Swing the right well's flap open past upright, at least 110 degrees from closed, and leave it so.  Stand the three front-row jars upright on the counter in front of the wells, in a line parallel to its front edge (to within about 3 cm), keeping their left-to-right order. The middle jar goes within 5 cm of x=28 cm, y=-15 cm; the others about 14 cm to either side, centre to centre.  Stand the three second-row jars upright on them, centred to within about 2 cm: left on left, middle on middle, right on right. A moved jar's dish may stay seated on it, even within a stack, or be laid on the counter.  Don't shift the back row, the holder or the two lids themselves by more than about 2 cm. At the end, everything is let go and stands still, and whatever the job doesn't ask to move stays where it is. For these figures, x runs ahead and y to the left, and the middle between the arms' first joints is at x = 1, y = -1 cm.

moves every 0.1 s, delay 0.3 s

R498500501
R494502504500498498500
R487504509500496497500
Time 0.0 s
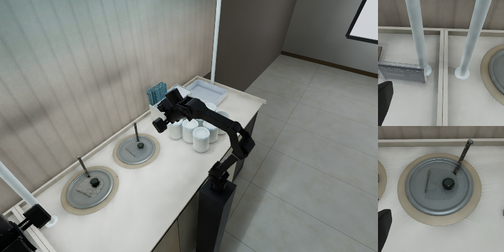C543 R463675447439566543559502581086 L365667313435561545556498583086

R481506513501494496500
R475511517500493494500
R470515522500491493500
R466521525500489492500
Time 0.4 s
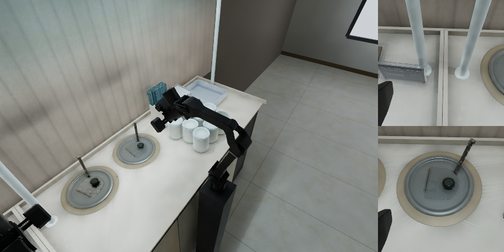C543 R458677451440569540554499584086 L365667313435561545556498583086

R464528527500488492500
R462533529500488493500
R463539532499487493500
R464546532499486493500
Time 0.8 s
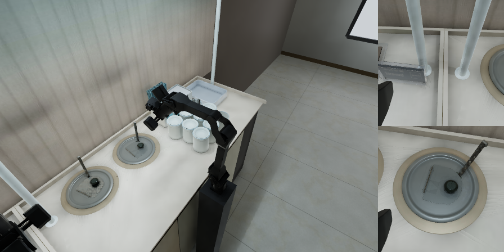C543 R446686459442575531542495590086 L365667313435561545556498583086

R466552531499486494500
R469557529499486494500
R473559527498487495500
R478561524498487496500
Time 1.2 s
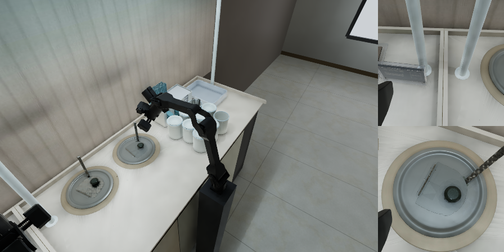C543 R432704472445581519524493597086 L365667313435561545556498583086

R482561520498488497500
R486559517498489497500
R490554514498490498500
R493547510499491499500
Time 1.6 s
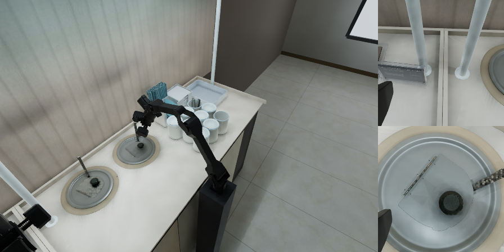C543 R423733482448585505504496600086 L365667313435561545556498583086

R496540507499493500500
R498528505499495500500
R499515503499497500500
R500505502
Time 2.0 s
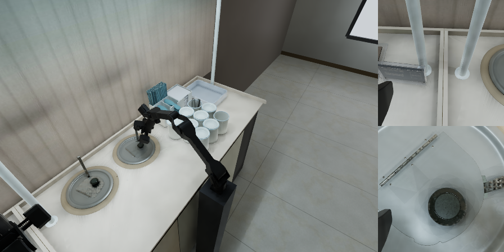C543 R421750486449586498493499600086 L365667313435561545556498583086

hold
hold
hold
hold
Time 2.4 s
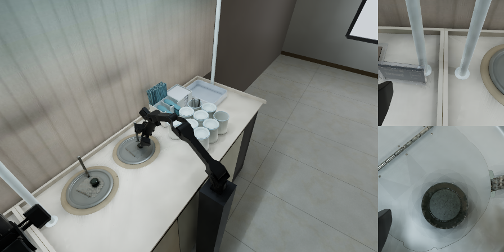C543 R421754486449586495491500600086 L365667313435561545556498583086

hold
R498505499501500500495
R495511497501500500495
R496514497500500500494
R496513497499500500494
R495513498500500500494
R495509499500500500494
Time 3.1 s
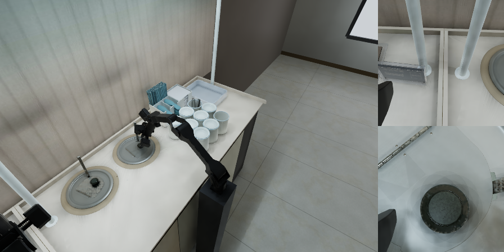C543 R419757485449586496490499600079 L365667313435561545556498583086

R495507499500500500494
R495506500500500500494
R497507500500500499494
R497503500
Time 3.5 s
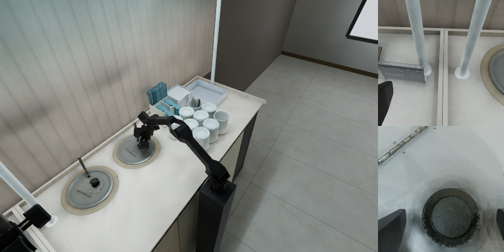C543 R417761485449586496490499600064 L365667313435561545556498583086

R499502500500500500494
R500500500500500500494
R500501500500500500494
R500501500500501500494
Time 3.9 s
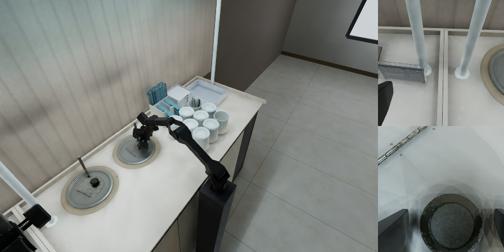C543 R416763485450586496490499599053 L365667313435561545556498583086

R501501500500500500494
R501501499499500500494
R499500500500500500494
R500499501500500500494
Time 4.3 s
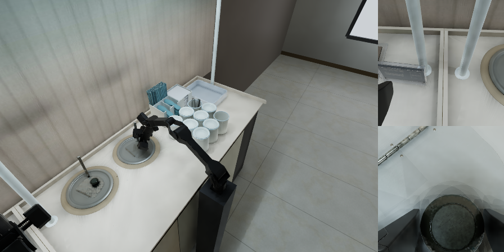C543 R417763485450586496491499600045 L365667313435561545556498583086

R500499500500500500495
R499499500500500501495
R500497500502500501507
R500495499505500501500
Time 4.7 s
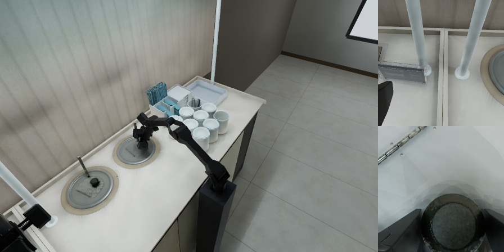C543 R417763485450586496490499600042 L365667313435561545556498583086

R499491500509500502500
R497489499511500503500
R497488497512499503500
R497486497514498502500
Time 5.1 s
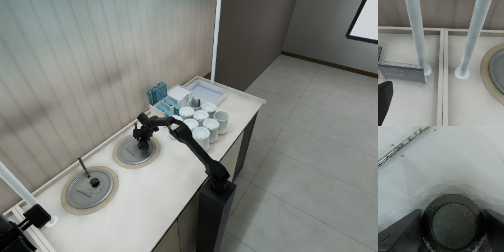C543 R417761485448586501491493599042 L365667313435561545556498583086

R496485495514496502500
R495486495514496501500
R496492496509497500500
R496493496509497500500
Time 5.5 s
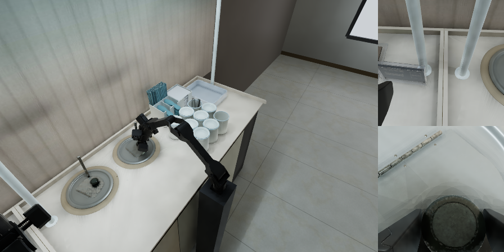C543 R415756483445582516487473595042 L365667313435561545556498583086

R495490495512496500500
R496493495509497499500
R494492495509496498500
R494491494511495498500
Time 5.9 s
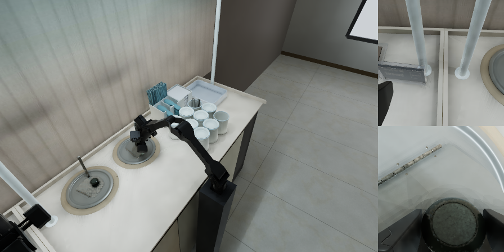C543 R413752481444579524482460590042 L365667313435561545556498583086

R496493496509497499500
R495495495509497498500
R493494493511496496500
R494495494508496496500
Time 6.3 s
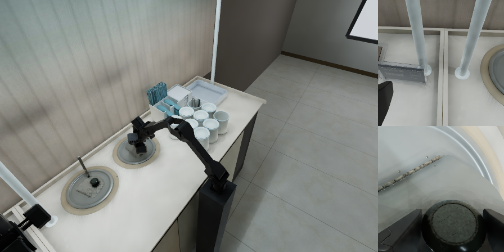C543 R411750479445578530476450583042 L365667313435561545556498583086

R494496493508496495500
R493497492510496494500
R494498493509497495500
R493497494509497495500
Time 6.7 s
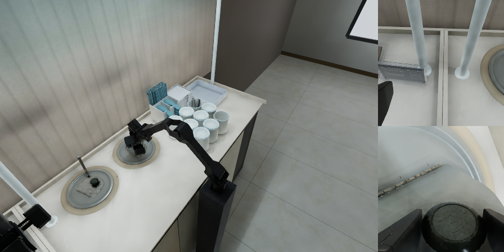C543 R409748477447577536469443576042 L365667313435561545556498583086

R492498493511497492500
R490500490514498488500
R491501490515500487500
R492502491513500488500
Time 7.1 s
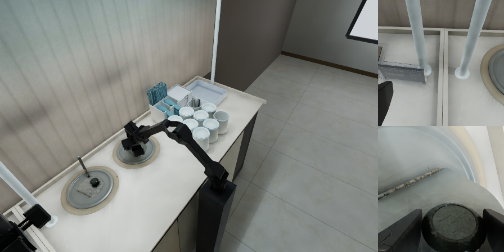C543 R406747474453575547458435563042 L365667313435561545556498583086

R493503493511500489500
R495503495507498493500
R496503496504496496500
R499503498502497498514
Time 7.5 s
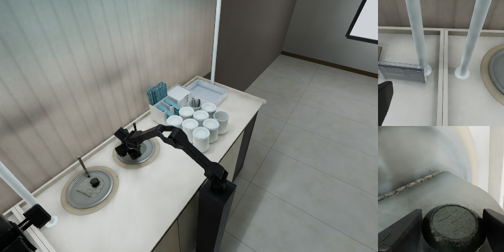C543 R402746470464572559447432551042 L365667313435561545556498583086

R500501499501499499513
R504498497500499500507
R505492493
R506489491499499500500
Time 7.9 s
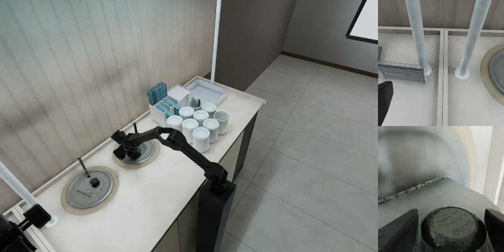C543 R402747470464572559444432547058 L365667313435561545556498583086

R505489491499498500500
R505491492
R507491493499498501495
R509492492499498501495
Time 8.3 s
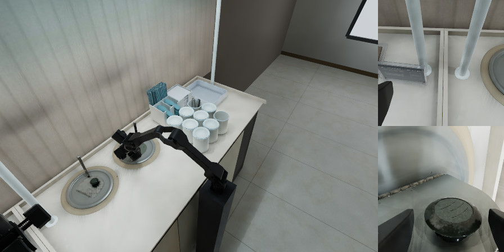C543 R404743467462572558443432547054 L365667313435561545556498583086

R509492491499497501494
R509492492499497501494
R508492493499497501494
R509493497498496502496
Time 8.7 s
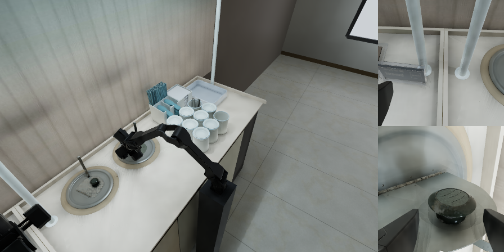C543 R407739463459572556443432546043 L365667313435561545556498583086

R511493502498495503500
R512492504498494503500
R509494503498495501505
R508498506498496501500
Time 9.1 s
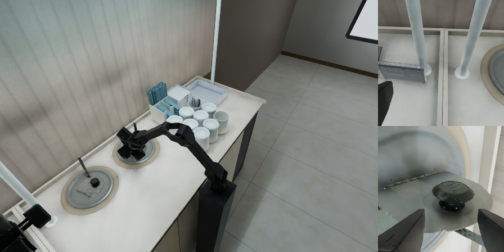C543 R410736462454572552443432545032 L365667313435561545556498583086

R508501509498496502500
R510502512498496502500
R509501511498496502500
R505505510499496501500
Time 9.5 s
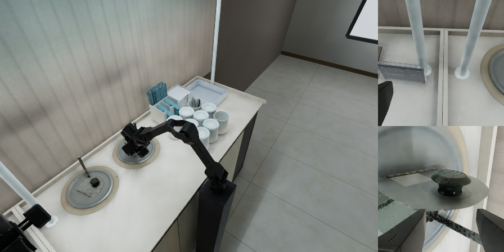C543 R414735465449573546442431544036 L365667313435561545556498583086

R501509510499497501500
R499511511499497501500
R499509510
R495509506
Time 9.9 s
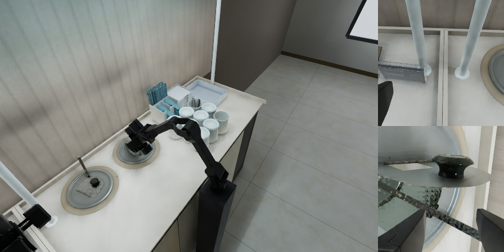C543 R416736469446572543441431542036 L365667313435561545556498583086

R490510502
R488509501
R491506501
R493503497
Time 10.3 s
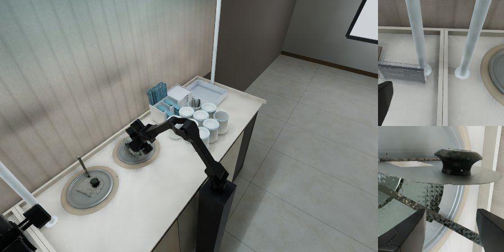C543 R414740472444572541441431542036 L365667313435561545556498583086

R492501493
R492502492
R493502493
R494501494
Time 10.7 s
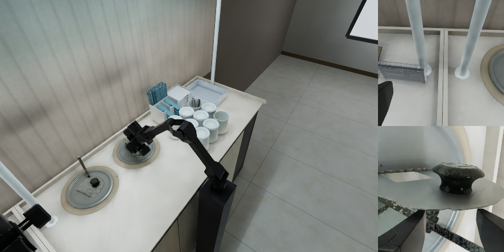C543 R410742470444572541441431542036 L365667313435561545556498583086

R495501495
R496501496
R496501496
R496500496
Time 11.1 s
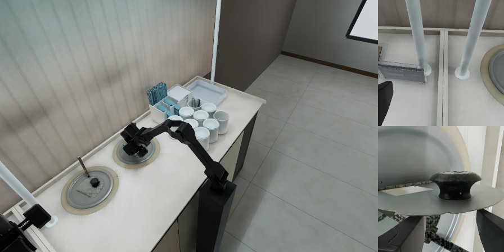C543 R408742468444572541441431541036 L365667313435561545556498583086

R496501496
R496502496
R496501496
R498501497
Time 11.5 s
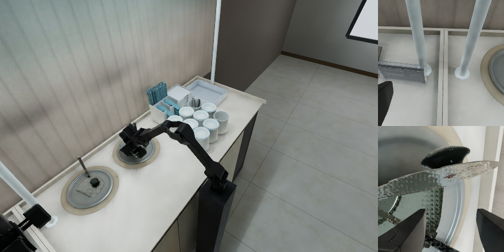C543 R406742466444572541441431541036 L365667313435561545556498583086

R498501498
R497500498
R497502498
R497501497
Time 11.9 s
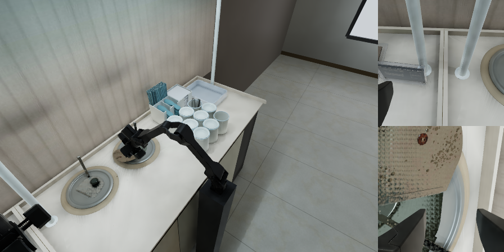C543 R405742465444572541441431541036 L365667313435561545556498583086

R498502497
R496501496
R497501497
R497501498
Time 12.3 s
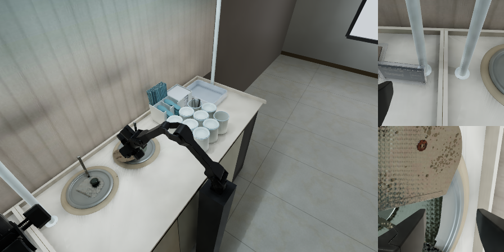C543 R403742463444572541441431541036 L365667313435561545556498583086

R499501498
hold
R501502500
hold
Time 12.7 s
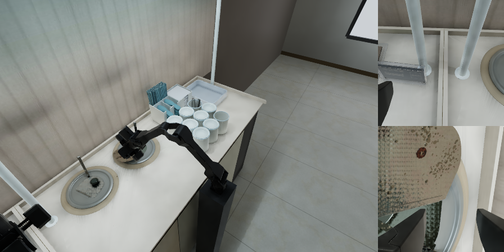C543 R402742463445572541441431541036 L365667313435561545556498583086

hold
R502497502
R508488508499501500500
R517475516499504500500
R528463524499507500500
R538453528499509500500
R549444529498510501500
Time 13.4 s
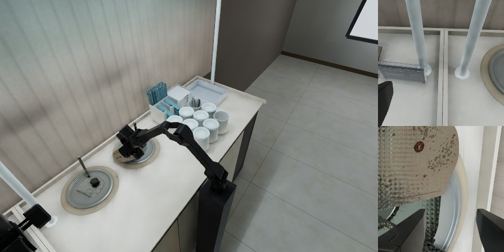C543 R406738465446573542442431543036 L365667313435561545556498583086

R560439527498511501500
R569436523498512501500
R578437517498514501500
R584438508498515501500
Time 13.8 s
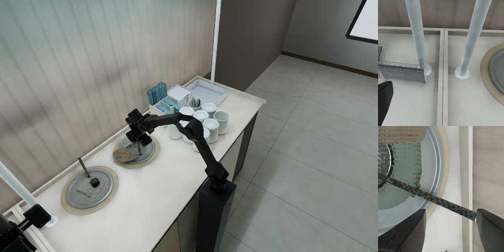C543 R424716477451573548449432552036 L365667313435561545556498583086

R588442499497515501500
R590447488497515501500
R587454478498514501500
R583464470498514501500
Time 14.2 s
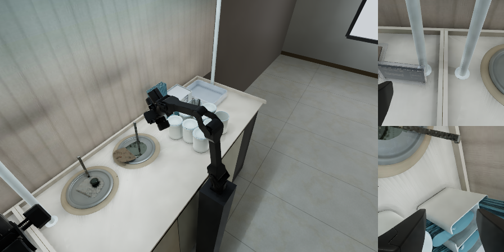C543 R457690481461574555462433563036 L365667313435561545556498583086

R576471464498513502500
R568479461498512502500
R557485460499511501500
R546490463499510501500
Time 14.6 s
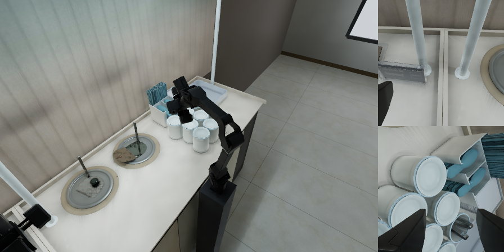C543 R491673470471575560477434571036 L365667313435561545556498583086

R536494468499508501500
R525497476499506501500
R514499485499503500500
R505500494
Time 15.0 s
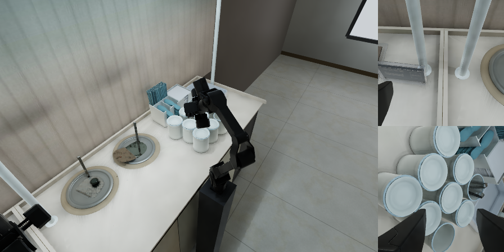C543 R511668455478575563488434574036 L365667313435561545556498583086

hold
hold
hold
hold
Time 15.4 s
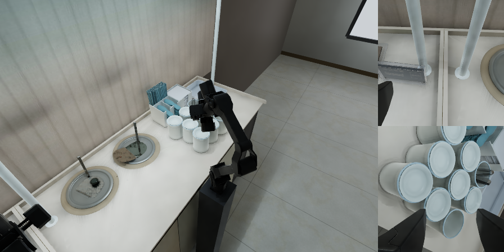C543 R514668451480575562491435575036 L365667313435561545556498583086

R500501502
R498506507
R497515512501500500500
R496522518502500499500
R495528522
R496534524502500499500
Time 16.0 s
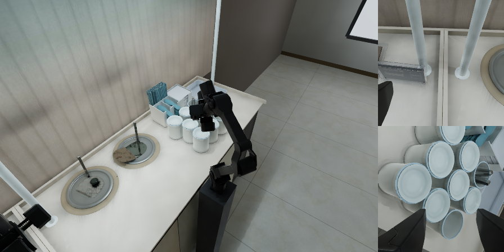C543 R513670454480575563491434575036 L365667313435561545556498583086

R497540524503500499500
R499545523504499499500
R500549520503499499500
R503550516503499498500
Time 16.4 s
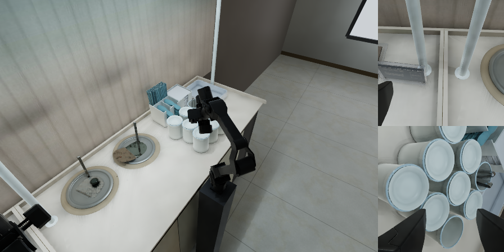C543 R512683463481573566490432572036 L365667313435561545556498583086

R505551511503500498500
R507551506504500499500
R508548501504500499500
R509545497503499498500
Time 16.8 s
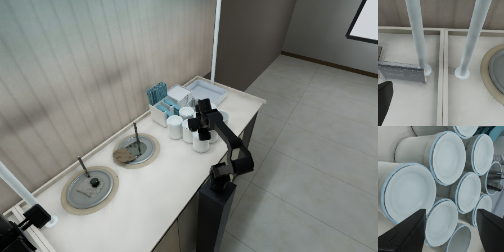C543 R513703470482570569487429569036 L365667313435561545556498583086

R509539494502500498500
R508533492502500498500
R507527492
R505520493502500499500
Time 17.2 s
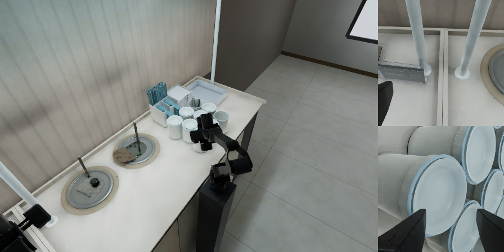C543 R517721469483567572486426566036 L365667313435561545556498583086

R503512495
R501505498
hold
hold
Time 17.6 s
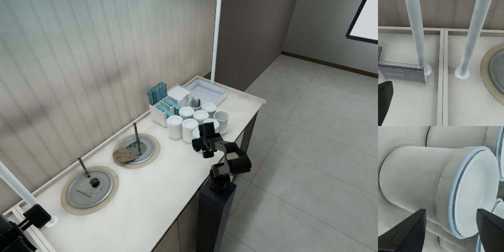C543 R519729466483566574485424564036 L365667313435561545556498583086

hold
hold
hold
hold
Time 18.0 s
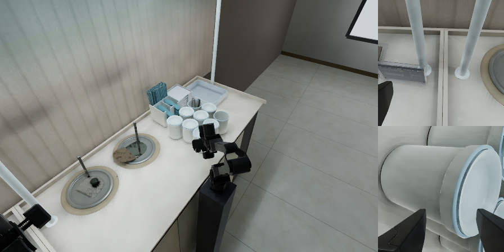C543 R519730466484566574485424564036 L365667313435561545556498583086

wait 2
R500503505
R501507509498501500500
R501507510
R500507510
R499509510
R499506509500501500500
R499504507
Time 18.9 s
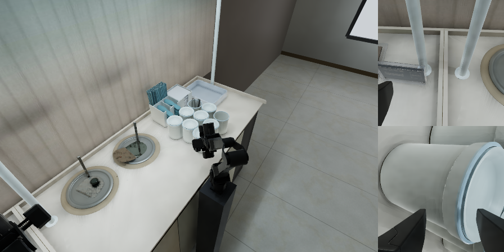C543 R519733470485567573486426566036 L365667313435561545556498583086

R498504505
R499502504
R500501502
R500500502500500500463
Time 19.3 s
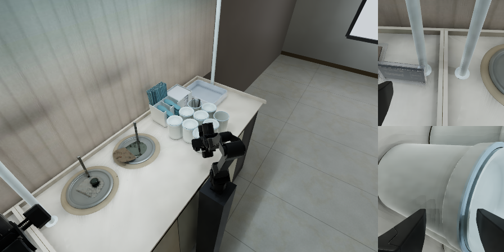C543 R519735472485567572486426566036 L365667313435561545556498583086

R500499501500500500463
R500498501500500500479
R500499500500500500485
R500500501500500500485
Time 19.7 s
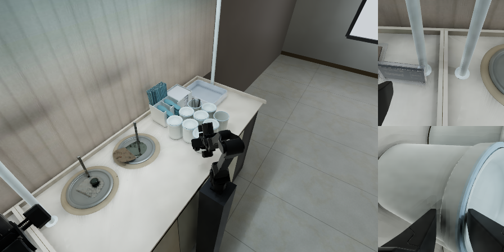C543 R519736473485568572486426566015 L365667313435561545556498583086

R500500501500500500485
R500494499
R500490497
R501487495
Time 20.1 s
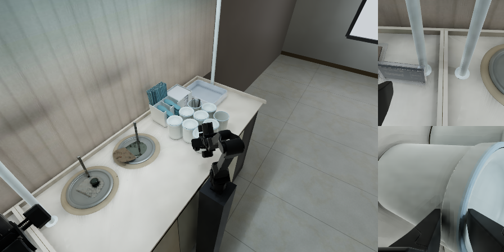C543 R519736473485568572486426566015 L365667313435561545556498583086

R502486494
R502486492
R502486492
R501490496
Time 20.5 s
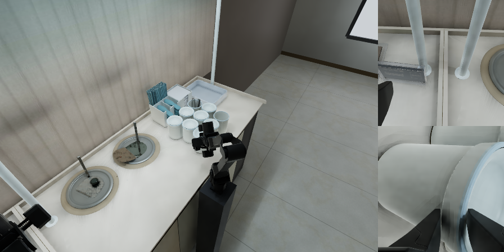C543 R519732470485569571485427567015 L365667313435561545556498583086

R501490495
R501489493
R502486492
R502486492
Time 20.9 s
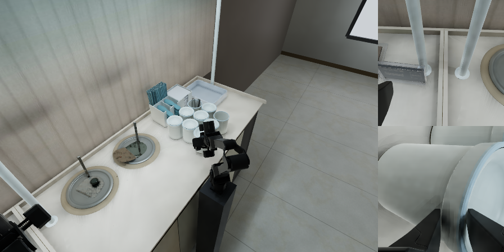C543 R520729467485568571486427567015 L365667313435561545556498583086

R501490495
R500495499
R500497501
R499497502
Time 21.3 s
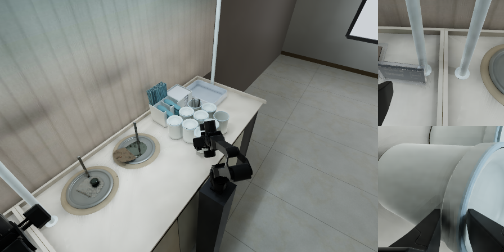C543 R521725464485569571485427567015 L365667313435561545556498583086

R499497502
R499497502
R500498501
hold
hold
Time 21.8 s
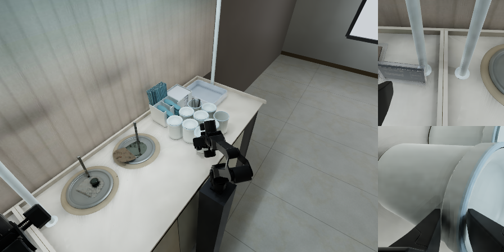C543 R520724464485568572485427567015 L365667313435561545556498583086

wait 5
R498500500
R491500500500496500490
R481500499500492500490
R470499498500488500490
R461500496500485500490
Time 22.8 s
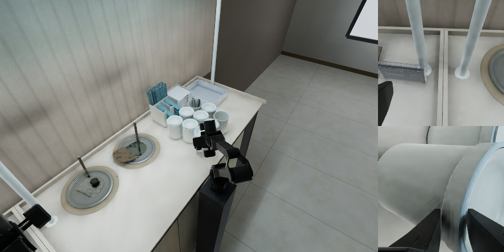C543 R519724464484568572485427566015 L365667313435561545556498583086

R454500492500483500490
R447499487500480500490
R441501481500477500490
R438501474500476500490
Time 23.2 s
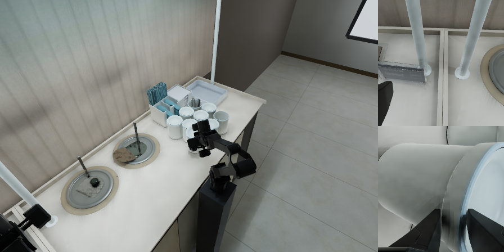C543 R502724462468568566469427561015 L365667313435561545556498583086

R435501466500474500490
R435503457500473500490
R436503448500472500490
R440504440500472500490
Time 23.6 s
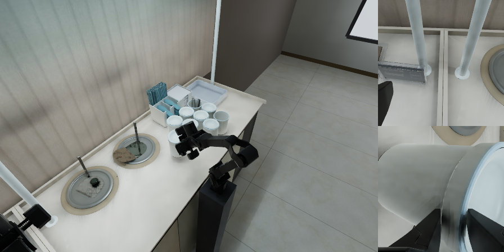C543 R477724451447568551451427547015 L365667313435561545556498583086

R446505434500472500490
R453506430500473500490
R461506426500474500490
R469507425500475500490
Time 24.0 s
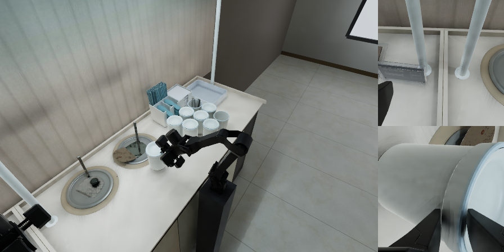C543 R454726427432568527436427524015 L365667313435561545556498583086

R477507426500476500490
R484507430500478500490
R490506436500481500490
R495506445500484500490
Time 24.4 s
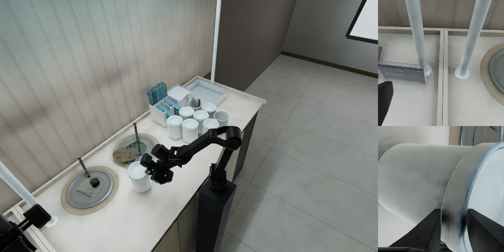C543 R442729401427568505432427504015 L365667313435561545556498583086

R499506456500487500490
R500503468500491500490
R501503481500495499490
R500501492
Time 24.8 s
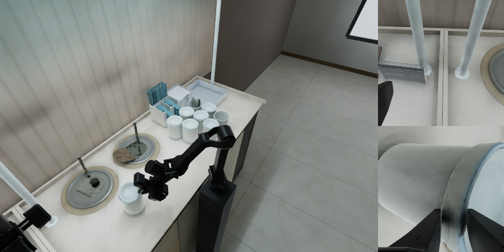C543 R440731378428568487433427488015 L365667313435561545556498583086

hold
hold
hold
hold
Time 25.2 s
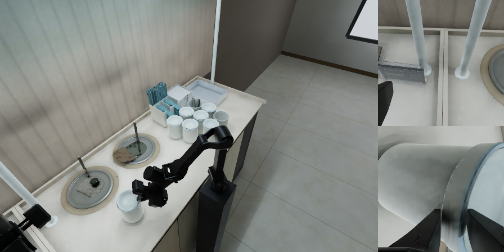C543 R440732374429568484433427485015 L365667313435561545556498583086

hold
R500504500
R500507499
R500508500
R500506500
R500505501
R500504500
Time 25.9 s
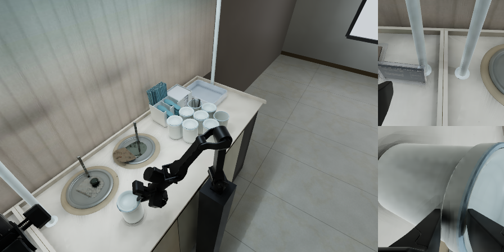C543 R440734374429568484433427485015 L365667313435561545556498583086

R500502500500500500522
R501501500500500500522
R501501501500500500520
R502503501
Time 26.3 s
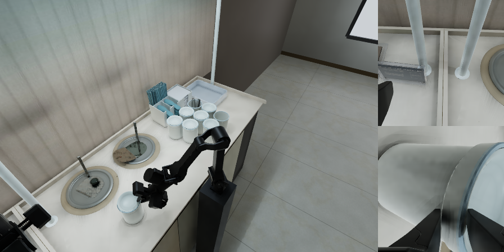C543 R439735373429568484434427485016 L365667313435561545556498583086

R503504501
R502503500
R505497501
R508492502
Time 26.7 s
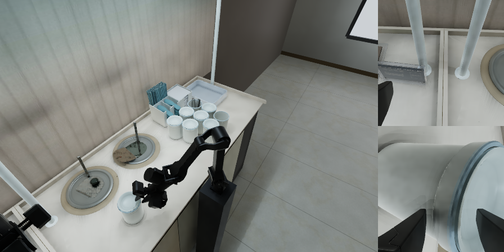C543 R439734374428567484434426485036 L365667313435561545556498583086

R506493502
R506493501
R508491501
R509489502
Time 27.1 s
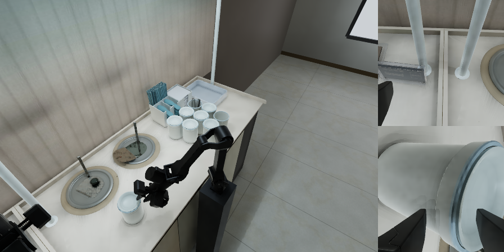C543 R441732374428568484434426485036 L365667313435561545556498583086

R506493502
R502498501
hold
hold
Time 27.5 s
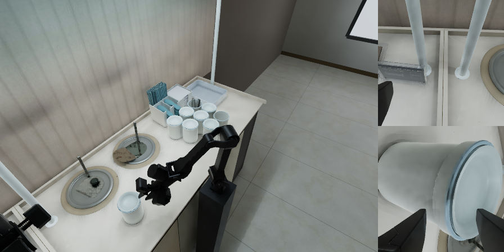C543 R444729375428568484434426485036 L365667313435561545556498583086

R499500503
R497500512500504500500
R494499526500509500500
R492499539500512500500
R492500552500516500500
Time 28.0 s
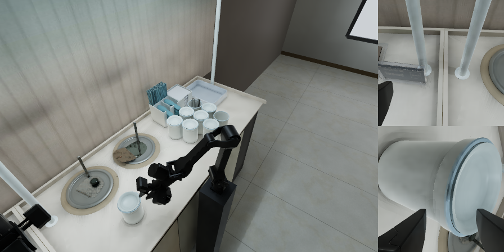C543 R444729377428568485434426486036 L365667313435561545556498583086

R495500563500519500500
R500499572500522500500
R505499580500524500500
R513499584500525500500
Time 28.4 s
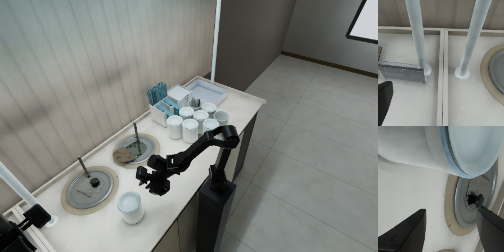C543 R441729396426568501432426500036 L365667313435561545556498583086

R523500588500527500500
R532500588500528500500
R541500585500528500500
R550499581501528500500
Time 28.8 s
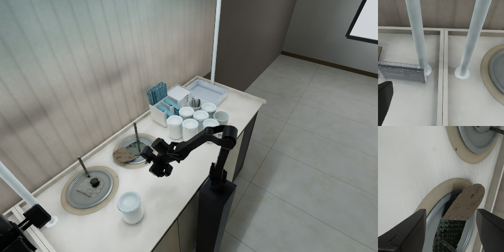C543 R448729434433568530438426527036 L365667313435561545556498583086

R556499574500527500500
R561500566500527500500
R563500557500525500500
R562500547500523500500
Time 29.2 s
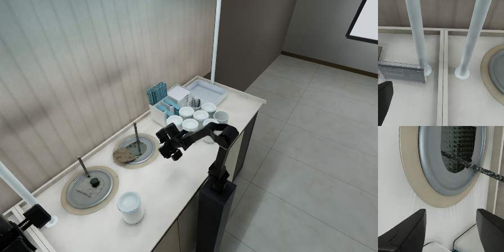C543 R466728462447568551451426547036 L365667313435561545556498583086

R559499538500520500500
R552500529500517500500
R544500522500514500500
R532501514500510500500
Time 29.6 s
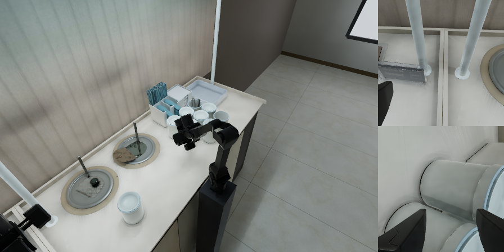C543 R491728481466568566469426560036 L365667313435561545556498583086

R518500508500506500500
R506499503
hold
hold
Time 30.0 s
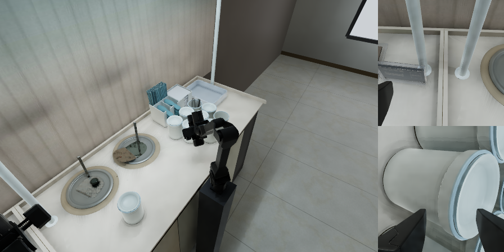C543 R504728488477568570478426564036 L365667313435561545556498583086

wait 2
R500504504
R499509508
R498512509
R498511510501501500500
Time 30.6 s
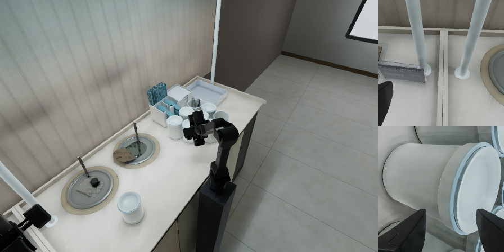C543 R504729488477568570478426564036 L365667313435561545556498583086

R497510510
R498507508
R498505506
R498505505
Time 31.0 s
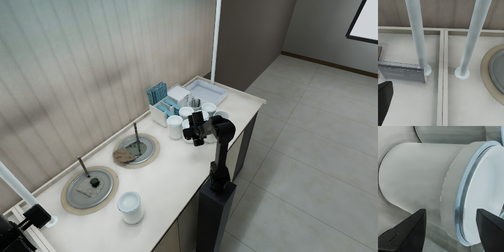C543 R504733492477567571479426564036 L365667313435561545556498583086

R498504504
R499502503
R499500501500500500464
R500500500500500500464
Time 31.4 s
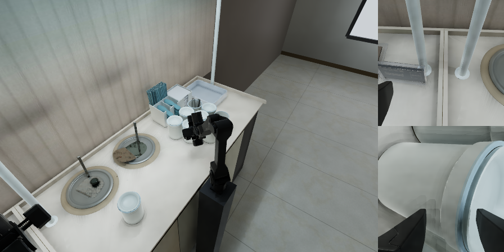C543 R503735494477567571479426564036 L365667313435561545556498583086

R500500500500500500479
R500501500500500500483
R501501499500500500483
R500501499500500500483
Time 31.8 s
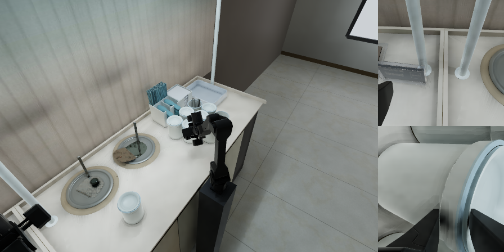C543 R503735494478567571479426564017 L365667313435561545556498583086

R500495498
R501490497
R502488494
R502486493
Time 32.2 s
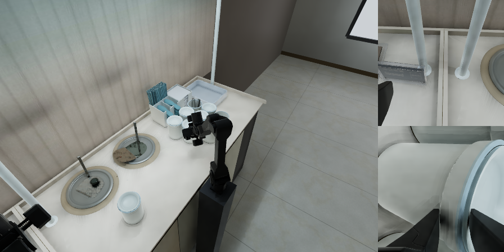C543 R503735493478568570479427564017 L365667313435561545556498583086

R503485492
R503486492
R503486492
R503487492
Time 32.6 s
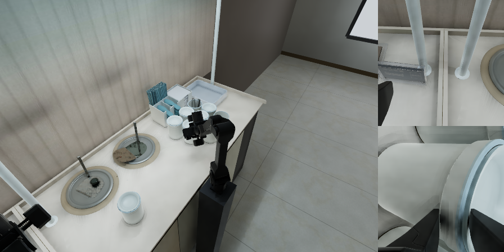C543 R504731490478568569478427565017 L365667313435561545556498583086

R501490496
R501490495
R502488493
R503486492
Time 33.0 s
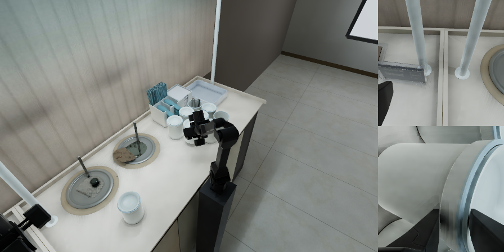C543 R505728487478568569478427565017 L365667313435561545556498583086

R503486492
R503486492
R503485492
R502490495
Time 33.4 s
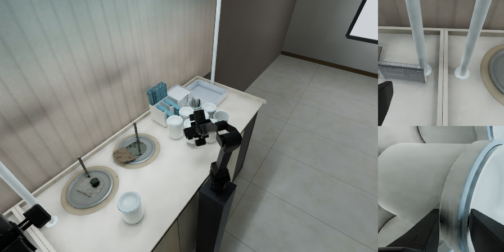C543 R507723483478568570478427565017 L365667313435561545556498583086

R500494500
R499497501
R499496502
R500496502
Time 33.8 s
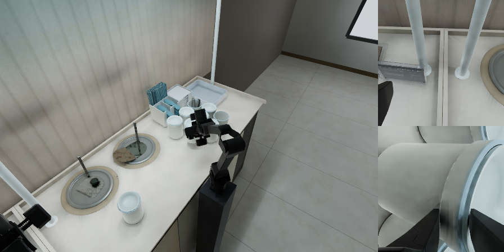C543 R507721481478568570478427565017 L365667313435561545556498583086

R500496502
R499498501
R499498501
hold
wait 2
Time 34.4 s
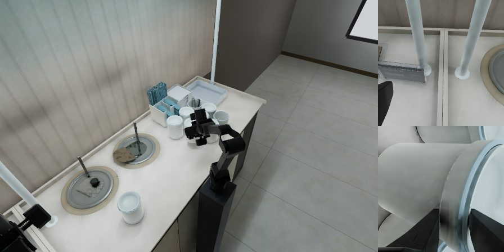C543 R507720481478568570479426564017 L365667313435561545556498583086

R497499499500499500490
R487497497500495500490
R475494493500491500490
R462492488500488500490
R452491481500484500490
R444488473500481500490
R439487464500478500490
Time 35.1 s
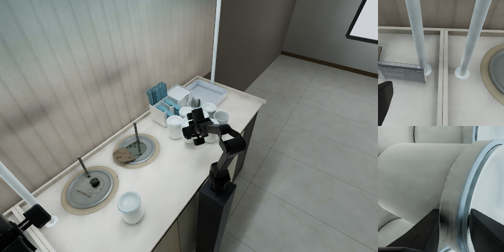C543 R498718479471568568472426562017 L365667313435561545556498583086

R435485455499476500490
R435484446500474500490
R437482436500473500490
R442482427500472499490
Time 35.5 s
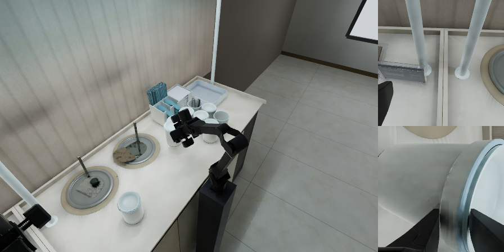C543 R474713466452568556455426551017 L365667313435561545556498583086

R450481420500472500490
R459482416500472500490
R468482414500472500490
R477482414500473500490
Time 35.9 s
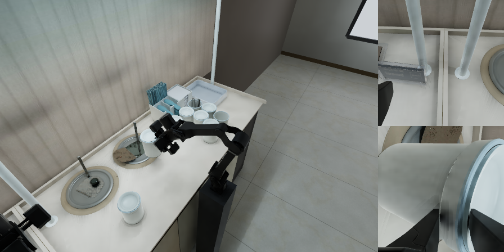C543 R448705434433568530438426527017 L365667313435561545556498583086

R487483418500475500490
R495484423500477499490
R501486430500480500490
R505489441500483500490
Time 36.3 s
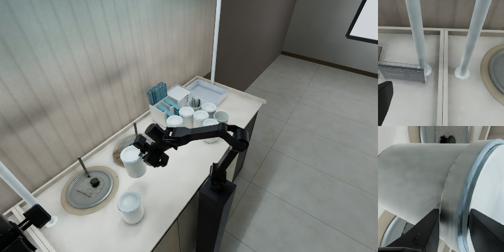C543 R439698404427568506433426505017 L365667313435561545556498583086

R507492453500486500490
R506492467500490500490
R504495480500494500490
R502498492
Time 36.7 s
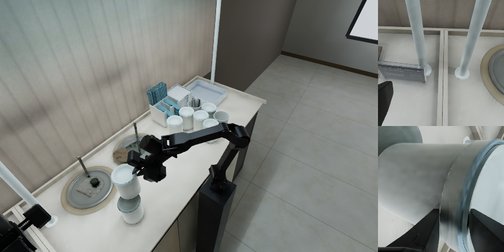C543 R441693378428568487434426487017 L365667313435561545556498583086

hold
hold
hold
hold
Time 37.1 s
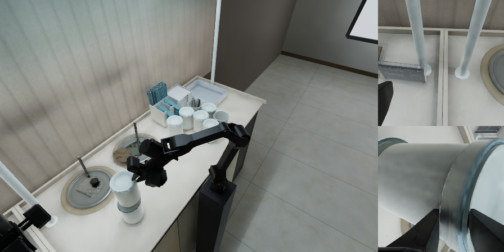C543 R441692374428568484434426485017 L365667313435561545556498583086

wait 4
R497505499
R494509498
R494509498
R497509498
R499510499
R499510499
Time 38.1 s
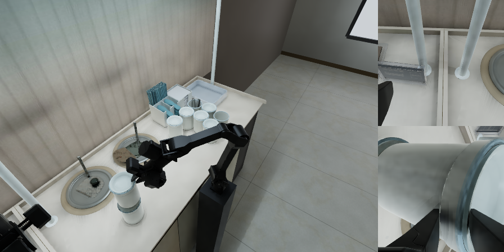C543 R440695374428568484434427485017 L365667313435561545556498583086

R499508500
R499505500
R500504500
R500504500
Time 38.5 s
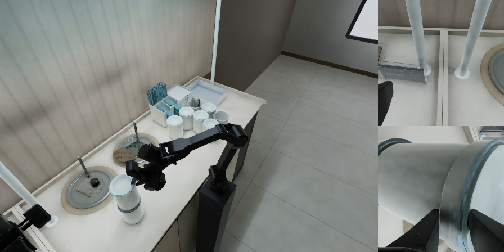C543 R440699374428568484434427485017 L365667313435561545556498583086

R499502501500500500520
R500501500500500500520
R500501500500500500519
R500503500
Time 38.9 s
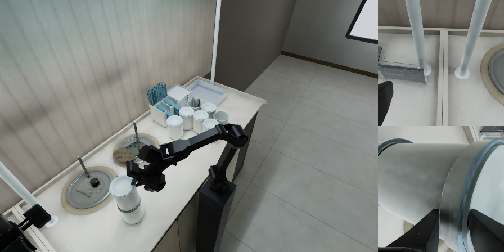C543 R439700374428567484434426485018 L365667313435561545556498583086

R501504500
R500502500
R504498501
R508491501
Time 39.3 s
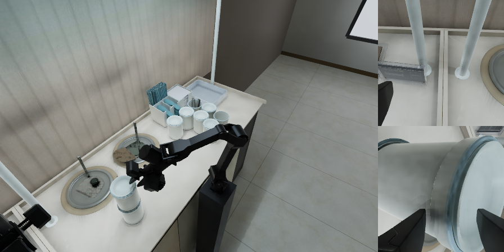C543 R439699374427567484435425485037 L365667313435561545556498583086

R506493502
R506492501
R508491502
R509488502
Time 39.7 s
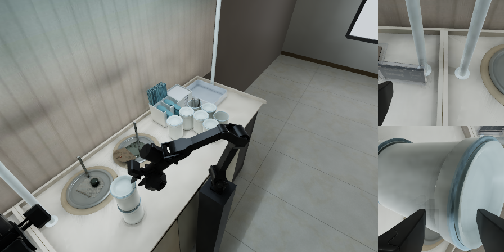C543 R441697374428567484435426485037 L365667313435561545556498583086

R505493501
R501497501
hold
hold
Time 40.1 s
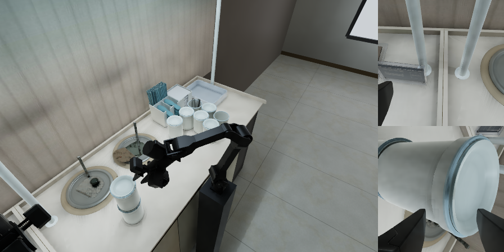C543 R444694375428567484435426485037 L365667313435561545556498583086

R500501502
R498502509500503500500
R495505520500507499500
R492508532500510499500
R491511543500513500500
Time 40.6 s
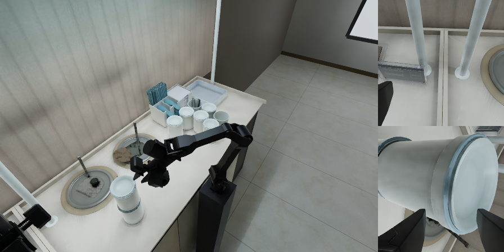C543 R444694376427567485434426486037 L365667313435561545556498583086

R493513552500516500500
R496514561500518500500
R500516569500521500500
R506518576500523500500
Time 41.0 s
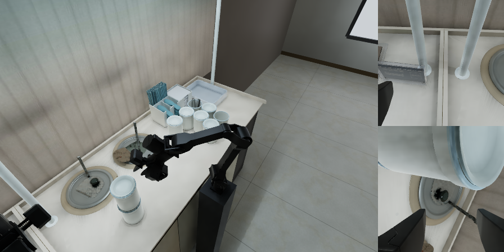C543 R441698396426567500433426500037 L365667313435561545556498583086

R514519580500524500500
R524520582500525500500
R533520582500526500500
R542520581500527500500
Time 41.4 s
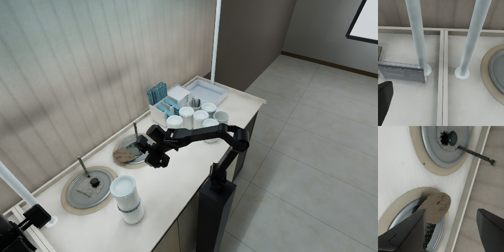C543 R445705426430567524436426521037 L365667313435561545556498583086

R551521578500528500500
R558520572500528500500
R565520565500527500500
R571520556500526500500
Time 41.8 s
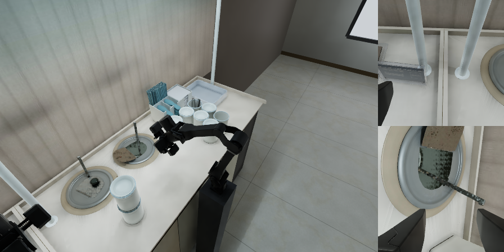C543 R460712454442567546447426541037 L365667313435561545556498583086

R574520547500526500500
R574518537499525500500
R572516529499524500500
R568515521500522500500
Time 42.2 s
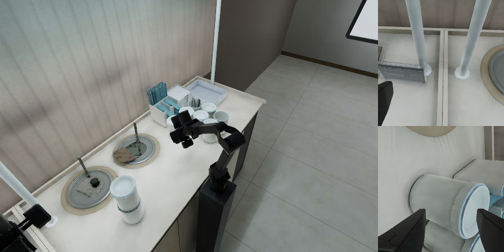C543 R488720477463567564466426558037 L365667313435561545556498583086

R563513514500520500500
R556512508500517500500
R548510504500514500500
R538507502500511500500
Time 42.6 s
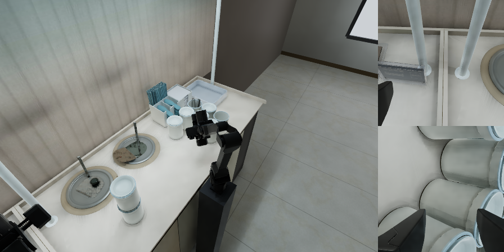C543 R515726486484567572485426566037 L365667313435561545556498583086

R527505500500508500500
R516504499500505500500
R506502499
hold
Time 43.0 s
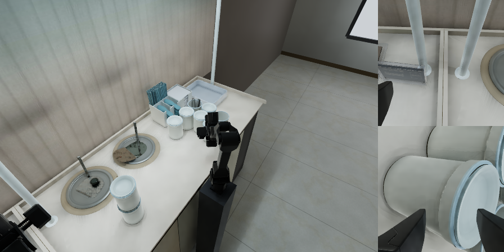C543 R531729487497567574497426567037 L365667313435561545556498583086

hold
hold
hold
hold
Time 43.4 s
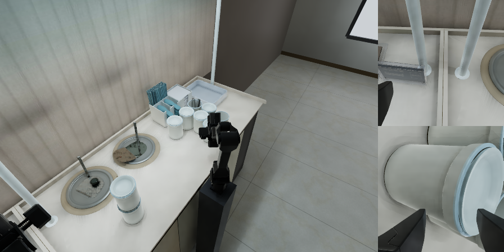C543 R533730487498567574498426567037 L365667313435561545556498583086

R501504505
R502508509
R501507511
R500507511
R500508511501501500500
R500507508
R500504507
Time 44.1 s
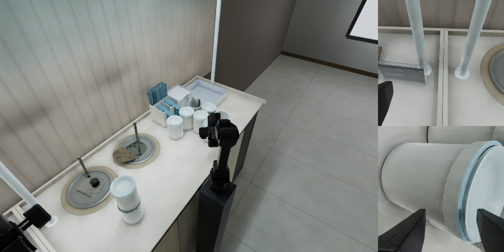C543 R533733490498567574498426567037 L365667313435561545556498583086

R500504506
R501503504
R500502502
R500500501500500500463
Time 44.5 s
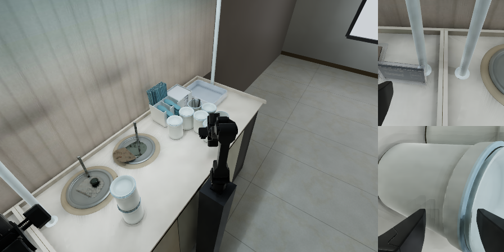C543 R533735493499567574498426567037 L365667313435561545556498583086

R500500501500500500463
R500500500500500500478
R500500500500500500483
R499500499500500500483
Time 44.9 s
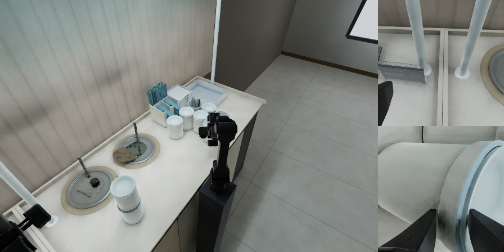C543 R533735494499566575498425566017 L365667313435561545556498583086

R500500500500500500483
R500495498
R500490497
R500488494
R500486493
R500485492
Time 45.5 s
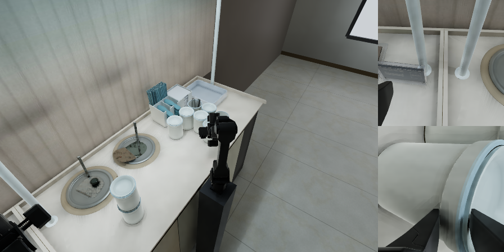C543 R533735492499568574499426568017 L365667313435561545556498583086

R500485492
R500487491
R500490496
R500494500
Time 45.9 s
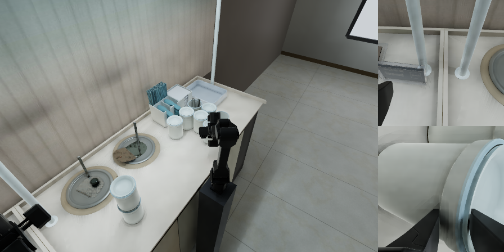C543 R533731489499568573499427568017 L365667313435561545556498583086

R500495502
R500496502
R500496503
R500494503
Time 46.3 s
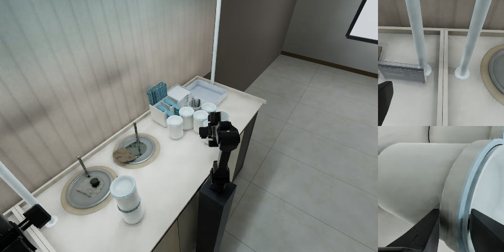C543 R533729487499568573499427568017 L365667313435561545556498583086

R500497501
R500498501
hold
hold
hold
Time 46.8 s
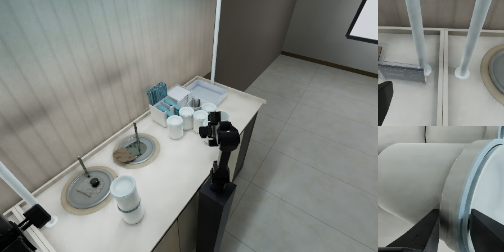C543 R533728487499567574499426567017 L365667313435561545556498583086

hold
R497500500500499500490
R489500498500496500490
R477500496500493500490
R466501492500490500490
R456502487499486500490
R449502482499483500490
R444501476500481500490
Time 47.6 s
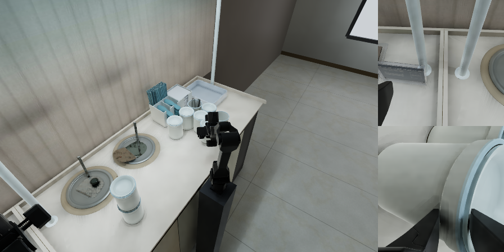C543 R525728486492567574492426567017 L365667313435561545556498583086

R440501470500479500490
R438502462500477500490
R438502455500475500490
R441503448500474500490
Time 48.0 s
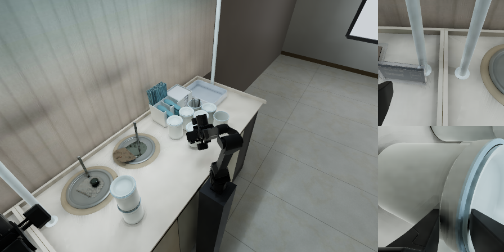C543 R503729477473567569475426563017 L365667313435561545556498583086

R446503443500474500490
R452504438500474500490
R458503435500474500490
R466504433500474499490
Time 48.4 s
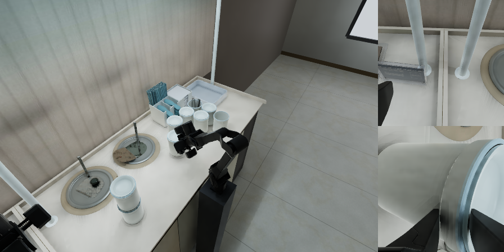C543 R477730455448567553453426548017 L365667313435561545556498583086

R473504434500475499490
R480504435500476500490
R486503440500478500490
R492504445500480500490
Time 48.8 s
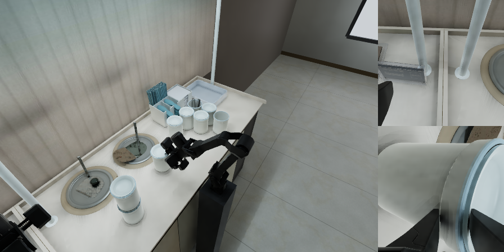C543 R464731429433567531439426528017 L365667313435561545556498583086

R497504451500482500490
R500504458500485500490
R501502467500488499490
R502502476500491499490
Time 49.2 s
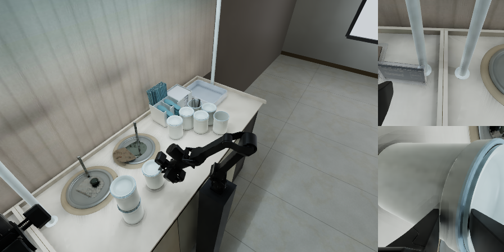C543 R460732409427567514434426512017 L365667313435561545556498583086

R502501487500495500490
R501501495
hold
hold
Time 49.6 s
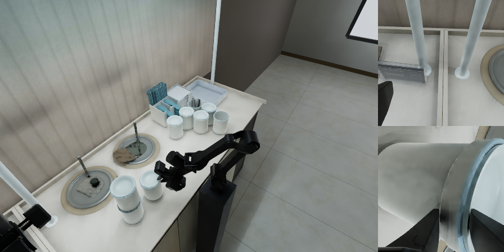C543 R461732399426568504432426503017 L365667313435561545556498583086

hold
hold
hold
R500503500
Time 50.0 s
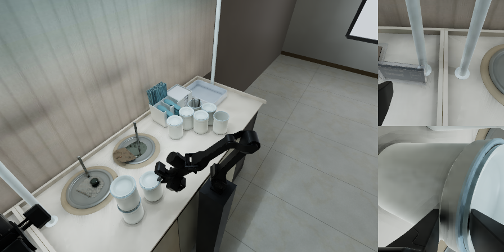C543 R461732399426567503433426503017 L365667313435561545556498583086

R500507500
R500508500
R500506501
R499503501
R500504500
R501504500500500499520
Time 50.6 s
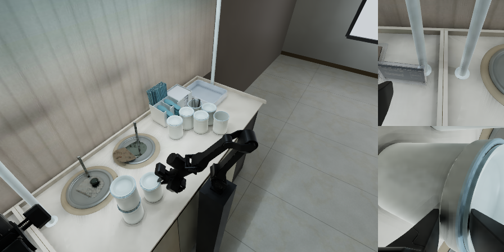C543 R460735399426567504433426503017 L365667313435561545556498583086

R501503500500500499520
R502503500500500499519
R502502499
R502503500
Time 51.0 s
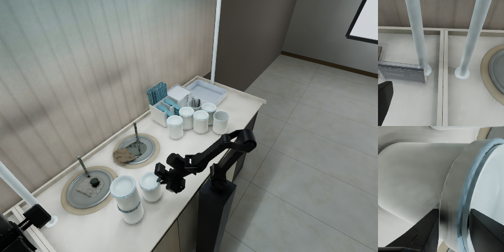C543 R460735399425566504434425503038 L365667313435561545556498583086

R502503500
R506498500
R509492499
R507494500
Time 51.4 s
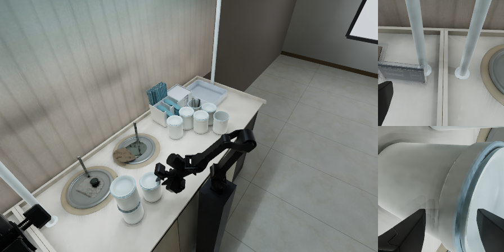C543 R460735399425566504434425503037 L365667313435561545556498583086

R506493500
R507490499
R510490499
R506494500
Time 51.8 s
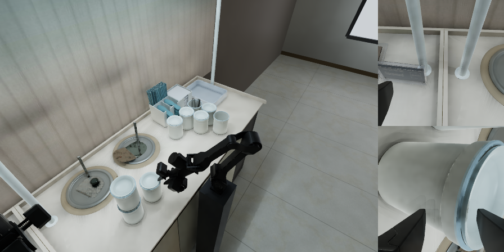C543 R463732399426567504433425503037 L365667313435561545556498583086

R502498500
hold
hold
hold
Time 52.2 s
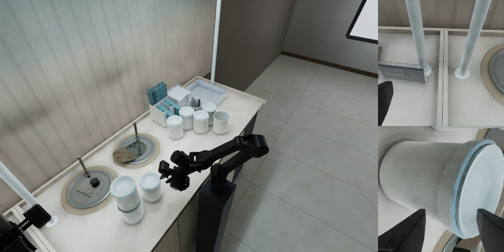C543 R465730399426567504433426503037 L365667313435561545556498583086

R499499502500501500500
R497497510500504500500
R493495522500509500500
R491494534500513500500
R490492544500516500500
R492492555500519500500
R495492565500522500500
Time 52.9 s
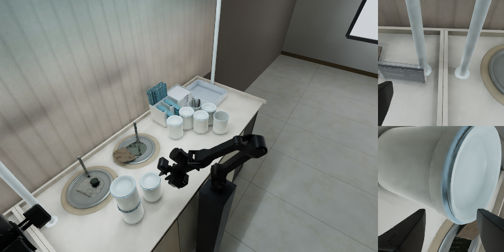C543 R463728407427567512434426510037 L365667313435561545556498583086

R501492574500525500500
R509493580500526500500
R518495585500527500500
R528497589500527500500
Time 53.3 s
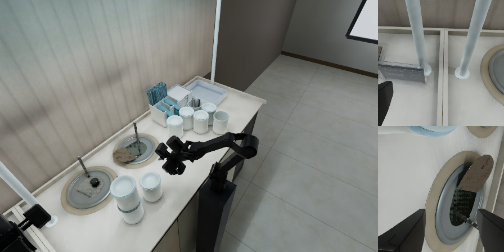C543 R462725436435567536441426532037 L365667313435561545556498583086

R539498589500528500500
R549501585500527500500
R557504578500526500500
R563504572501525500500
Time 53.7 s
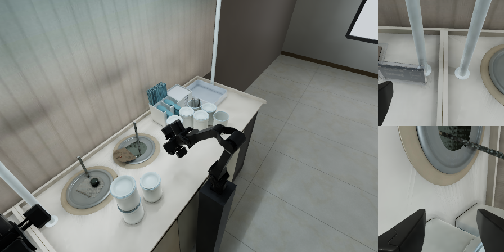C543 R473724467451567556455426550037 L365667313435561545556498583086

R566505562500524500500
R565507552500521500500
R560508541500518500500
R551506531500514500500
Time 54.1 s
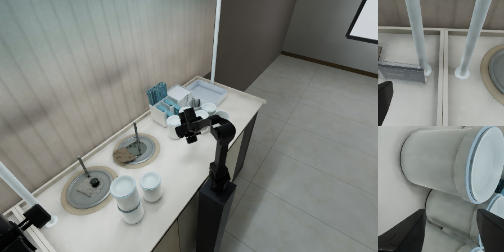C543 R497726495474567569476426563037 L365667313435561545556498583086

R539505521500511500500
R524503512500506500500
R509502504
R502501501
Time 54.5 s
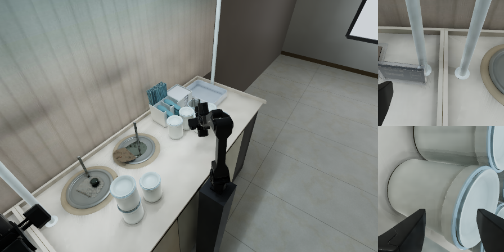C543 R518728508489567573490426566037 L365667313435561545556498583086

hold
hold
hold
R499505504
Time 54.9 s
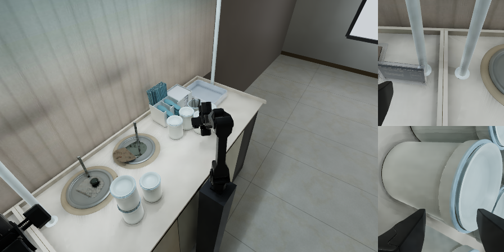C543 R520729509491567573491426567037 L365667313435561545556498583086

R498508507
R499509509
R500505507
R500505506
R499504507
R499505507
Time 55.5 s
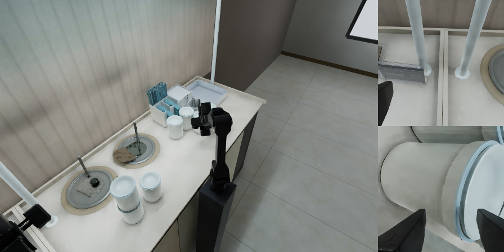C543 R520732512490567573491426567037 L365667313435561545556498583086

R499505506
R500503504
R499502504
R499502505
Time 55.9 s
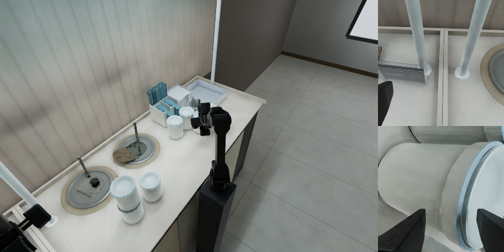C543 R519734514490568573491426567037 L365667313435561545556498583086

R500503504
R500503502
R500501501
R500500502501501500463
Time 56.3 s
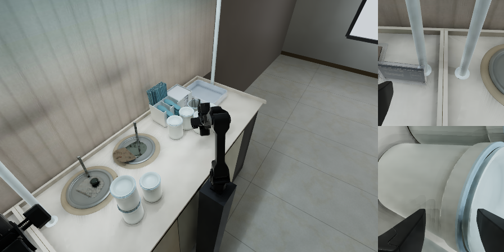C543 R519735516490568573491426567037 L365667313435561545556498583086

R500500501501501500463
R500500500501500500478
R500501499499500500483
R500501499499500500483
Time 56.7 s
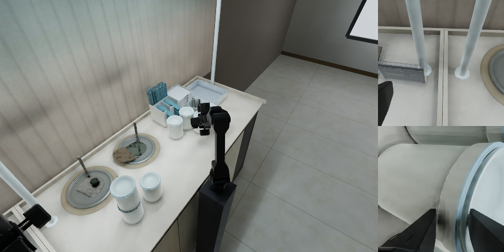C543 R519735516491567574491425566017 L365667313435561545556498583086

R501500500500500500484
R501494499
R500488498
R500485498
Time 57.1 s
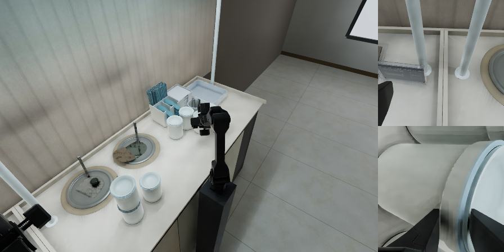C543 R519735516491567574491426566017 L365667313435561545556498583086

R500488500
R500491502
R500495502
R500495502
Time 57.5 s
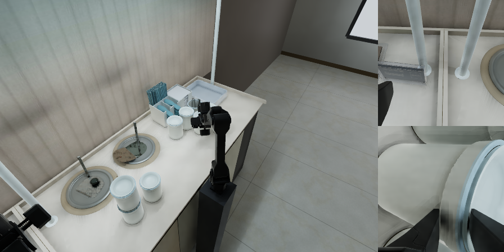C543 R519733514491569572491427568017 L365667313435561545556498583086

R500495503
R500495502
R500496502
hold
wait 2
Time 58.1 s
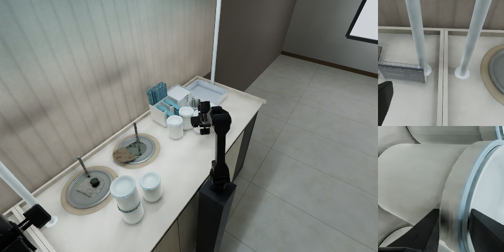C543 R519732515491568573491427567017 L365667313435561545556498583086

hold
R499496498
R495485491500498500490
R489473479500496500490
R485463469500495500490
R485460461500495500490
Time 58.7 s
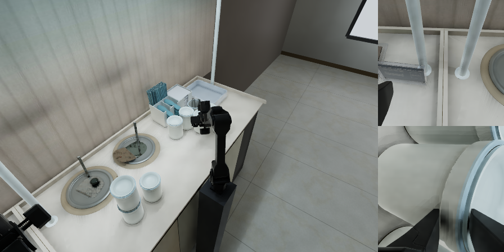C543 R519730514490568573490427567017 L365667313435561545556498583086

R486462455500494500490
R488465454500494500490
R492473457499495500490
R495480465500497500490
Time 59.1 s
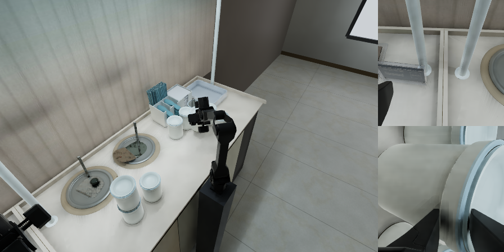C543 R513713500485567573485426565017 L365667313435561545556498583086

R497490478500498500490
R499497491
R501500498
hold
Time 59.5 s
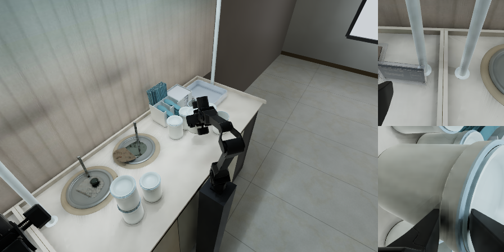C543 R510704486481567572481426564017 L365667313435561545556498583086

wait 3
R496500498500499500490
R486499493500495500490
R473497486500491500490
R462496477499487500490
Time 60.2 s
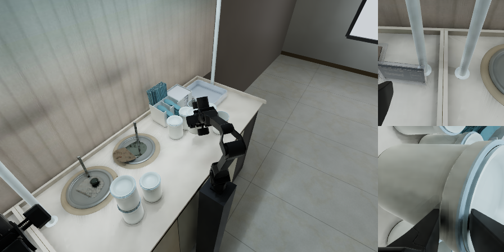C543 R509704485480567571481426564017 L365667313435561545556498583086

R453495468499483500490
R447493460500479500490
R445493450500477500490
R446493442500475500490
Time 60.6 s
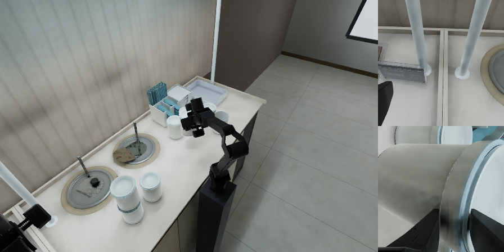C543 R496703477469568566470426561017 L365667313435561545556498583086

R451493434500473500490
R457493429500473500490
R465494426500473500490
R474495426500473500490
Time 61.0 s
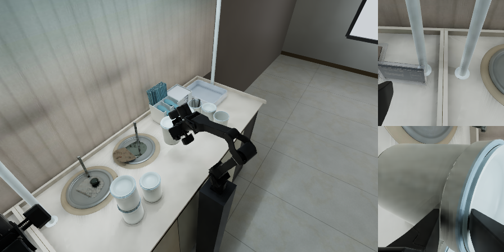C543 R472699451445567549449426544017 L365667313435561545556498583086

R483495428500474500490
R490495432499475500490
R496497438499478500490
R500497447500481500490
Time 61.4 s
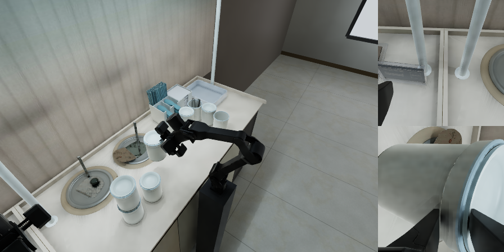C543 R462697425431567528438426525017 L365667313435561545556498583086

R503498458500485500490
R504499470500489500490
R503499483500494500490
R502500494
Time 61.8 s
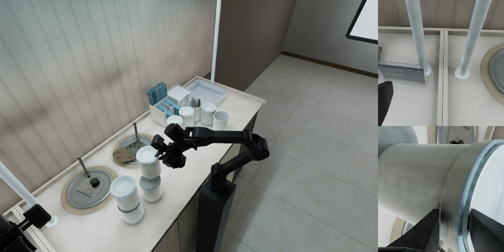C543 R462695402426567506433426505017 L365667313435561545556498583086

hold
hold
hold
hold
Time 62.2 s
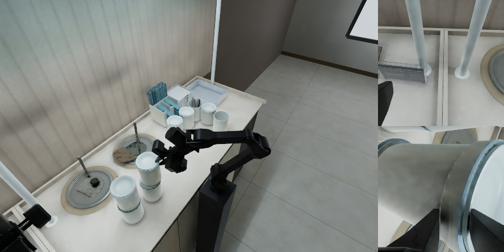C543 R462695399426567504433426503017 L365667313435561545556498583086

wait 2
R496503499
R492506499
R494508499
R498509500
R500508500
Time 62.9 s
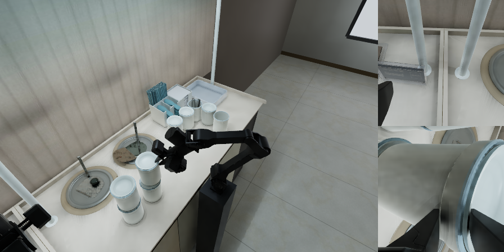C543 R461696399426567504433426503017 L365667313435561545556498583086

R500505500
R500504500
R500504500
R500502500500500500521
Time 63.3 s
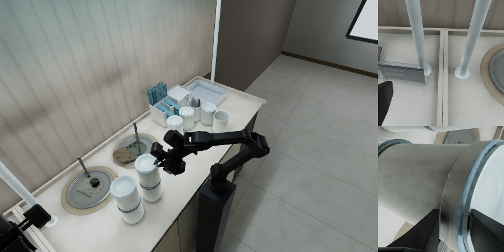C543 R460699399426567504433426503017 L365667313435561545556498583086

R500501500500500500521
R500500500500500500519
R501502500
R501503500
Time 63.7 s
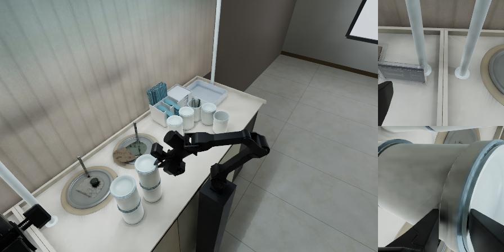C543 R460699399425566504434425503039 L365667313435561545556498583086

R500503500
hold
R505496500
R508492500
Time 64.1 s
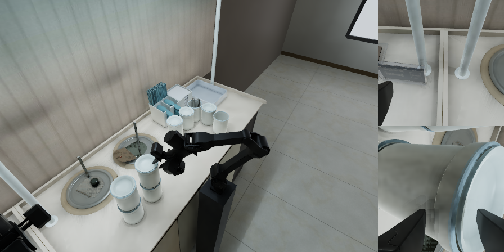C543 R460699399425566504434425503037 L365667313435561545556498583086

R506493500
R506492500
R508490500
R509487499
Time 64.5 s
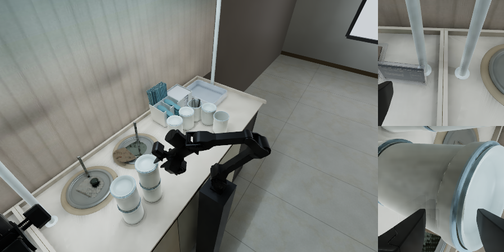C543 R462697399426567504433426503037 L365667313435561545556498583086

R505492500
R502497500
hold
hold
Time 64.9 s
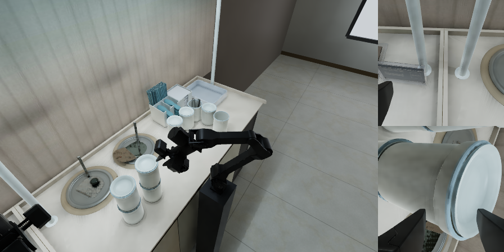C543 R465694399426567504433426503037 L365667313435561545556498583086

hold
hold
R499500502
R497499508498505500500
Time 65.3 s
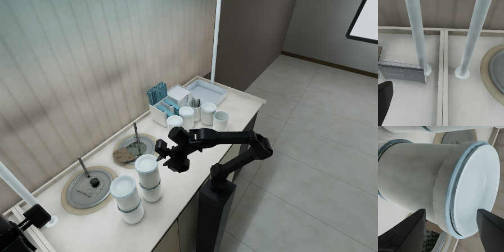C543 R465694399426567504433426503037 L365667313435561545556498583086

R494499517496510499500
R491498525493516499500
R490499535491521498500
R491499543489525499500
R492500553487529499500
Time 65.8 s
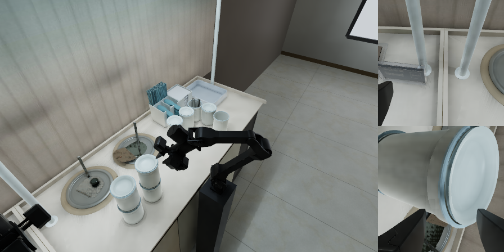C543 R463693405427568510434427515037 L365667313435561545556498583086

R495501561486533500500
R500503569485536502500
R507505576484539503500
R514507581484541504500
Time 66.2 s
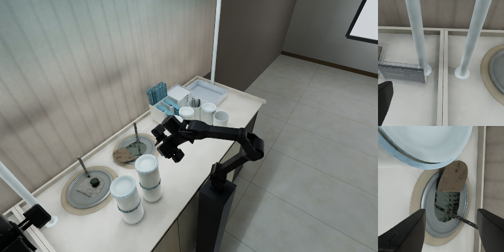C543 R461694428437572528451434557037 L365667313435561545556498583086

R524511584484543506500
R535514586485545507500
R545517586485546508500
R557519584486546510500
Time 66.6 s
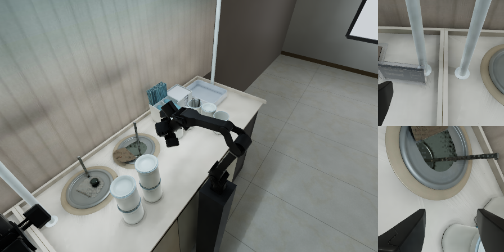C543 R466697456452576543491447584037 L365667313435561545556498583086

R567521579488546511500
R575523572489545511500
R582525564490544511500
R586526554492542511500
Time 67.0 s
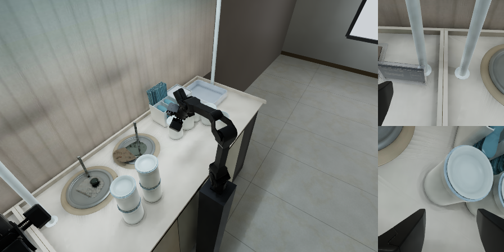C543 R488704490474581553553466578037 L365667313435561545556498583086

R587527543493540511500
R585527532495537511500
R580525523496534510500
R574524515497530508500
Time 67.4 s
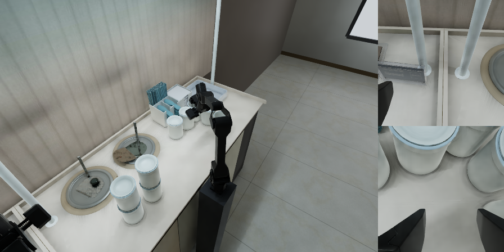C543 R522715512495585552592484536037 L365667313435561545556498583086

R563521509497526507500
R552517505498521506500
R537513502499515504500
R521508500500508502500
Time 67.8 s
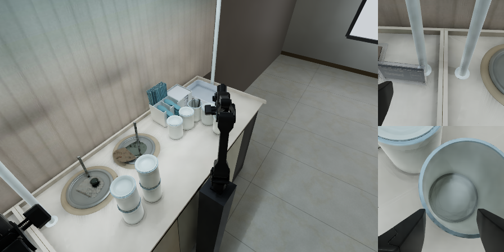C543 R551725518507588548600496493037 L365667313435561545556498583086

R507503500
hold
hold
hold
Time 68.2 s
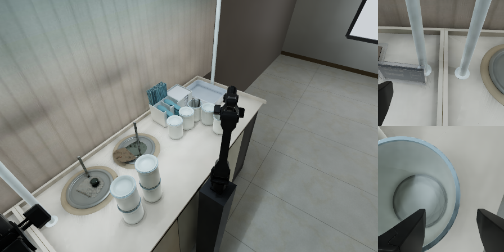C543 R562728519510588546598500479037 L365667313435561545556498583086

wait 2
R502505503
R505510506
R506513508
R505509506
R503509505
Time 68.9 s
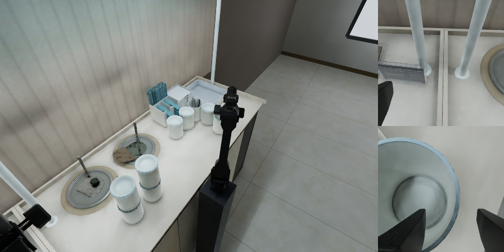C543 R562730520510588546598500479037 L365667313435561545556498583086

R502509505500501500500
R501510505
R501508505
R501507504
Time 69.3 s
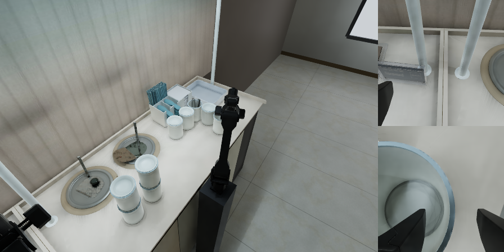C543 R564734522510588546598500478037 L365667313435561545556498583086

R502507504
R501505503
R501503501
R500501500
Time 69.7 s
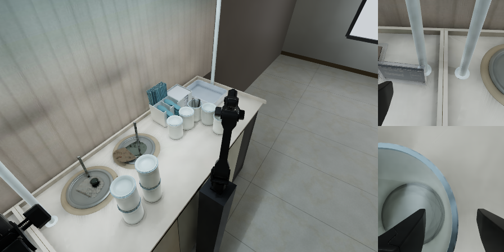C543 R564737524511588546598500478037 L365667313435561545556498583086

R500501501500500500463
R500502500499500500463
R501501500500500500478
R500501499500500500494
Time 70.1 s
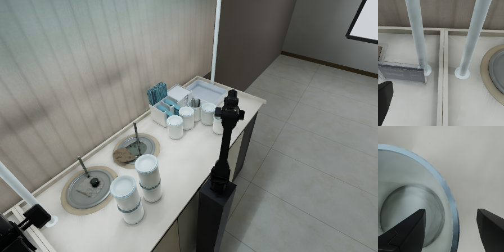C543 R564737524510588546598500478014 L365667313435561545556498583086

R500500500500500500494
R500501500500500500494
R500494499
R500490497
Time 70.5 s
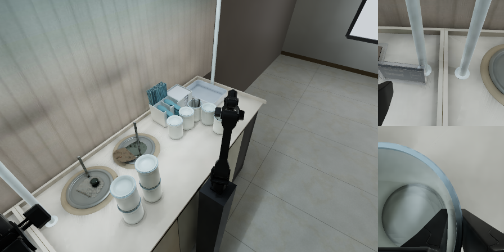C543 R564737524510588546598500478006 L365667313435561545556498583086

R500487494
R500485493
R499486494
R499491497
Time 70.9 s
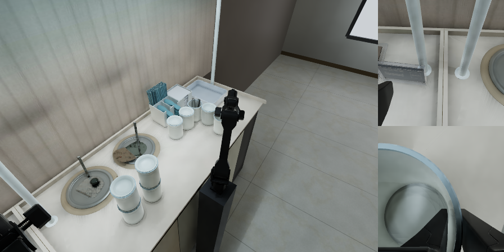C543 R564736522511589544597499478006 L365667313435561545556498583086

R499495500
R500497501
R500497501
R500497502
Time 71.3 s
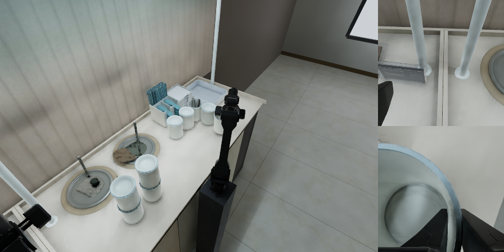C543 R564733521511589545597499478006 L365667313435561545556498583086

R500497501
R499497501
R499498501
hold
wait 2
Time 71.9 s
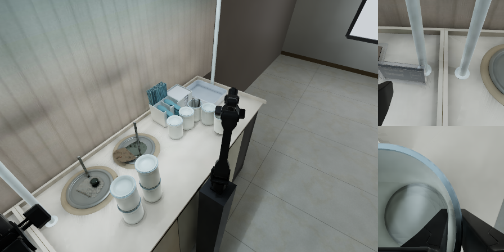C543 R564732521511589545597500478006 L365667313435561545556498583086

hold
R494500499500499500494
R479497497500496500494
R457497493499491501494
R436495488500486501494
R420494478500482502494
R411495467500479502494
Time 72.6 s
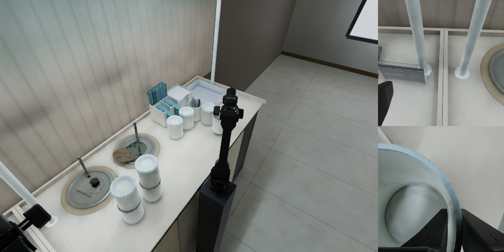C543 R556731520508589546599499483006 L365667313435561545556498583086

R406496455500477502494
R406498443499475502494
R412501432499474502494
R422504423499473502494
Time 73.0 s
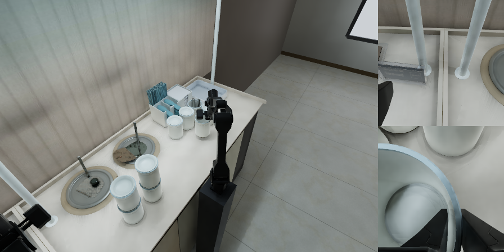C543 R517728505490589545599502516006 L365667313435561545556498583086

R435507417499474502494
R448509416498474501494
R461511419499476501494
R473512425499478501494
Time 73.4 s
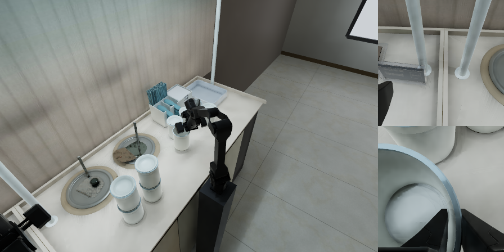C543 R490729478474589538588505547006 L365667313435561545556498583086

R483512435499481501494
R490510447499484501494
R496509462499489500494
R498506478499493500494
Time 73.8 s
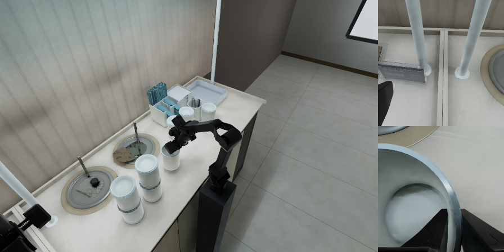C543 R478733445461589526567507574006 L365667313435561545556498583086

R499502491
R500501498
hold
hold
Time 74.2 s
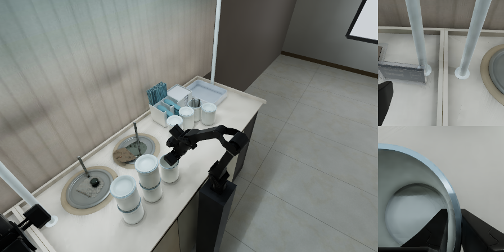C543 R477735437459589522560508579006 L365667313435561545556498583086

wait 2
R499504500
R500508500
R500508500
R500506500
R500504500
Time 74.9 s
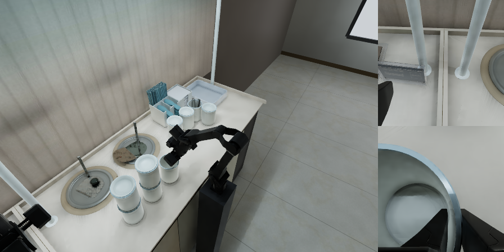C543 R477736437459589522560508579006 L365667313435561545556498583086

R500504500
R501504499500500500531
R502504499500501499531
R502503499499500499526
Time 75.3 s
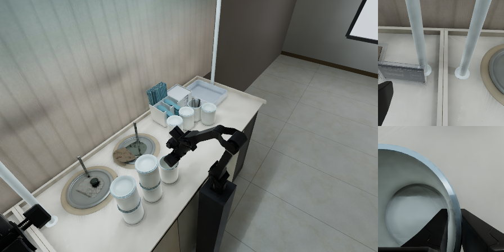C543 R476737438458588522560509579009 L365667313435561545556498583086

R502502499
R501501499
R501502499
hold
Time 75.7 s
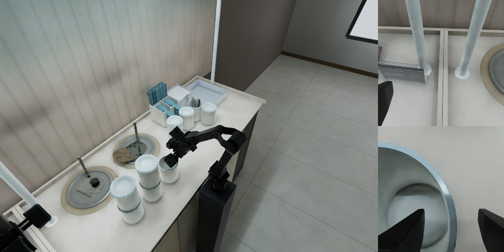C543 R476738438458588522560509579038 L365667313435561545556498583086

hold
R502495499
R504489498
R504487498
R503487498
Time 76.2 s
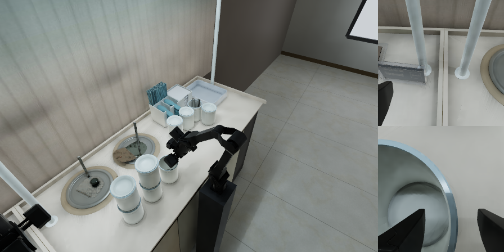C543 R477738437458588521560509579038 L365667313435561545556498583086

R503486498
R504486498
R504485498
R503488499
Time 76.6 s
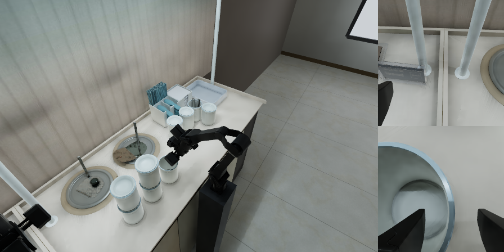C543 R478732436459588522560509579038 L365667313435561545556498583086

R501495500
hold
hold
hold
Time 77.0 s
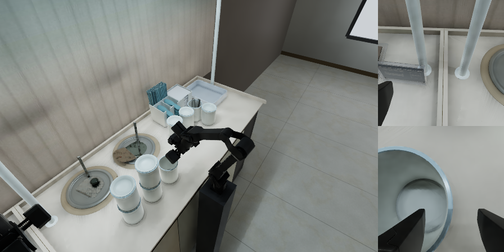C543 R479728436459588522560509579038 L365667313435561545556498583086

hold
R499499501
R499499507503499499500
R498496516505498499500
R498495524507497499500
R498494532509496498500
R499494539511495497500
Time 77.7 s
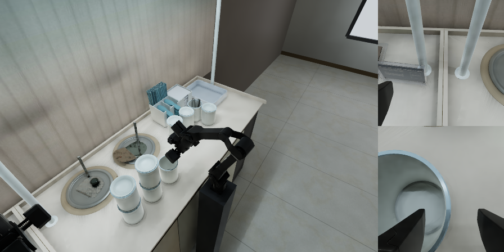C543 R479728439459588524559506580038 L365667313435561545556498583086

R502493547513495496500
R505493553515494494500
R509494557515494493500
R514495561516494491500
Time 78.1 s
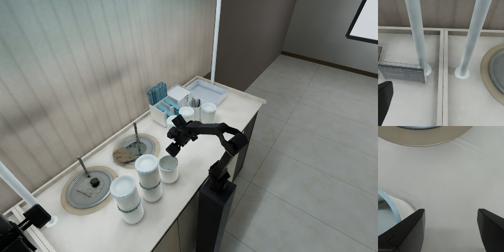C543 R479726454460585533554493584038 L365667313435561545556498583086

R520497564516494489500
R526498565516494488500
R532499565516495487500
R537501562515495485500
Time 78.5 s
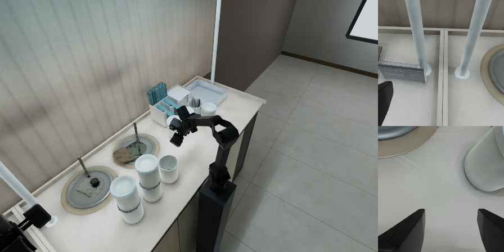C543 R485724482467581549542466584038 L365667313435561545556498583086

R541501560514495484500
R545503556512496484500
R548504552511497484500
R549505546509497484500
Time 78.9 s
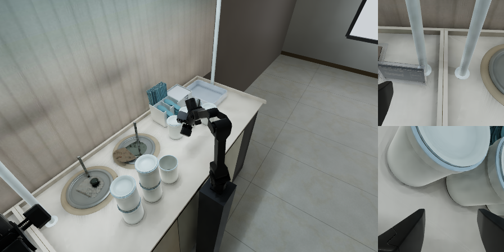C543 R499725504477576561528445579038 L365667313435561545556498583086

R547505540508498484500
R544506532507498486500
R539505526506499488500
R532504520504499490500
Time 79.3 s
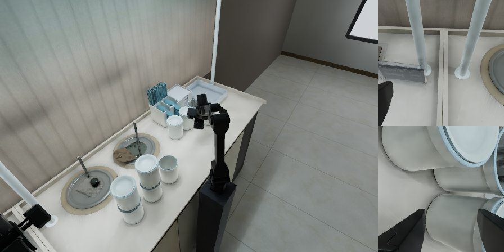C543 R518727522489571569511431572038 L365667313435561545556498583086

R524503514502500492500
R514501509501499495500
R506501504
R502500501
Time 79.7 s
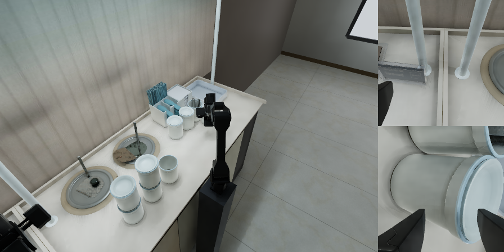C543 R531729531498568573500427568038 L365667313435561545556498583086

hold
hold
hold
R500504504501501501500
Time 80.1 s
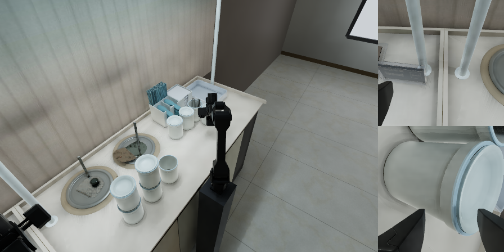C543 R533729532499568574498426568038 L365667313435561545556498583086

R500507508
R500508509
R501505506
R501504505501500500500
R500505506
R500506507
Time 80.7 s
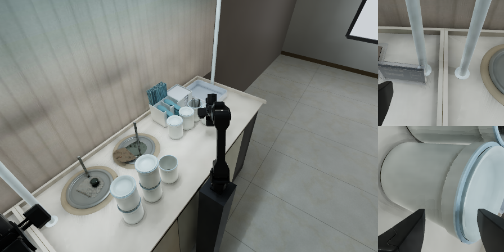C543 R533732534499567574499426567038 L365667313435561545556498583086

R500504507
R500503504
R500503503
R500503504
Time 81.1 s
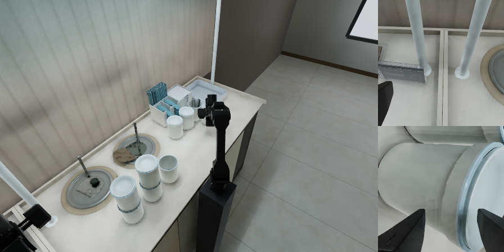C543 R533735537499567575499425567038 L365667313435561545556498583086

R500502504
R500502502
R500500502
R500501501501500500462
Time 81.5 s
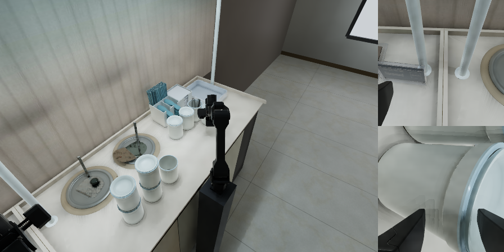C543 R533736538499567575499425567038 L365667313435561545556498583086

R500500501501500500462
R501501500500500500478
R501500499500500500483
R500500500500500500483
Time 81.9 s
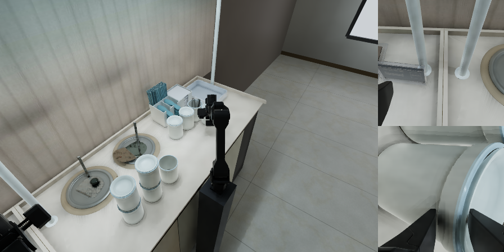C543 R533736539499566575499425566018 L365667313435561545556498583086

R501501500500500500483
R500495499
R500489497
R500484498
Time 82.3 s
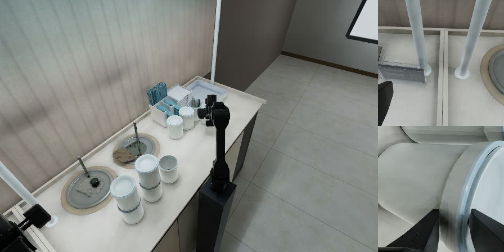C543 R533736538499566575499425566017 L365667313435561545556498583086

R500487500
R500490502
R500493503
R499493503
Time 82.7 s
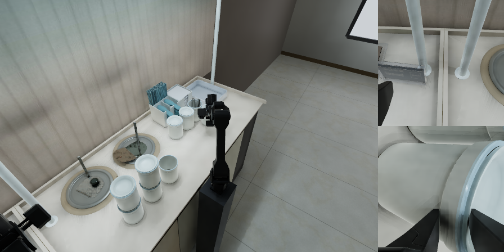C543 R533734536499568573499427568017 L365667313435561545556498583086

R500493503
R499493502
R500495502
R500497501
hold
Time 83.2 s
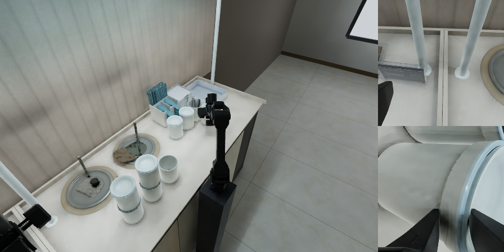C543 R533733537499567574499426567017 L365667313435561545556498583086

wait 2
R499492496
R500474485
R501454469
R502444456
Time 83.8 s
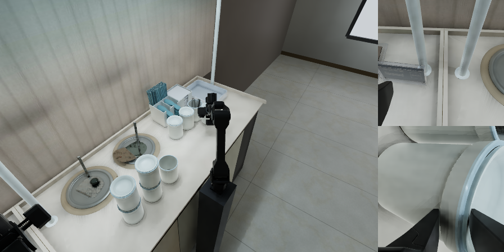C543 R533730536499567574499426567017 L365667313435561545556498583086

R501447450
R501459453
R500476467
R500492486
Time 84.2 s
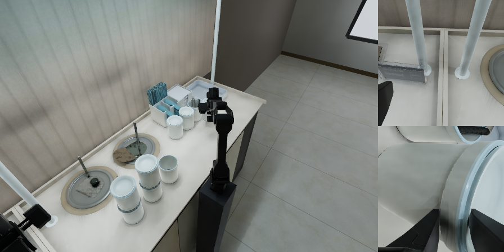C543 R533709520499566575499425566017 L365667313435561545556498583086

R500499497
hold
hold
hold
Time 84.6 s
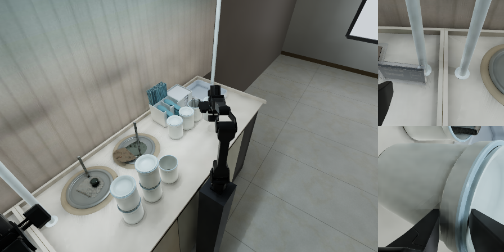C543 R533704514499566575499425566017 L365667313435561545556498583086

hold
R496499498
R483496491500496500490
R465491481499491500490
R449487470500487500490
R438485458500483500490
R435485446500480500490
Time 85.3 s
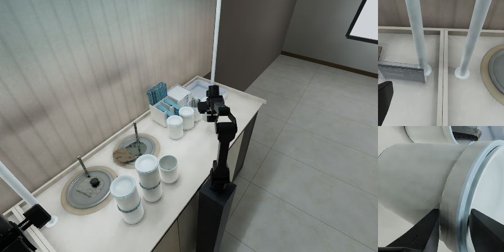C543 R524702509493567574493425566017 L365667313435561545556498583086

R435486435499478500490
R439489425499476500490
R447492419500476499490
R458496416500475500490
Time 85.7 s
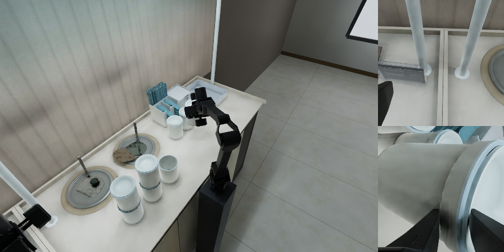C543 R498695486472567569475425561017 L365667313435561545556498583086

R469499416500475500490
R479502420499476500490
R488506426499477499490
R497508435500479500490
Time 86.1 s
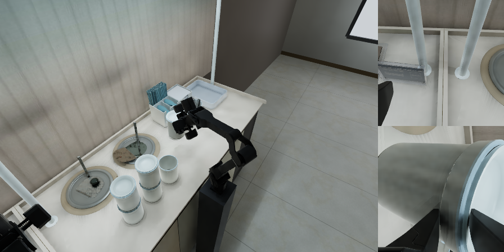C543 R483693457452566557457425551017 L365667313435561545556498583086

R501509446500482500490
R503509458500485500490
R504507470500489499490
R503504483500494500490
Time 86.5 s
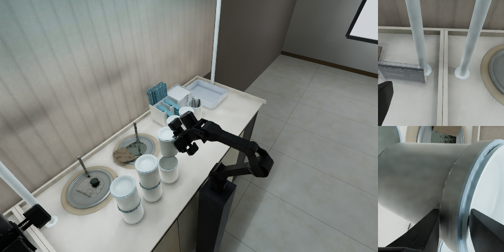C543 R480695431437567540444425536017 L365667313435561545556498583086

R502501494
hold
hold
hold
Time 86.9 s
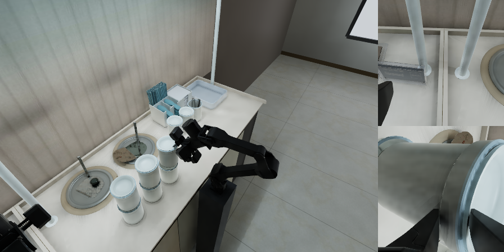C543 R481697422434567534440425530017 L365667313435561545556498583086

hold
R497504499
R494508498
R495511499
R498511499
R500509500
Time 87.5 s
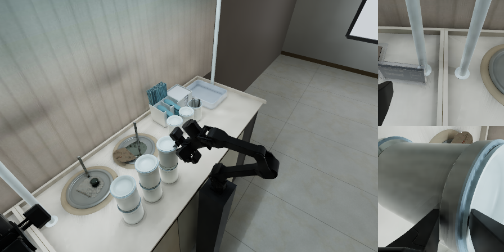C543 R480698422434567534440425530017 L365667313435561545556498583086

R500506500
R499504501
R500504500
R500503500500500499520
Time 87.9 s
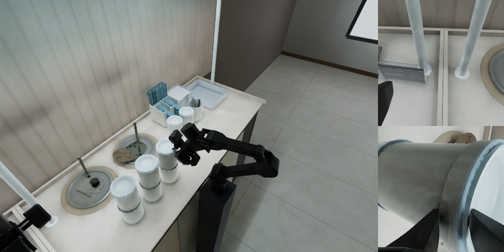C543 R479701422433566534441425530017 L365667313435561545556498583086

R501503500500500499520
R501503500500500499519
R501503500
R500503500
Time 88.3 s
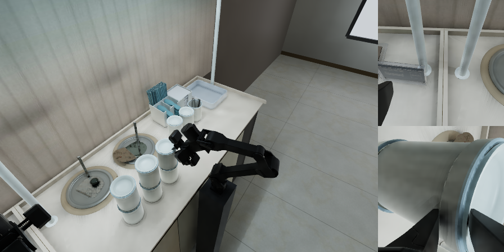C543 R479701422433565535442424529038 L365667313435561545556498583086

R500502499
R504497498
R507492496
R509489496
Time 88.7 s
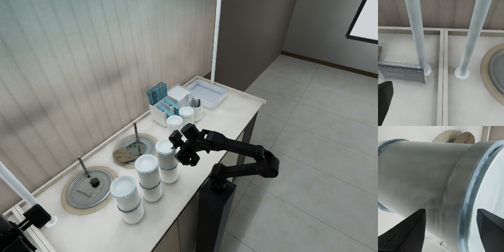C543 R479702422433566535441425529037 L365667313435561545556498583086

R509488496
R506491497
R506491497500500500532
R507490496499500500532
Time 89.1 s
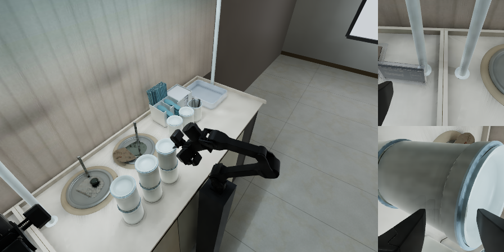C543 R482698421433566535441425529037 L365667313435561545556498583086

R509488495500500500518
R509489496
R508488496
R508488496
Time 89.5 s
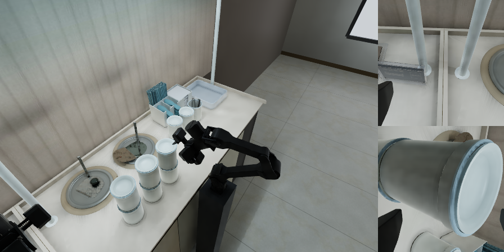C543 R486694419434566534440425529069 L365667313435561545556498583086

R509488495
R509488496
R505493497
R502498499
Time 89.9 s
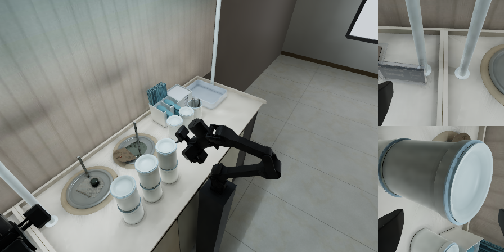C543 R489690418434566535441425529069 L365667313435561545556498583086

hold
hold
hold
hold
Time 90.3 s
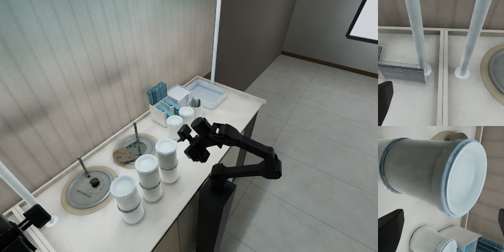C543 R490688417433565535441424529069 L365667313435561545556498583086

hold
hold
hold
hold
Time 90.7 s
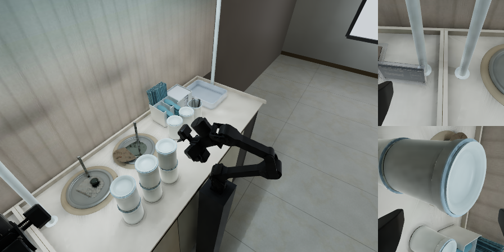C543 R490688417433565535441424529069 L365667313435561545556498583086

hold
hold
hold
hold
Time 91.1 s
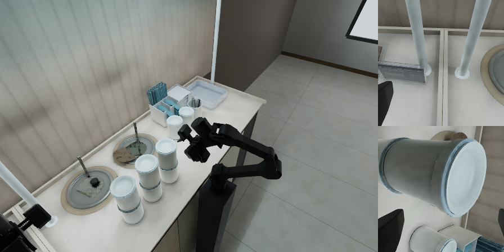C543 R490688417433565535441424529069 L365667313435561545556498583086

hold
hold
hold
hold
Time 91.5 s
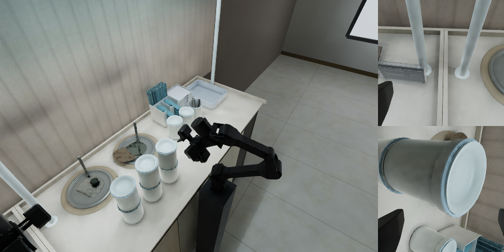C543 R490688417433565535441424529069 L365667313435561545556498583086

done
